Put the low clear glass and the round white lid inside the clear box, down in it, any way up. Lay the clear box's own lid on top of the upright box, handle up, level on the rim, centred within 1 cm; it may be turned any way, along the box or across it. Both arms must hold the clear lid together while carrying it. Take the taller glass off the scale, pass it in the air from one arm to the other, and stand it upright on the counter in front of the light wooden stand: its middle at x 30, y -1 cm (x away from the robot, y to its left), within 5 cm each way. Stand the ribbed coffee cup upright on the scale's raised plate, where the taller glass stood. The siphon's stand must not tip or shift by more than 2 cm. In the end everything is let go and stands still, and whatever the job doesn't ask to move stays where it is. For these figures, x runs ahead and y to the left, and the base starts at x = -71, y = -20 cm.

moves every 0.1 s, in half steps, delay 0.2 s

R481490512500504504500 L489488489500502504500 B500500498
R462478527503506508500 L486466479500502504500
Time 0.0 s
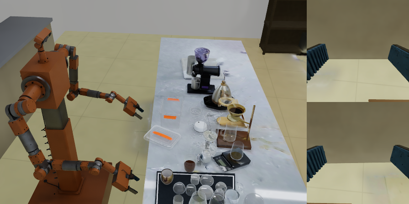C535 R476871557572570498493504400088e344829559 L477877746574566494492500400088e344831762 E500534

R439462545505510514500 L473446462503504508500
R418452555504514520500 L460434449503506512500
R415444563503514518500 L457424443501508512500
R413442561505514518500 L453422440501508512500
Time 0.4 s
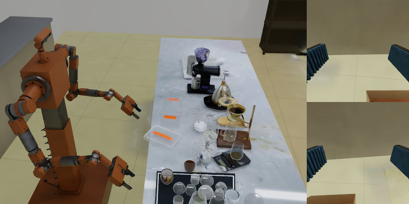C535 R463863564563577494485504401088e342830566 L470869738568573493489501401088e345831759 E500534

R411444562506514520500 L455422440501506512500
R413444561505516518500 L457422437501506512500
R413442563505516518500 L457420437503508512500
R413444563506514520500 L455422438501508512500
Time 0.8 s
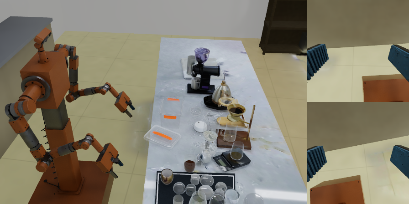C535 R443852575549586490472505404088e341830580 L457854725557581492484501401088e349831751 E500534

R413442561505514518500 L457422437501506512500
R413442561505516518500 L457422437501506512500
R415444561505516518500 L459424439499508512500
R417444561505514518500 L461428441501508512500
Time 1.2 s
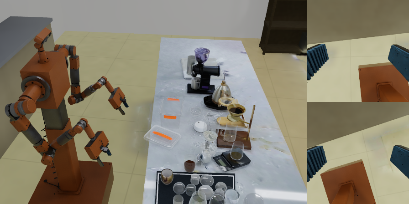C535 R422841588533594488460502408088e344827593 L445839712546588491479501402088e359829737 E500534

R430452550505512516500 L470440450501506508500
R445460543503510510500 L477450460499504506500
R460472529503508508500 L484464475
R476482520502504504500 L495474482500502500500
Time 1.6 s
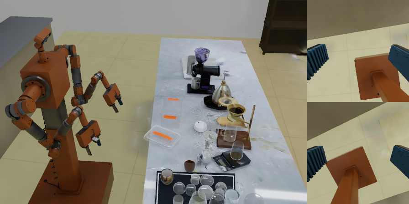C535 R406831599520597489452499412088e348823603 L436827702537592491475500403088e368825723 E500534

R489490509 L499486492
R496496502 L504494500
L504496502
L504496502
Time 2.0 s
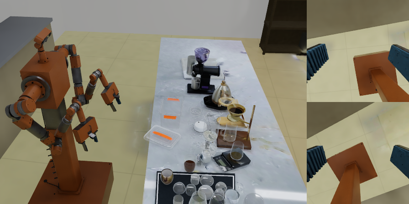C535 R403829602518598489451499413088e349822606 L435824699536593490474500403088e371822719 E500534

L504496502
L504496502
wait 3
R500486500e502486500 L500486500e500486500
R500474500e502472500 L500472500e500472500
R502468502e494462495 L502466498e492462505
R500464500e494458495 L500464500e492458505
R500464498e498462498 L500466500e496462502
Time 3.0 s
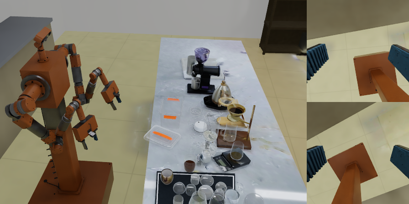C535 R404824602519598489450500414088e350818606 L436819699537592490474500403088e372819719 E500534

R500466500e500464500 L500466500e500464502
R500466500e500464500 L500464500e500464500
R500464500e502464500 L500464500e500464500
R500464500e502464500 L500466500e500466500
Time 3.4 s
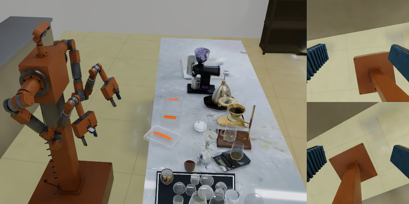C535 R404817602519598489450500414088e350811606 L436812699537592490474500403088e372811719 E500534

R502466502e494462495 L502466500e492462505
R498466500e492458495 L500464500e492458505
R498466498e498462498 L500466500e496462502
R500464500e502464500 L498466500e500464502
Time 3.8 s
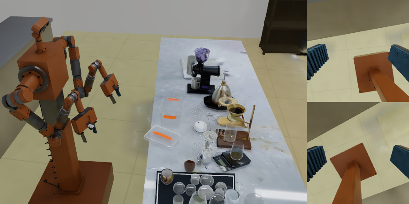C535 R404810602519598489450500413088e350804606 L436805699537592490474500403088e372804719 E500534

R500464500e502464500 L498466500e500464500
R500466500e500464500 L500464502e500464500
R500466500e500464500 L500464500e500464500
R500466500e502464500 L502466500e500464500
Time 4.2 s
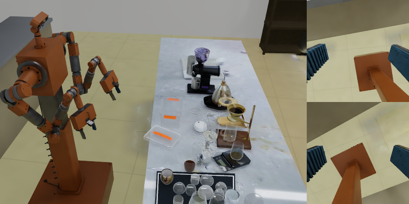C535 R404803602519598489450500413088e350797606 L436798699537592490474500403088e371797719 E500534

R500466500e502464502 L500466500e500464500
R500464500e502464502 L500464500e500464500
R500470500e502470500 L500470500e500470500
R500486500e500484500 L500486500e500484500
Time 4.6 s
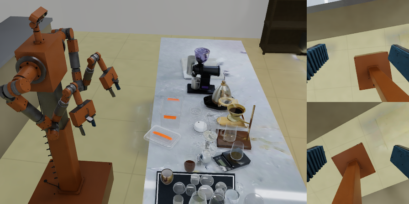C535 R404796602519598489450500413088e350791606 L436791699537592490474500403088e371791719 E500534

Re496492496 Le496494504
Re496494496 Le494494504
Re496494496 Le494494504
Re496494496 Le494494504
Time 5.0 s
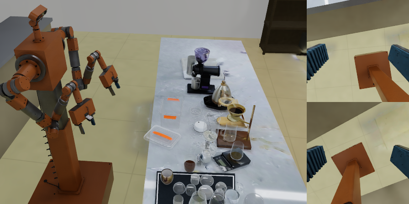C535 R403795602518598489450500413088e350789606 L435790700537592490474500403088e372789719 E500538

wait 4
E500591
E500591
E500544
E500509
hold
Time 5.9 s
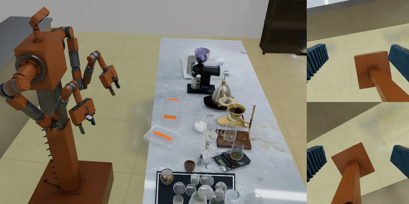C535 R403795602518598489450500413088e350789606 L435790700537592490474500403088e372789719 E500551

hold
B505500500
B510500500
B514500501
B517500501
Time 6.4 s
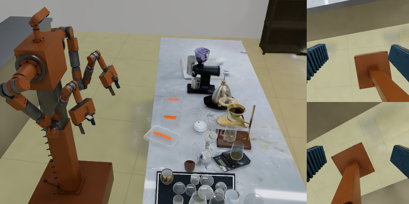C535 R404795602518598489450500413088e351789606 L436790700537592490474500403088e373789719 E500552

B518501500
B518501500
B518501501
B518501501
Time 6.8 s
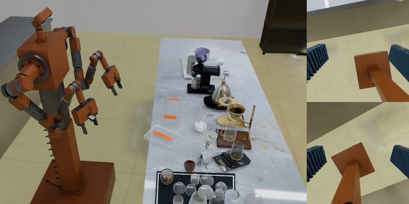C535 R408795601518598489450500413088e355789606 L441790699537592490474500403088e377789718 E500552

B518501501
B518501500
B518501500
B518501500
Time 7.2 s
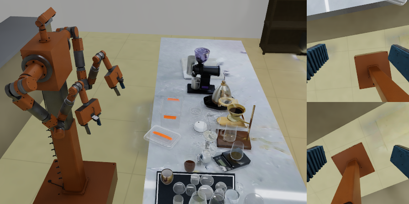C535 R413795601518598489450500413088e360789605 L446790699537592490474500403088e382789718 E500552

B518501501
B519501501
B519501501
B519502501
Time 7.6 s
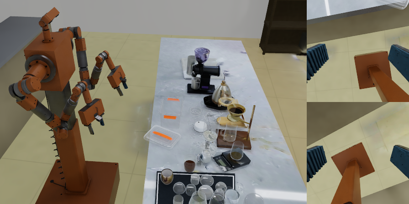C535 R418795601518598489450500413088e365789605 L450790699537592490474500403088e387789718 E500552

B518502501
B518502500
B518501500
B518501501
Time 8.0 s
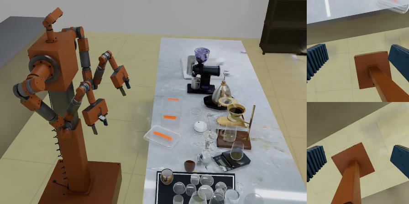C535 R423795601518598489450500413088e370789605 L455790699537592490474500403088e392789718 E500552

B518501501
B518501501
B518501501
B518501501
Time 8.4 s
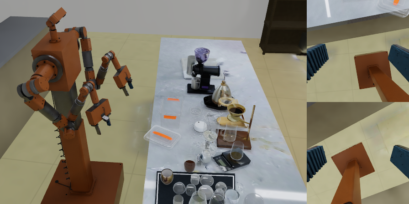C535 R428795600518598489450500413088e375789605 L460790698537592490474500403088e397789717 E500552

B518501500
B518502500
B518502501
B518502501
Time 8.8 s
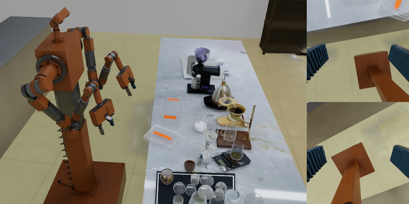C535 R433795600518598489450500413088e380789604 L465790698537592490475500403088e402789717 E500552

B518501501
B518501501
B518501501
B518501501
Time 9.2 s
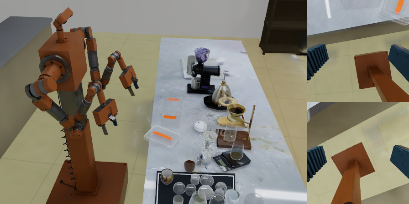C535 R438795600518598489451500413088e385789604 L470790698537592490475500403088e406789717 E500552

B518501500
B519501500
B519501501
B519502501
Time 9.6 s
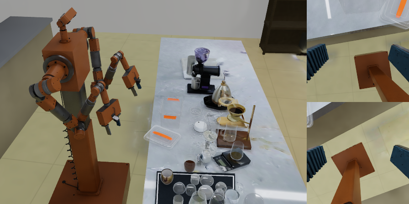C535 R443795600518598489451500413088e390789604 L475790698537592490475500403088e411789717 E500552

B518502501
B518502500
B518501501
B518501501
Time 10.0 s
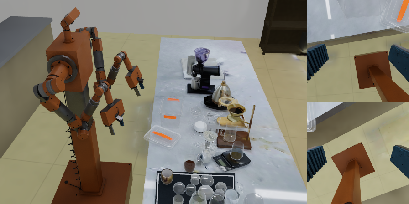C535 R448795600518598489451500413088e395789604 L480790698537592491475500403088e416789717 E500552

B518501501
B518501501
B518501500
B518501500
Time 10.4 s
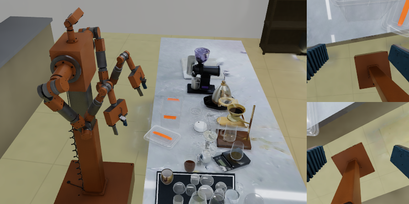C535 R453795600518598489451500413088e400789604 L485790698537592491475500403088e421789716 E500552

B518501501
B518502501
B518502501
B518502501
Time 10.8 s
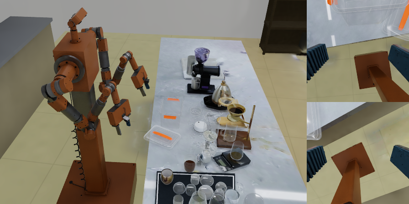C535 R458795599518598489451500413088e405789603 L490790698537592491475500403088e426789716 E500552

B518501501
B518501501
B518501500
B519501500
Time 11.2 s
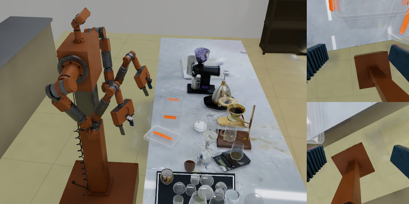C535 R463795599518598489451500413088e410789603 L495790698537592491475500403088e431789716 E500552

B519501501
B519501501
B518501501
B518502501
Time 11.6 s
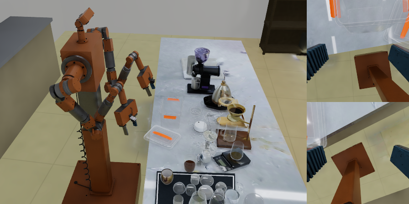C535 R469795599518598489451500413088e415789603 L500790698537592491475500403088e436789716 E500552

B518502501
B518502500
B518501500
B518501501
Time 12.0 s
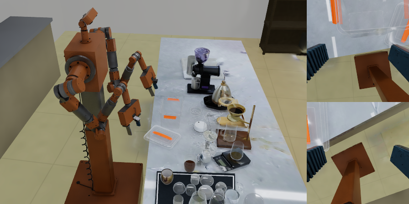C535 R474795599518598489451500413088e420789603 L504790698537592491476500403088e441789716 E500552

B518501501
B518501501
B518501501
B518501501
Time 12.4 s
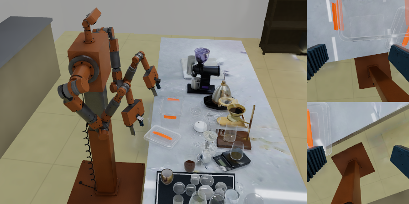C535 R478795599518598489451500413088e425789603 L509790698537592491476500403088e445789716 E500552

B518501501
B518502500
B518502500
B518502501
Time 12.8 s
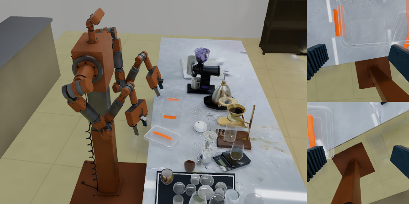C535 R484795599518598489452500413088e430789602 L514790697537592491476500403088e450789715 E500552

B518501501
B518501501
B519501501
B519501501
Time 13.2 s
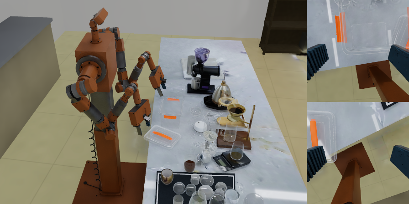C535 R488795599518598489452500412088e435789602 L519790697537592491476500403088e455789715 E500552

B519501500
B518501500
B518502501
B518502501
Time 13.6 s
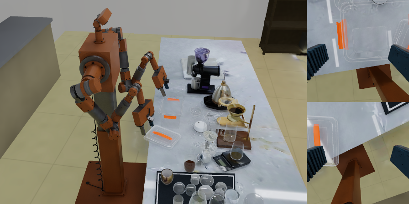C535 R494795599518598489452500412088e440789602 L524790697537592491476500403088e460789715 E500552

B518502501
B518501501
B518501501
B518501500
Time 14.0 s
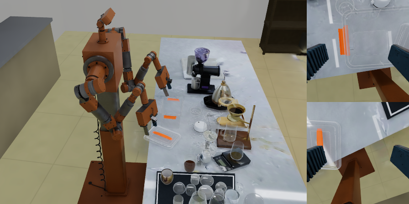C535 R499795599518598489452500412088e445789602 L529790697537592491476500403088e465789715 E500552

B518501500
B518501501
B518501501
B518501501
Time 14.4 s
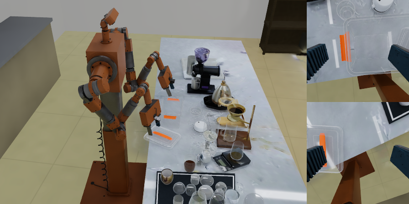C535 R504795599518598490452500412088e450789602 L534790697537592491476500403088e470789715 E500552

B519502501
B519502501
B519502501
B518501500
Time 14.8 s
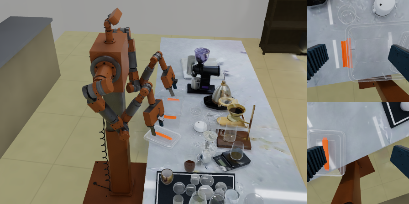C535 R509795599518598490452500412088e455789602 L539790697537592491476500403088e475789715 E500552

B513501500
B508501500
hold
hold
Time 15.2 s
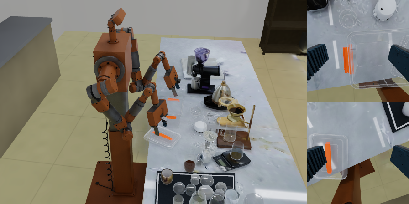C535 R513795599518598490452500412088e459789602 L543790697537592491477500403088e479789715 E500552

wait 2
L515504485502504504500
L530508468503508510500
L553514447505514516500
L572520430509520518500
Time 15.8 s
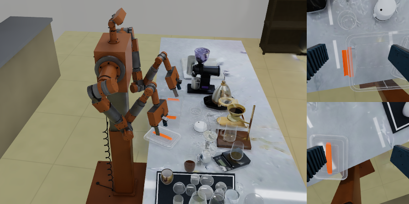C535 R513795599518598490452500412088e460789602 L546791694533594491474500404088e483786713 E500552

L578520425509520520500
L580520423509520522500e587438483
L580518421509520520500e593428487
L582518427511520519500
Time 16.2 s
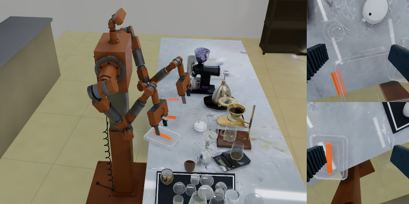C535 R513795599518598490452500412088e460789602 L562797677517598493458501409088e498776707 E500552

L578526427511522521500
L574528428511522521500
L544554457507512512500
L515578487e513496515
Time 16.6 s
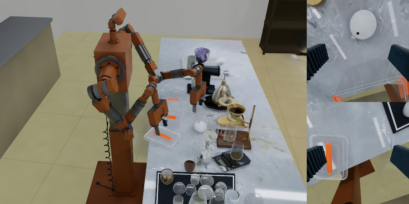C535 R513795599518598490452500412088e460789602 L579804661500600500444500417088e514761703 E500552

L492584498e497522524
L488574507
L488552505
L490532505
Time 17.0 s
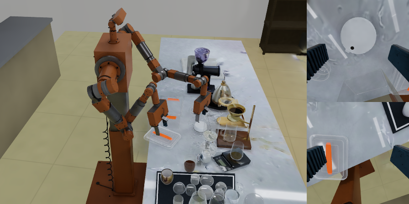C535 R513795599518598490452500412088e460789602 L580820658499600499442499419088e518756703 E500552

L496514500
hold
hold
hold
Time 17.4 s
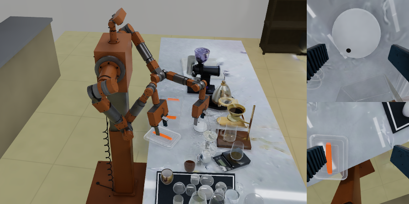C535 R513795599518598490452500412088e460789602 L578824658499600500442499419088e516759704 E500552

L506512500
L512522497
L508526498
L506526500
L502524502
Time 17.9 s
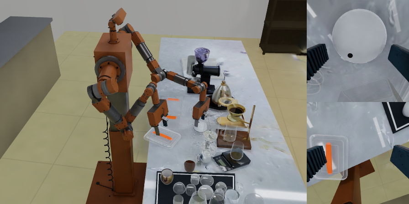C535 R513795599518598490452500412088e460789602 L580829659499600501443500418088e517758704 E500552

L500520500
L498512500e507500512
Le507500512
L502498502
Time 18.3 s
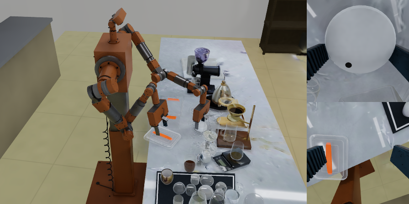C535 R513795599518598490452500412088e460789602 L580833658498600500442499418088e518757704 E500552

hold
hold
hold
L500500500500498500482
L502500500500498500482
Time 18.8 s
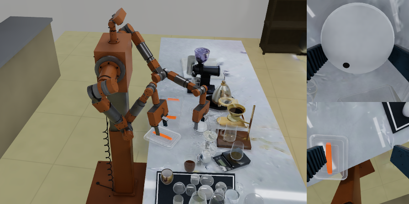C535 R513795599518598490452500412088e460789602 L580833658498600500442499418088e518757705 E500552

L500498500500500500489
L500498500500500500489
L500500500500500500489
L500476500
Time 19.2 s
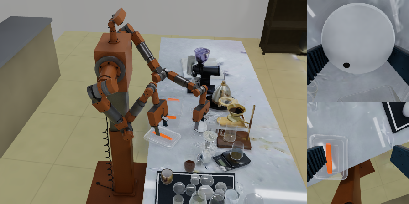C535 R513795599518598490452500412088e460789602 L580833658499600500443499418082e518757705 E500552

L500454500
L502432500500502498490
L502416500500506500490
L504400498498526500490
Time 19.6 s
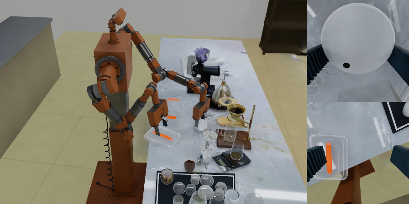C535 R513795599518598490452500412088e460789602 L580824658499600501442500419082e519756705 E500552

L504386498498544498490
L494386502500548498490e533468520
L484390505500548498490e531468522
L445434519500526498490
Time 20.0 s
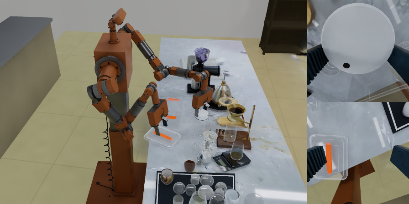C535 R513795599518598490452500412088e460789602 L579801658498600500422498438082e522754706 E500552

L405480528
L388504531
L386508531
L389508529
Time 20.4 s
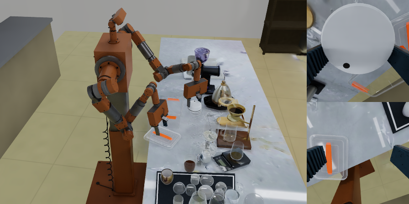C535 R513795599518598490452500412088e460789602 L562791663499600500415499447082e518760710 E500552

L391508528
L409508523
L425506518
L447504513
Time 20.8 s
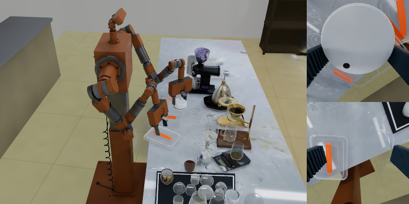C535 R513795599518598490452500412088e460789602 L540792670499600500415499447082e507773712 E500552

L466504508e487514511
L484500503e499504510
hold
hold
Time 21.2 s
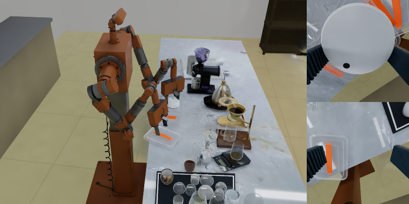C535 R513795599518598490452500412088e460789602 L532793672499600500415499447082e502777713 E500552

hold
L498526500
L496554500
L496576502
L498590502
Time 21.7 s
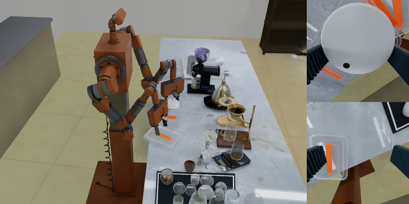C535 R513795599518598490452500412088e460789602 L532798671499600499415499447082e500780716 E500552

L496590504
L496586506
L498570504e465522518
L498556504e466518506
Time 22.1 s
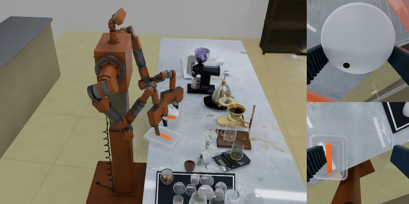C535 R513795599518598490452500412088e460789602 L532817671499600499415499447082e494786724 E500552

L496542500
L496532502
L498516502
L500504502
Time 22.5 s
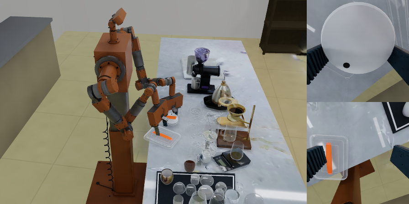C535 R513795599518598490452500412088e460789602 L531827671499600500415499447082e489788726 E500552

hold
hold
L500500500500500498514
L500500500500502498507
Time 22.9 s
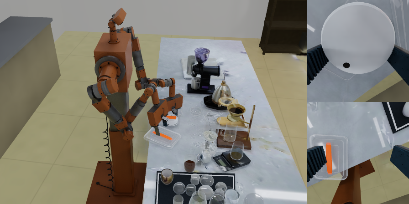C535 R513795599518598490452500412088e460789602 L531828672499600500415499447082e489789727 E500552

hold
hold
hold
hold
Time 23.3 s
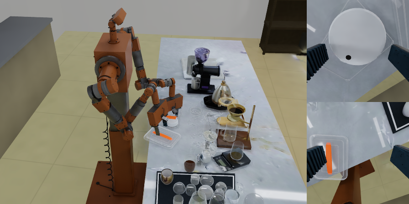C535 R513795599518598490452500412088e460789602 L531828672500600500415500447089e489789727 E500552

L500472500
L500448500
L502416496500484500500
L502390496500470500500
L512390499498452498500
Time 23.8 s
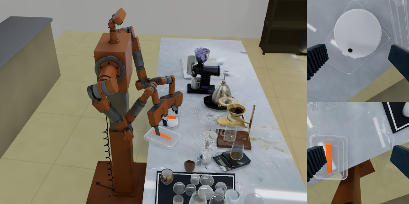C535 R513795599518598490452500412088e460789602 L530818673499600502418500443089e491786722 E500552

L520398503498434498500e509462419
L560440525498462500500e538466470
L597478544498494500500
L610492560
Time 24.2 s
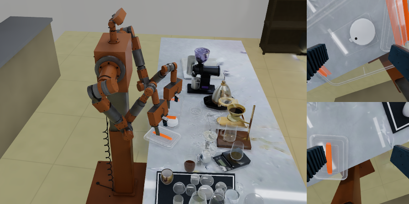C535 R513795599518598490452500412088e460789602 L537798675499600500442499419089e497780712 E500552

L612494560
L612500560
L612506560
L609520556
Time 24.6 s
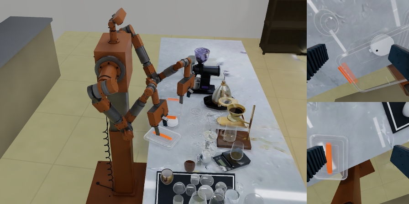C535 R513795599518598490452500412088e460789602 L561798687499600500442500418089e511773720 E500552

L607530554
L568560538
L531588522
L501594510
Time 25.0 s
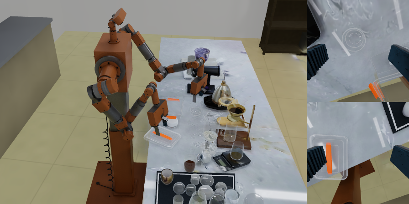C535 R513795599518598490452500412088e460789602 L583806698501600500443501418089e519768729 E500552

L486582503
L486558501
L490536503
L496516502
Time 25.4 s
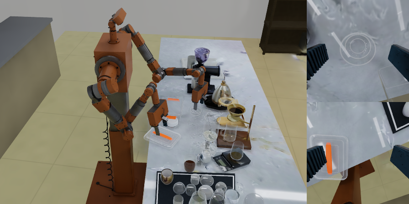C535 R513795599518598490452500412088e460789602 L581824698499600500443499418089e516771732 E500552

hold
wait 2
L498512504
L494524506
L494530506
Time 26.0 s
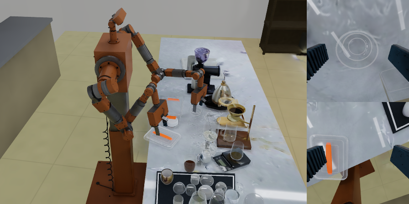C535 R513795599518598490452500412088e460789602 L581826698500600500443500418089e514773733 E500552

L496532504
L498526502
L498522500
L498512500
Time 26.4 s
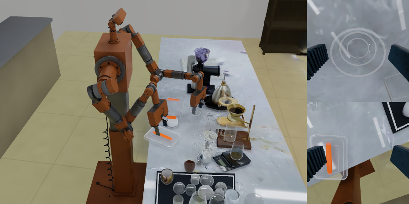C535 R513795599518598490452500412088e460789602 L580832699500600500443500418089e513775734 E500552

hold
hold
hold
L500500500500500500482
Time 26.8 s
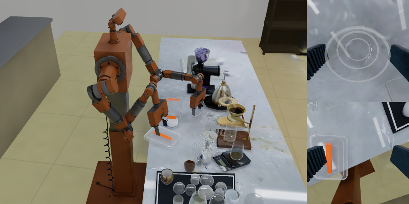C535 R513795599518598490452500412088e460789602 L580834699499600500443500418089e512775734 E500552

L500500500500500500482
L500500500500500500491
L500500500500500500492
L500500500500500500492
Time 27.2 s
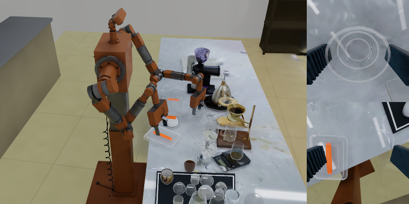C535 R513795599518598490452500412088e460789602 L580834699499600500443500418078e512775734 E500552

L500500500500500500493
L500476500
L500452500
L502432498498502500490
L504416498498504500490
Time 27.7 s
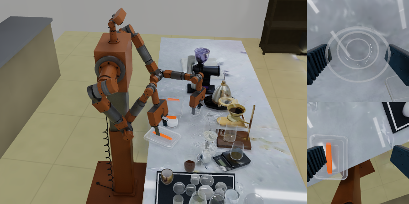C535 R513795599518598490452500412088e460789602 L579830700499600501442500419078e513774734 E500552

L504400500500522498490
L504390500500540498490
L500386496498546498490
L496384496498548500490
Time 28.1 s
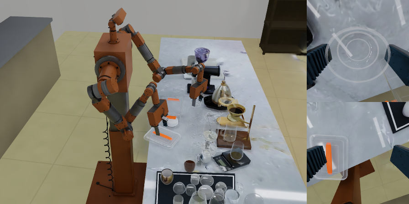C535 R513795599518598490452500412088e460789602 L579809700498600500429499429078e519769734 E500552

L453424487500528500490
L413466477500508498490
L392496470
L388504469
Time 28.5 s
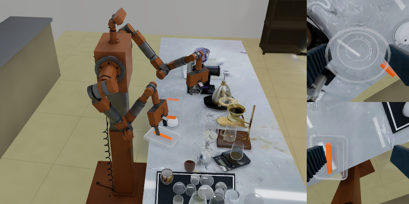C535 R513795599518598490452500412088e460789602 L569792698499600500415499447078e521766733 E500552

L388508471
L392506470
L410506475
L427504478
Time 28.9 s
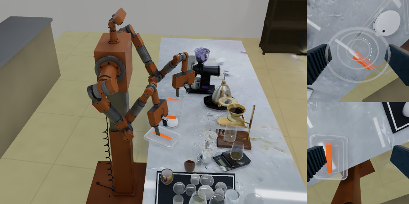C535 R513795599518598490452500412088e460789602 L546792692499600500415499447078e509776726 E500552

L449502485
L467502490
L486502497
hold
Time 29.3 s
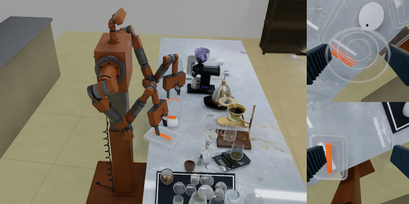C535 R513795599518598490452500412088e460789602 L534793689499600500415499447078e501781722 E500552

hold
hold
L502524494
L501550490
L500574496
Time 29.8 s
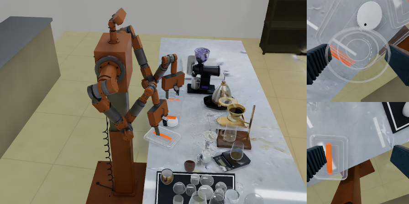C535 R513795599518598490452500412088e460789602 L534795687499600499415499447078e499782723 E500552

L500588498502500500490
L496588502
L496586504
L496570504
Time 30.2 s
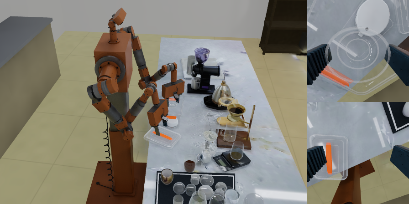C535 R513795599518598490452500412088e460789602 L534812686500600499415499447078e493787730 E500552

L496554504
L498540502
L498532502
L498516502
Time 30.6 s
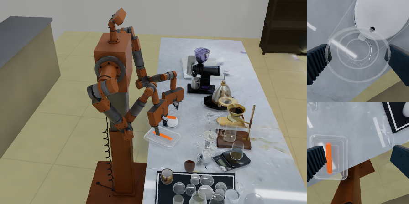C535 R513795599518598490452500412088e460789602 L534825686499600500415499447078e489790735 E500552

L498504502
hold
hold
R496502508502500500460 L500500500500500500514
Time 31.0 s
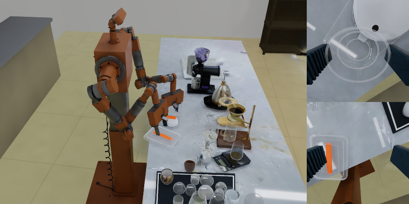C535 R513795599518598490452500412088e460789602 L534827686499600500415499447078e488791736 E500552

R493504516504500502460 L500500500500500500511
R487508525506500502460 L500500500500500500506
R484510533508500500460
R477514543512500499460 L500476500
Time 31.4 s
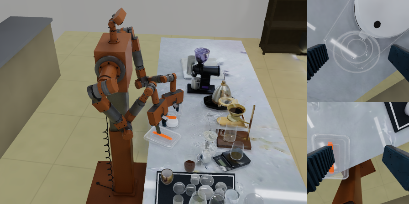C535 R513795601519598492452502412053e457788604 L534827686499600500415499447088e488791736 E500552

R473518550514500499460 L500454500
R469520554514500501472 L504424498500512498500
R469520556514500501484e446500507 L504400498500524498500
R469518554514500499500e448502499 L506398492498546498500
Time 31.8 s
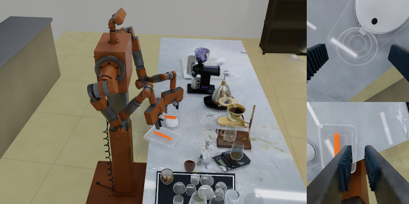C535 R508799612519598501452511413004e446788608 L533818688499600501413500450088e492788734 E500552

R471518552512500499500 L505404488498566498500
R469520554512500501500 L509438447492556498500
R469520556514500501500 L515470407484544501500
R469520554514500501500e445498491 L512490393482540503500
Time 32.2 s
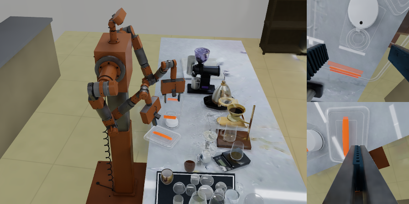C535 R502803624521597511452520415000e434787610 L535799682500600498401499488088e503781729 E500552

R467520554514500501500e449500485 L514498387482534503500
R471520552512500499500 L512502387482534505500
R469518552512500499500 L512502387482536505500
R471516546512500501500 L512506389482534503500
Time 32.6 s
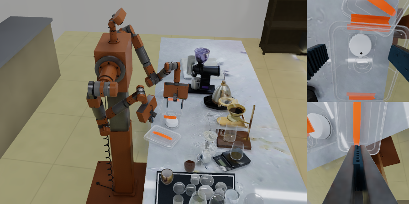C535 R496806636522595522452530418000e422786610 L537799657493599484402496518088e509775720 E500552

R474516542512500501500 L512510387480534503500
R478514535510500499500e473500482 L512528395484528503500
R480512529506500502500e481504481 L510542403490520503500
R487510523504500500500 L506544424494516502500
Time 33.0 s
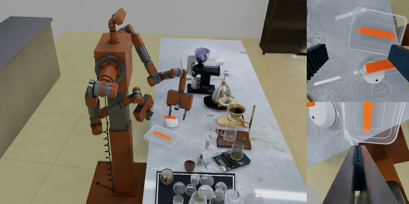C535 R491809646522593531452538421000e412784609 L539803632486595473409498542088e512768711 E500552

R489508521506500500500 L505538442494512502500
R492504508e484490507 L502520472498506500500e499490484
Re483482521 L500504494e500496496
Re482478527 Le500500500
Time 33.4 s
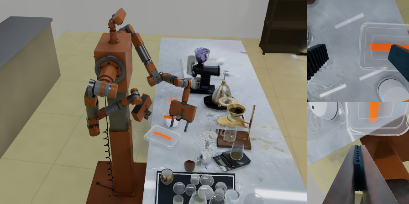C535 R489811650522592534453540422000e408783608 L540811620482594471414499551088e512764705 E500552

Re482476527 Le500500500
Re482476527 Le500500500
R496500506 L501506490498502502500
R496500504e483480519 L501506490e502496496
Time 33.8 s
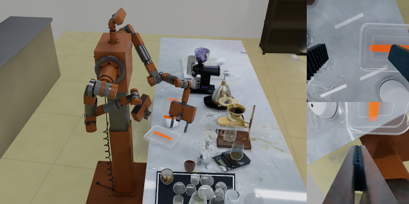C535 R489811650522591534452540422000e404779612 L540811620482594471414499551088e512764704 E500552

Re480470529 Le500498500
Re478466535 Le500500502
Re480464535 Le500500500
Re480462535 Le500500500
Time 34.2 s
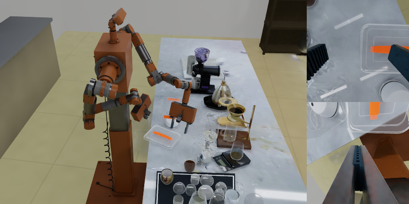C535 R488811651522591534453541422000e402776616 L540812619481594471415499552088e513763703 E500552

Re482462535 Le500500500
Re482460537 Le500500500
Re484456539 Le500500502
R498504504 L501506490
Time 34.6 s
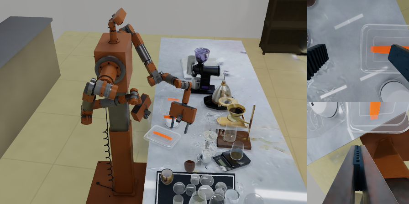C535 R488811651522591534452541422000e399771621 L540812619481594471415499552088e513763703 E500552

R498502504 L501506490
R498500498
R500502498
hold
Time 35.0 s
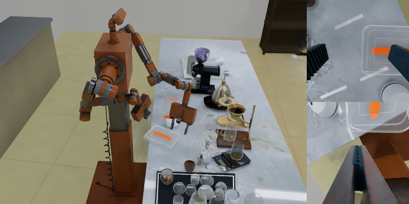C535 R488812651522592534452540422000e398768623 L540813617481594470415499552088e513762703 E500552

hold
R502524498 L502524500500502500460
R500550498 L502548498498502500460
R498566498500502500500e493542442 L502562498500502500460
R498574498e494548432 L504570496500502500460
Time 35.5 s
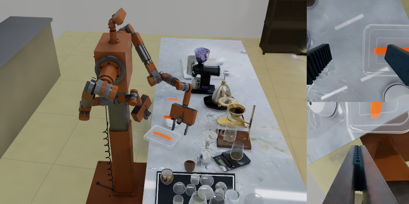C535 R489816651522591534452541422000e397769621 L541816616481593469415500553066e512763703 E500552

R500560494 L502552498500502500460
R498538498 L500534500502502502460
R500518500 L500516498500500500472
Re498504492 L500504500500500500484
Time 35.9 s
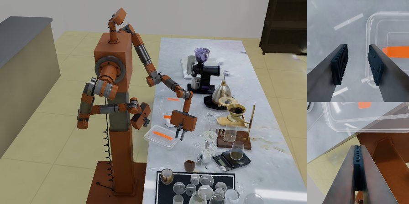C535 R488829651522591534451541423000e396775612 L541829616480593470416499554016e511764702 E500552

Re498502492
hold
hold
hold
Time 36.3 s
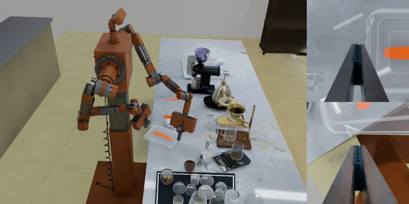C535 R488830651522592534451540423000e396776610 L541830616480593471416499554000e511764702 E500552

R500512500 L500512500
R500526500 L498526500
R500532500 L498530502
R500532498e498514474 L498532502500498500500
R504524496e505516476 L492524504
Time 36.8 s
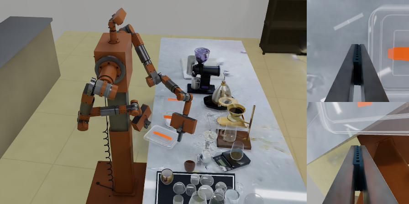C535 R488834652522591534452541423000e396777609 L542833616480593470416500554000e510765702 E500552

R512516491500500498500 L486516509
R516506491 L484506509
R517502489 L483502511
R517500489 L483502511
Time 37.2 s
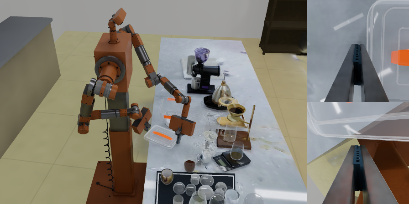C535 R490838650523591534451541423000e397779606 L539837617481593470416500554000e508767703 E500552

R515500489 L485502511
R510500493 L490502507
R506500498 L494502502
R504500498 L496502502
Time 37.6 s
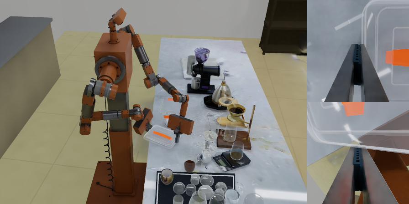C535 R491838650521591536451541423000e400781606 L538836618483593469416503554000e507770706 E500552

R504500496 L496504502
R504500496 L496504502
R504500496 L496502502
R502500496 L496502502
R504500498 L496502502
R502500498 L498502500
R498500498 L500502500
R491482490 L488484493
R483464481 L477464485
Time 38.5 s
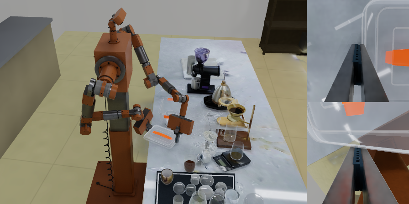C535 R491838650521591536451541423000e399780606 L538836618482593469416502554000e507770705 E500552

R475442475 L471442476
R468426470 L464428470
R481412477 L473414478e490488471
R491402486 L483402487e498482472
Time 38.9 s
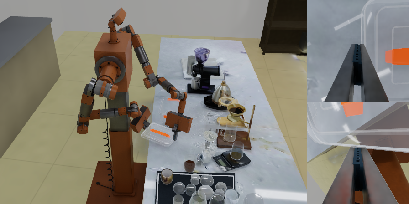C535 R484827645520591535451541423000e396778607 L533825614482594470416501554000e506769703 E500552

R500442494e508488526 L489444491e505486486
R506484500e495482522 L498488496e502494496
Re490476527 Le500498498
Re488472531 Le500498498
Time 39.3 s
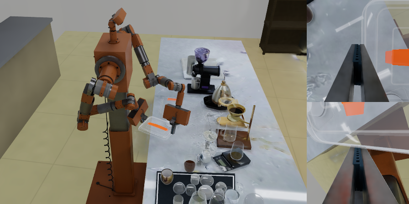C535 R483815643520591535451540422000e395775612 L531812612482593469416502554000e506766699 E500552

Re490470531 Le500498498
Re490470529 Le500498498
Re492470529 Le500498498
Re492470531 Le500498498
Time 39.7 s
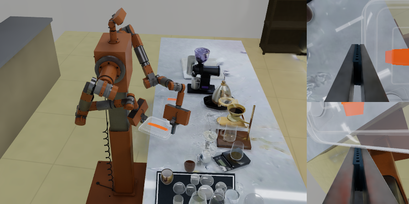C535 R483814643521591535452541423000e393769618 L531812612482593469416502554000e506766699 E500552

Re494468530 Le500498500
Re496468528 L496502500e500498498
Re500496504 Le500498498
Re500494504 Le500498498
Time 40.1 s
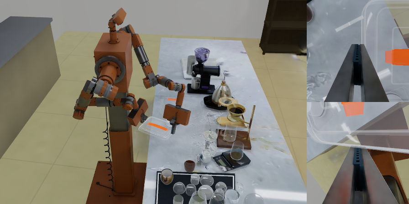C535 R483814643521591535451541423000e392764623 L531812612482593469416502554000e506767699 E500552

R504500496e500504496 Le500498498
Re500496504 Le500498498
R504500498e500502498 Le500498498
Re500494504 Le500498500
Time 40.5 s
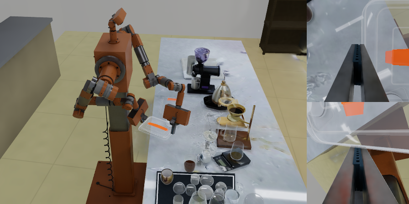C535 R483815643520591535451541423000e392763624 L531812612482593469416502554000e506767699 E500552

R502500496e502504496 Le500498498
R502498498e500496504 Le500498498
R504498498e502504498 Le500498500
Re500494504 Le500498498
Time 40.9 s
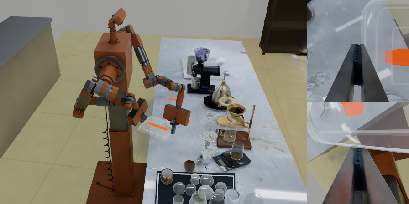C535 R483815643520591535451541423000e391763624 L531812612482593469416502554000e506767699 E500552

R504500498e502504496 Le500498498
Re500496504 Le500498498
R504500496e502504498 Le500498498
Re500494504 Le500498498
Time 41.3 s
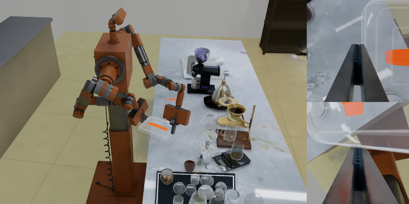C535 R483814643521591535451541423000e392763624 L531812612482593469416502554000e506767699 E500552

R504500498e500502498 Le500498498
Re500494504 Le500498500
R502498498e502504496 Le500498500
R502498498e500496504 Le500498498
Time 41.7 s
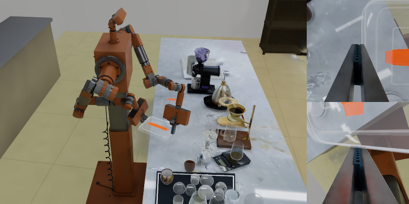C535 R483815643521591535451541423000e392763624 L531812612482593469416502554000e506767699 E500552

R504500496e502504498 Le500498498
Re500496504 Le500498498
R504500498
hold
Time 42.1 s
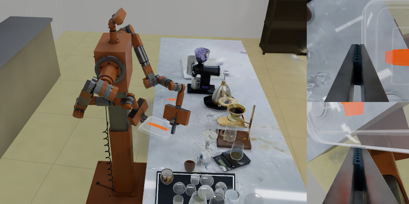C535 R483814643521591535451541423000e391763624 L531812612482593469416502554000e506767699 E500552

R502500496
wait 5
R505486486500488498500 L510490507500488502500
R508476471500476498500 L525478513500476502500
R519462453500466498500e599592454 L537464520500464502500
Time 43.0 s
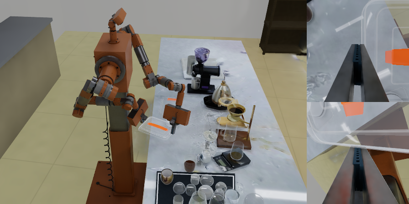C535 R482813642519591536454541421000e396766622 L531811612483593469414501551000e506767699 E500552

R525452442500456498500e643612438 L546454525500454502500
R536454438498452494500 L546454531500452500500
R537456444498454496500 L540458540500452500500e510508525
R540464460500454496500 L531468554500452500500e504518538
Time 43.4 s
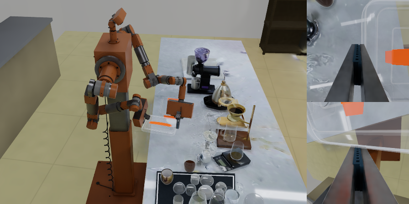C535 R485805631505591541482541411000e419781614 L541802618493593465402500520000e506769702 E500552

R543472473500454494500e631530444 L528478570500452500500
R540484494500454496500e605518452 L515492589500452502500
R539496508500452498500 L508498602500452502500
R537500518500452498500 L502504606498452502500
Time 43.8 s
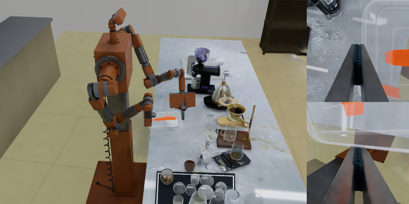C535 R492799625492591540514541410000e447789606 L548797635508594466402501482000e504774710 E500552

R541500522500452496500 L496506608498452500500
R544500525500450498500 L492506607500452502500
R548500527500452498500 L490506605500452502500
R552500531500452498500 L486506601498452500500
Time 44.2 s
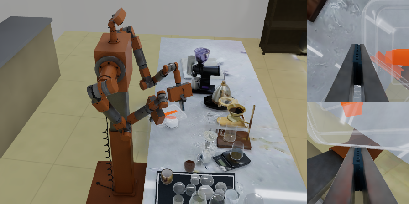C535 R500799629477591535547541422000e463788601 L549798659520594471415501447000e495783720 E500552

R554500535500452500500 L482506597498452502500
R556500539500450500500 L480506595500452502500
R559500543502450498500 L477504591500452500500e462522530
R561500547502452498500 L475504586498452500500
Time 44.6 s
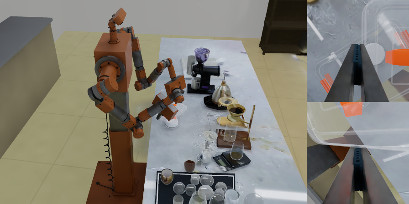C535 R511800636466591524572542445000e480781601 L546798682529594481442501419000e486790726 E500552

R563500548500452498500e580444505 L473504584498454500500
R555498545500458498500e573444508 L476504568498460502500
R546498539500466500500 L479504553498466502500
R534498530500476500500 L484502535500476500500
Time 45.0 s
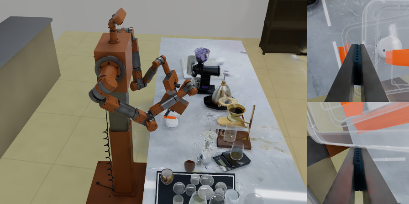C535 R524801646460591511587542473000e495772602 L540799701534594492473501404000e478793731 E500552

R521498521500484500500 L489502519500486500500
R511498511502492500500 L494500508498494500500
R502498506
R498498504
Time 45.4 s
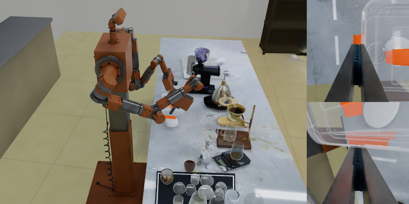C535 R529801650458591505589542484000e502764605 L538799707535594496486501401000e475795731 E500552

hold
R500500504
hold
R500500504
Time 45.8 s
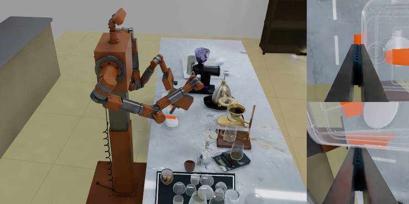C535 R529801650458591505589542485000e501765605 L538799707535594496486501401000e474795732 E500552

hold
R494512504502502498500 L504512496500504500500
R488524507502506498500 L506526496500508500500
R490524505 L500524498
R496518504 L498518500
R500514504 L500516498
R500514504 L498516498
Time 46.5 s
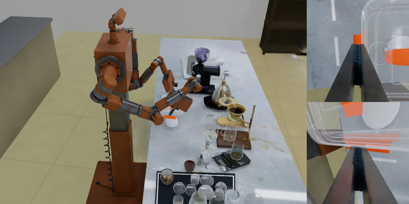C535 R528805651460591507590541482000e500767604 L539804707536593495482501402000e471796735 E500552

R498508502 L498510498
L498502496
R500500504
hold
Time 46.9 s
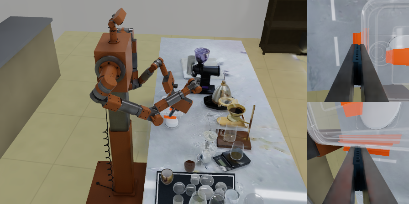C535 R528806651460591507590541482000e499768604 L538806707535593495482501402000e469796736 E500552

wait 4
R498498492 L502500508
R497496480 L503498516
R499492476500508498500 L503494520
R501488476500514494500 L505490522
R509470475499536484500 L509474518
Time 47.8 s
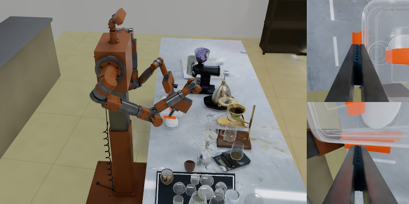C535 R528805648461592509590540481000e498769602 L538805708535594493482500402000e471796737 E500552

R515454473497556476500 L513460511
R515452475499556476500 L516454505
R515456477499552476500 L516456505
R511468483499536482500 L510468503
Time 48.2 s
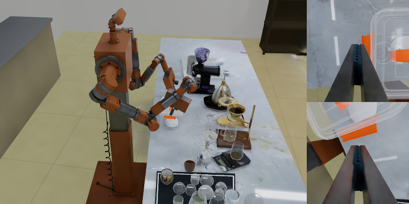C535 R530796643480596517583526450000e494774600 L540798712534594494482500402000e476794736 E500552

R505480490499520490500 L508478502e519490479
R502492496500510496500 L504490500e507494484
hold
hold
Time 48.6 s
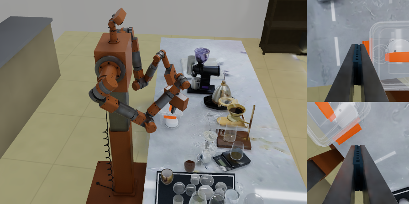C535 R532791640493598519573518435000e491776600 L542794712535594493481500402000e482792733 E500552

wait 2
B501505500
B501510501
B502515501
B502518500
B502518500
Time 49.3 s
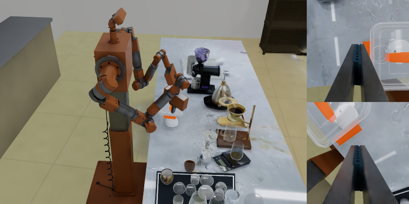C535 R532792641493598519573518434000e491776602 L542794713535594493481500402000e482792734 E500552

B502518500
B503518501
B503518501
B503519500
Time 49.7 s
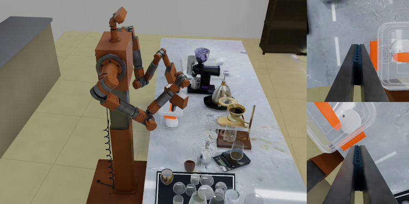C535 R533792646493598519573518434000e492776607 L543794718535594493481500402000e483792739 E500552

B503519500
B502519500
B502518500
B502518501
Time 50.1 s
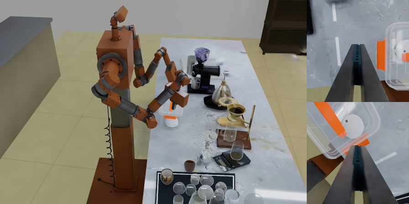C535 R534792651493598519573518434000e493776612 L544794723535594493481500402000e484792744 E500552

B503518501
B503518500
B503519500
B503519500
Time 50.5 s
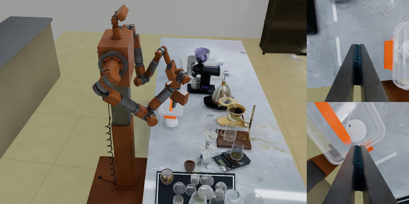C535 R534792656493598519573518434000e493776616 L545794728535594493481500402000e485792749 E500552

B502519500
B502519501
B502518501
B502513500
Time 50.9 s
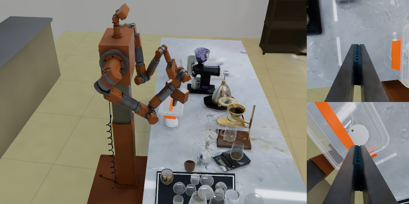C535 R535792661493598519573518434000e494776621 L545794733535594493481500402000e485792754 E500552

B502508500
hold
hold
hold
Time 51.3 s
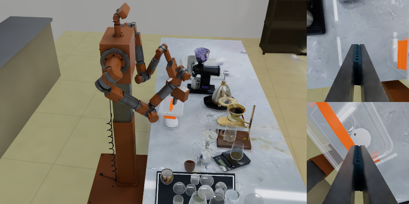C535 R536792664492598519573518434000e495776624 L546794736535594493481500402000e486792757 E500552

hold
R519496483500514492540 L500500500500500500540
R538492466499528486540 L500500500500500500540
R563490443499546478540 L500498500500500500540
R584486425496560470540 L500498500500500500540
R590484417496564466540 L500500500500500500540
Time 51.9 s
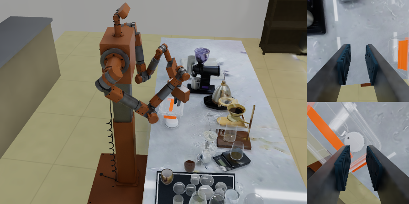C535 R544790657507598519559511420033e494777621 L546794736535594494482500402033e486792757 E500552

R590484417496564466540 L500500500500500500540
R588486419496564468530 L500500500500500500530
R588486423496566466518 L500500500500500500518
R592490429494562472505 L500500500500500500506
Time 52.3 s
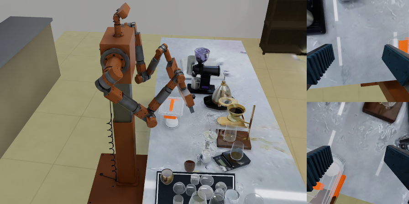C535 R565786639539592504513499401083e494779617 L546794736535594494482500402082e486792757 E500552

R595494435495560478500 Le495498486
R601496438497562480500 Le495498486
R605500442497562482500
R599504440495552486500
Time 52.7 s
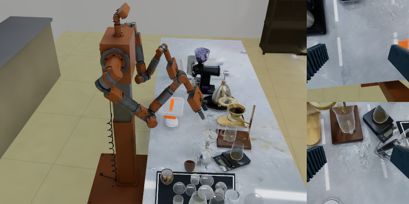C535 R586785623551583477463498407088e497777616 L546793736535593493481500402088e486792756 E500552

R591506437495544488500
R582510427498530494500
R574514424500516500500
R570518418500514500500
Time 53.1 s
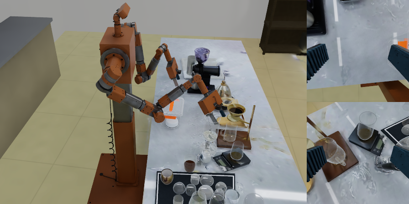C535 R607787609548577458434500425088e508769615 L546793736535593493482500402088e486792755 E500552

R566522418500514500500
R545540438500510500500
R524556459 Le497498486
R509548476 Le497498486
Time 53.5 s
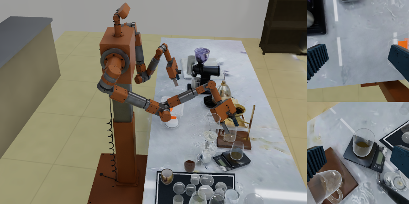C535 R621792592545577454427501431088e516763609 L546793736535593493482500402088e485792755 E500552

R499534488
R500516496
hold
hold
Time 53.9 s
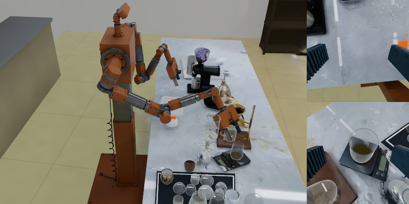C535 R622800590544577454427500431088e516763606 L546793736535593493482500402088e485792754 E500552

hold
R501510486
R503520472
R506530470
R512534471
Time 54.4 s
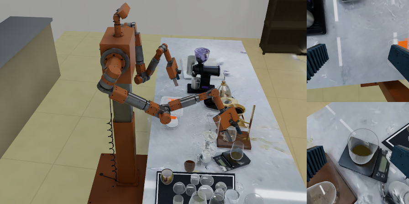C535 R622802587544577454427501431088e516764604 L546793736535593493482500402088e485792754 E500552

R515536475
R519536477
R513528483
R509516487
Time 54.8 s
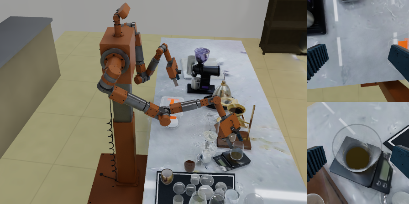C535 R625811582544577454427500431088e516764601 L546793736535593493482500402088e485792754 E500552

R506508494
hold
hold
hold
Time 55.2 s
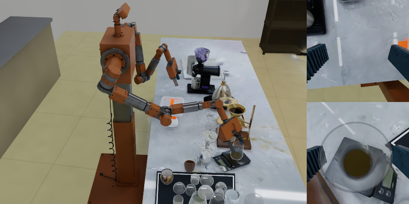C535 R626814580543577454427500431088e517763600 L546793736535593493482500402088e485792754 E500552

R500500500502502500466
R500500500502502500466
R502498500500500500476
R500500500500500500489
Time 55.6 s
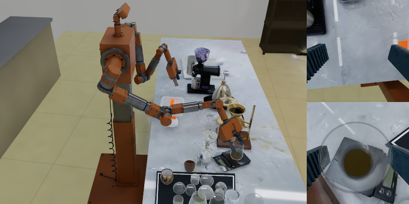C535 R626813580543578454427500432065e517763600 L546793736535593493482500402088e485792754 E500552

R500500502500500500491
R500500500500500500491
R500498500500500500491
R496478504
R494456506
R491438515
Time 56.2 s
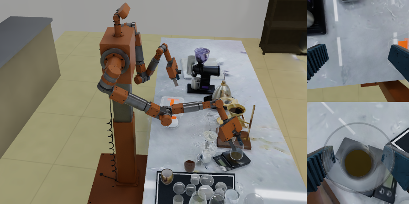C535 R625813580542578454426499432063e518763600 L546793736535593493482500402088e485792754 E500552

R485424523
R474416541
R465412558
R454436577500492498490 L511494481496512496500
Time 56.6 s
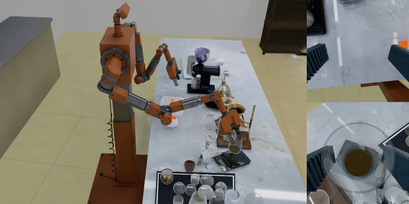C535 R621797585541579454426500433063e517763603 L546793736535593493482500402088e485792754 E500552

R443462589500486498490 L522490463492526492500
R437480593500486500490 L528488454491532490500
R435490594502486500490e451528557 L531488446489536491500e508496496
R437496593502474500490e442538547 L531488446489536491500e508496496
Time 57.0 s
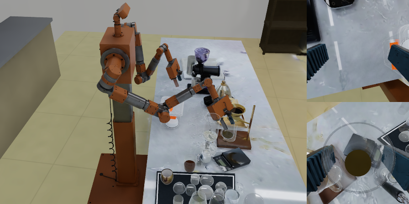C535 R609787603545578458431500427063e511767612 L550792729537591482465496406088e485792754 E500552

R437500593500464500490 L531486446489534489500
R440504583500448500490 L531488446489536489500
R442508581500434500490 L531488446489536489500
R442508577500432500490 L531486448489536489500
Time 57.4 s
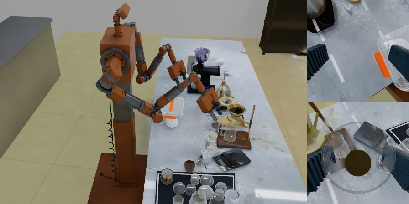C535 R597785624556578474456501410063e499775617 L557789716537586464439492421088e488791755 E500552

R442510573500430500490 L531486448489536491500
R446510571500430500490 L531486448489536491500
R449510569498432500490 L531488448489536489500
R463510560500432500490 L531488448489536489500
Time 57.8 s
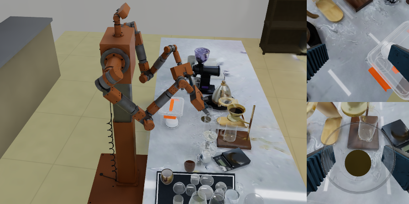C535 R584788641561579507510501400064e489784612 L563786704530579446419492442088e494789758 E500552

R473510551500432500490 L531488448489536489500
R482508543500432498490 L531492448489540489500
R490508539500430498490 L529496448487544487500
R496510534498434500490 L526504453485534491500
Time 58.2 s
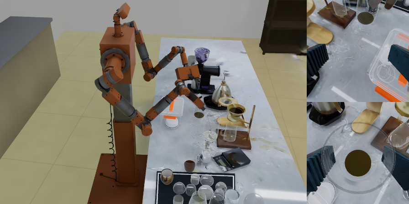C535 R577789655549578539561501421064e490785603 L569785691518571432405496470088e501785761 E500552

R498508534498436500490 L522512459486526497500
R499506528500446500490 L514524463482524499500
R501504522500456500490 L510532467480524499500
R499502516500470500490 L507530478486520499500
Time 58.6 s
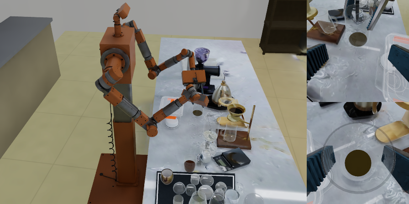C535 R576792662526578557591501458064e498781597 L574787681504560420400499494088e507782762 E500552

R501500510500482500490 L505522486490514501500
R500500506500490500490 L504510492494506500500
hold
hold
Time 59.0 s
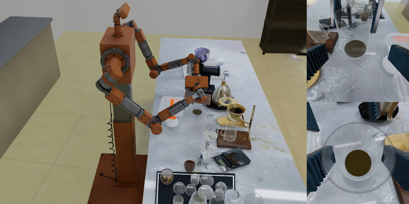C535 R576792665516578561596501473064e503778596 L575792677495553416400499506088e509781762 E500552

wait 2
L503508482
L506516462
L504518458
L502518460
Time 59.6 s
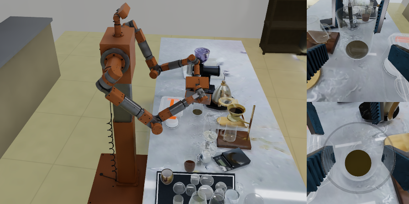C535 R576792665516578561596501474064e504777596 L576794674495553415400499505088e509780760 E500552

L500522460
L498522462
L496518468
L497514474
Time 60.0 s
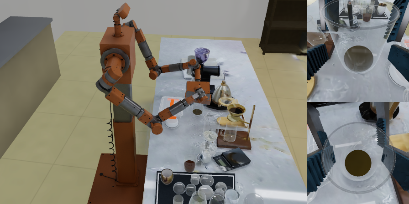C535 R576792665516578561596501474064e504777596 L576798666495553415400499505088e509780755 E500552

L497508488
hold
hold
hold
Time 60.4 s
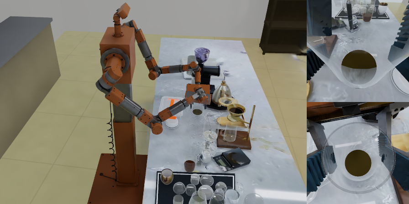C535 R576792665516578561596501474064e504777596 L576800662495553415400499505088e508779753 E500552

L500500500500500500473
L500500500500500500473
L500500500500500500483
L500498500500500500491
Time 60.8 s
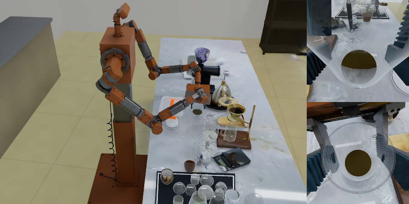C535 R576792665516578561597500474064e504777596 L576800662495553415400499505071e508779753 E500552

L500500500500500500491
L500500500500500500491
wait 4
R500500500500502500525
R500500500500500500525
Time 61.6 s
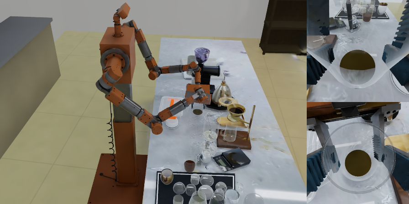C535 R576792665516578561597500474064e504777596 L576800662495553415400499505071e508779753 E500552

R500500500500498500517
R500500500
hold
hold
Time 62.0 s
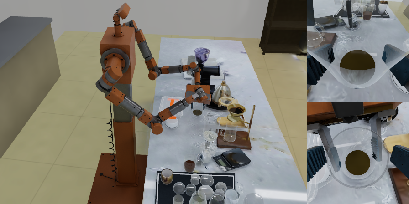C535 R576791665516578561596501474088e504777595 L575801663495554416400499505071e508780753 E500552

hold
R495482486
R493464472
R487452451500504498500 L509516516
R479448433500506498500 L518532531500496500490
R468474414500526500500 L522542543502492500490
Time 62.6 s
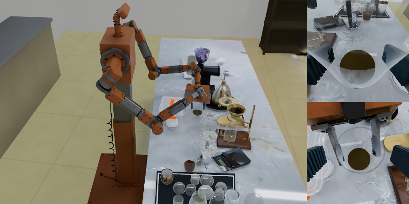C535 R573785659516578561596501474088e503778592 L575802663494553415400499506071e508780754 E500552

R457498400500544500500 L525548549502492500490
R447512397498546500500 L525550551500494500490
R447518395498546500500 L525550551500494500490
R447518397500546498500 L523550549500492502490
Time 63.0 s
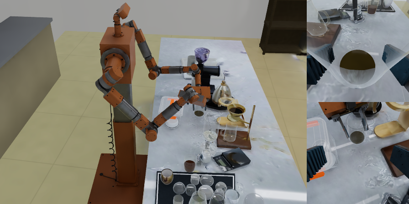C535 R565781639532578554586500449088e494784584 L581812673499554416400499500071e507781758 E500552

R445518397500546500500 L520546543500492502490
R445518397500544502500 L513544527
R447518397500544500500 L507540516
R445518395500546500500 L505534510
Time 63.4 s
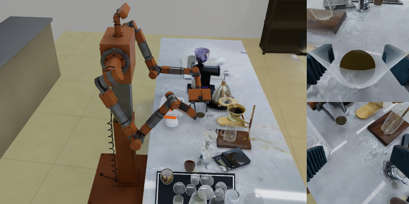C535 R553785616549577540563500422088e475791575 L585823682503554416400498496071e507782762 E500552

R443518395498546500500 L502528502
R449522396498546500500e402508471 L500522500
R455526396500548502500e403504479 L500518500
R471536399500544502500 L498510500
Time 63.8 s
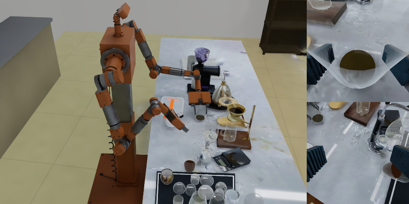C535 R542789594560577520532500405088e455795570 L586828683503553415400499496071e507781763 E500552

R489544406500536500500 L498504500
R504556416500534502500
R516562419500536502500
R527558451500520500500
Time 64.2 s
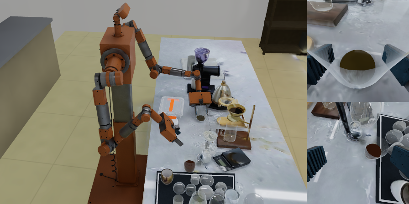C535 R540797572564577500501499400088e439796569 L587828682504553415400499495071e508781762 E500552

R533558478
R528540491
R518526499
R508512500
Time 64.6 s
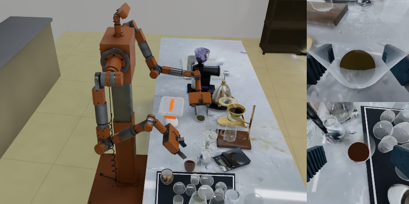C535 R546809564563577494491500400088e435796572 L587828682504553415400499495071e508781762 E500552

hold
hold
hold
R502506498 L500502502500500500518
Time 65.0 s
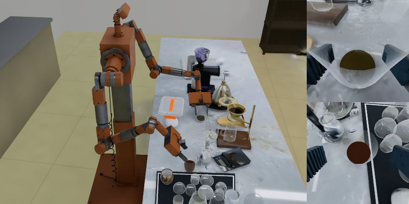C535 R547810564563577494491500400088e435796572 L587828682504553415400499495071e508781762 E500552

R504512496502502500500 L500502502500500500518
R506518496 L498502500500500500511
R510520497
R510520499 L499486516
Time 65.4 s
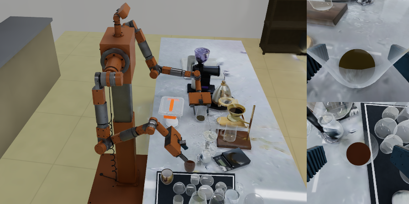C535 R549812563564577494491500400088e435796573 L586829682503553415400499495088e508781763 E500552

R512520499 L500472532
R514520499 L498460544502498500500
R514518499 L497452550
R514518499 L492440540510494499500
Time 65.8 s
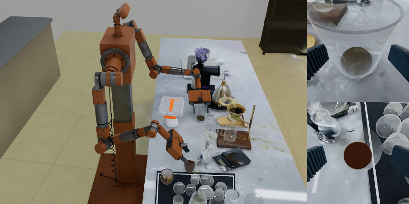C535 R551817563563577494490500400088e435796573 L586824688503554416400499496088e506782766 E500552

R514518499 L490430531520488501500
R512516499 L489430523518490501500
R512514499 L489438519514490501500
R508508500 L495456512510492499500
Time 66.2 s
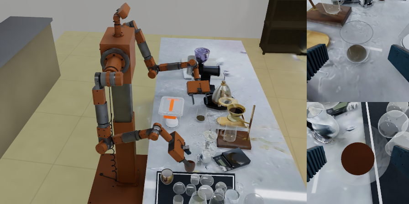C535 R554821562563577494490500400088e436796574 L584809695508562422401499489088e504784770 E500552

R504506500 L496470506506496500500
L498486504
hold
hold
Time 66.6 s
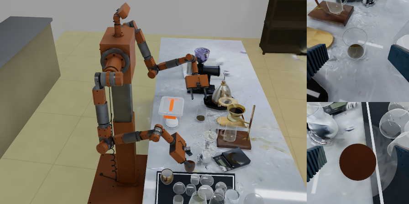C535 R555822562563577494490500400088e437796574 L582803698511567426401499484088e504784770 E500552

hold
R500498500500500502475
R500498500500500502475
R502500500500500500485
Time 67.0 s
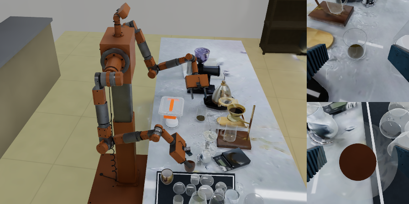C535 R555822562563578494490500400079e437796574 L582803698511567427401499484088e504784770 E500552

R500500500500500500489
R500498500500500500489
R500500500500500500489
R494478502
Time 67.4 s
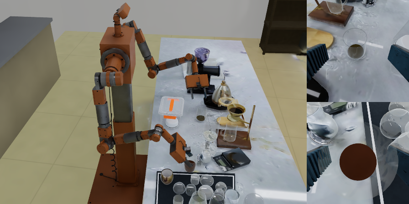C535 R555822562563578494490500400075e438797574 L582803698511567427401499484088e504784770 E500552

R488454505
R489440523
R492432538
R500438572
R505446602
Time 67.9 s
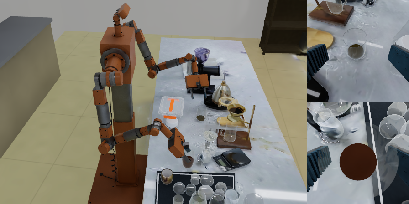C535 R552812567561579494491500400075e441797577 L582803698511567427401499484088e504784770 E500552

R508450612
R512448614500498498490
R522450611
R534450610
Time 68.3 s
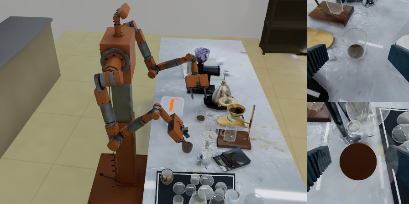C535 R552802589561579494490499400075e452797589 L583803698511567427401499485088e504784770 E500552

R553454603500518498490
R569456595500538498490
R583460586502542498490
R596466573502544498490
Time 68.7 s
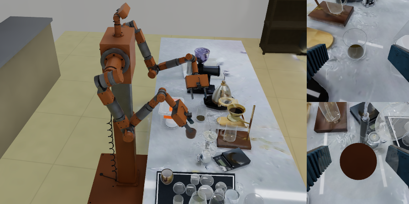C535 R563793610559579483475498403075e469792609 L583803697510567427401499485088e504784770 E500552

R605470551500538500490
R610474530500532500490
R610482490500526498490
R608490458500520498490
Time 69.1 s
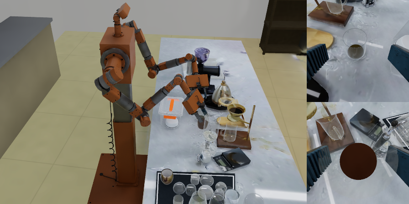C535 R585788620552578466446499416075e488779624 L582803698511567427401499485088e504784770 E500552

R593500439500518500490
R581510430500516500490
R570516422500514500490
R564520417500512500490
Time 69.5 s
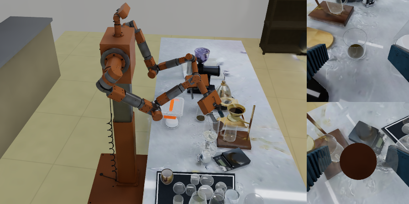C535 R605788610547578459435499424075e505769621 L582803698511567427401499484088e504784770 E500552

R560528419500512500490
R554532423500512500490
R545540436500508500490
R537548448
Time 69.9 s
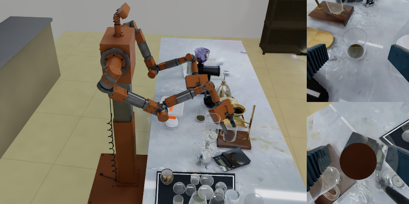C535 R619795592543578455428499430075e514764612 L582803698511567427401499484088e504784770 E500552

R530556456
R524562463
R517552473
R511542479
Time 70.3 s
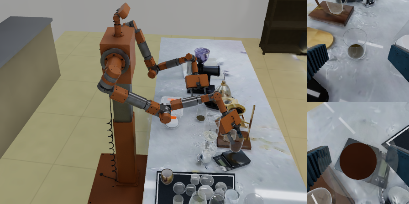C535 R626807583542578455428499431075e517762605 L582803698511567427401499484088e504784770 E500552

R505532490
R500526498
R500522500
R500518500
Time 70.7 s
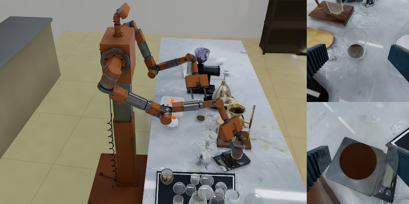C535 R627815581542579455427499431075e518762603 L582803698511567427401499484088e504784770 E500552

R500510500
hold
hold
hold
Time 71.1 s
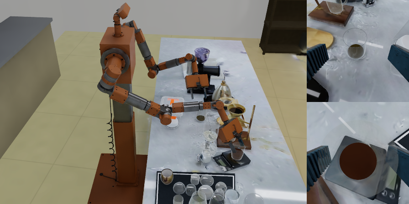C535 R627816580543578455427500431075e518762603 L582803698511567427401499484088e504784770 E500552

R500500500500500500514
R502498500500500500514
R500498500500500500508
hold
hold
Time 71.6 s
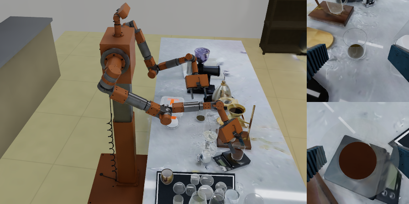C535 R627816580543578455427500431088e518762603 L582803698511567427401499484088e504784770 E500552

hold
R493484510
R483468519
R479456523
R477448529
R480436533
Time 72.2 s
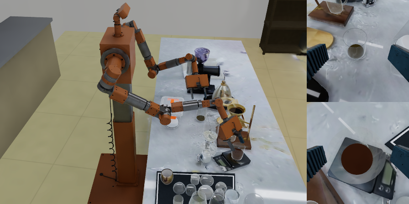C535 R624810582542578455427500432088e517763605 L582803698511567427401499484088e504784770 E500552

R482426535
R486430531
R487440527
R493456518
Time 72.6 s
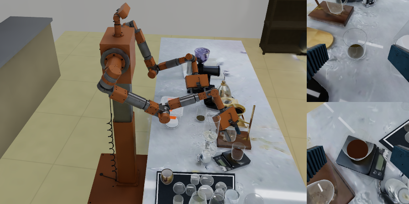C535 R619797589542579455427500432088e516763609 L583803698511567427401499484088e504784770 E500552

R497472512
R498488504
hold
hold
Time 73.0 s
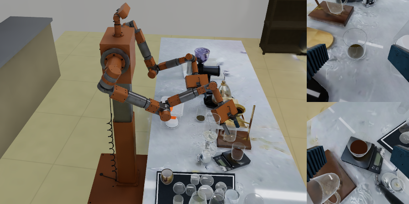C535 R618790592542579455427500432088e516762611 L583803698511567427401499484088e504784770 E500552

hold
hold
hold
hold
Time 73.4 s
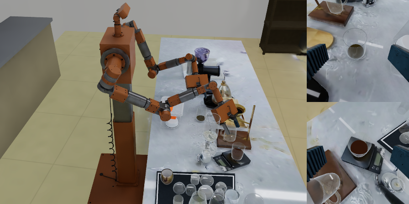C535 R618790592542579455427500432088e516762611 L583803698511567427401499484088e504784770 E500552

hold
hold
hold
hold
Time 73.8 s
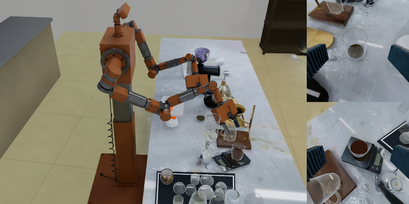C535 R618790592542579455427500432088e516762611 L583803698511567427401499484088e504784770 E500552

hold
hold
hold
hold
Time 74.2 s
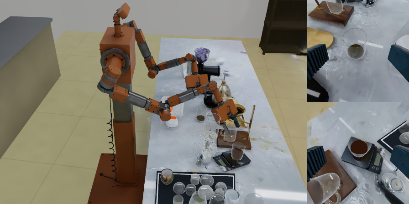C535 R618790592542579455427500432088e516762611 L583803698511567427401499484088e504784770 E500552

done
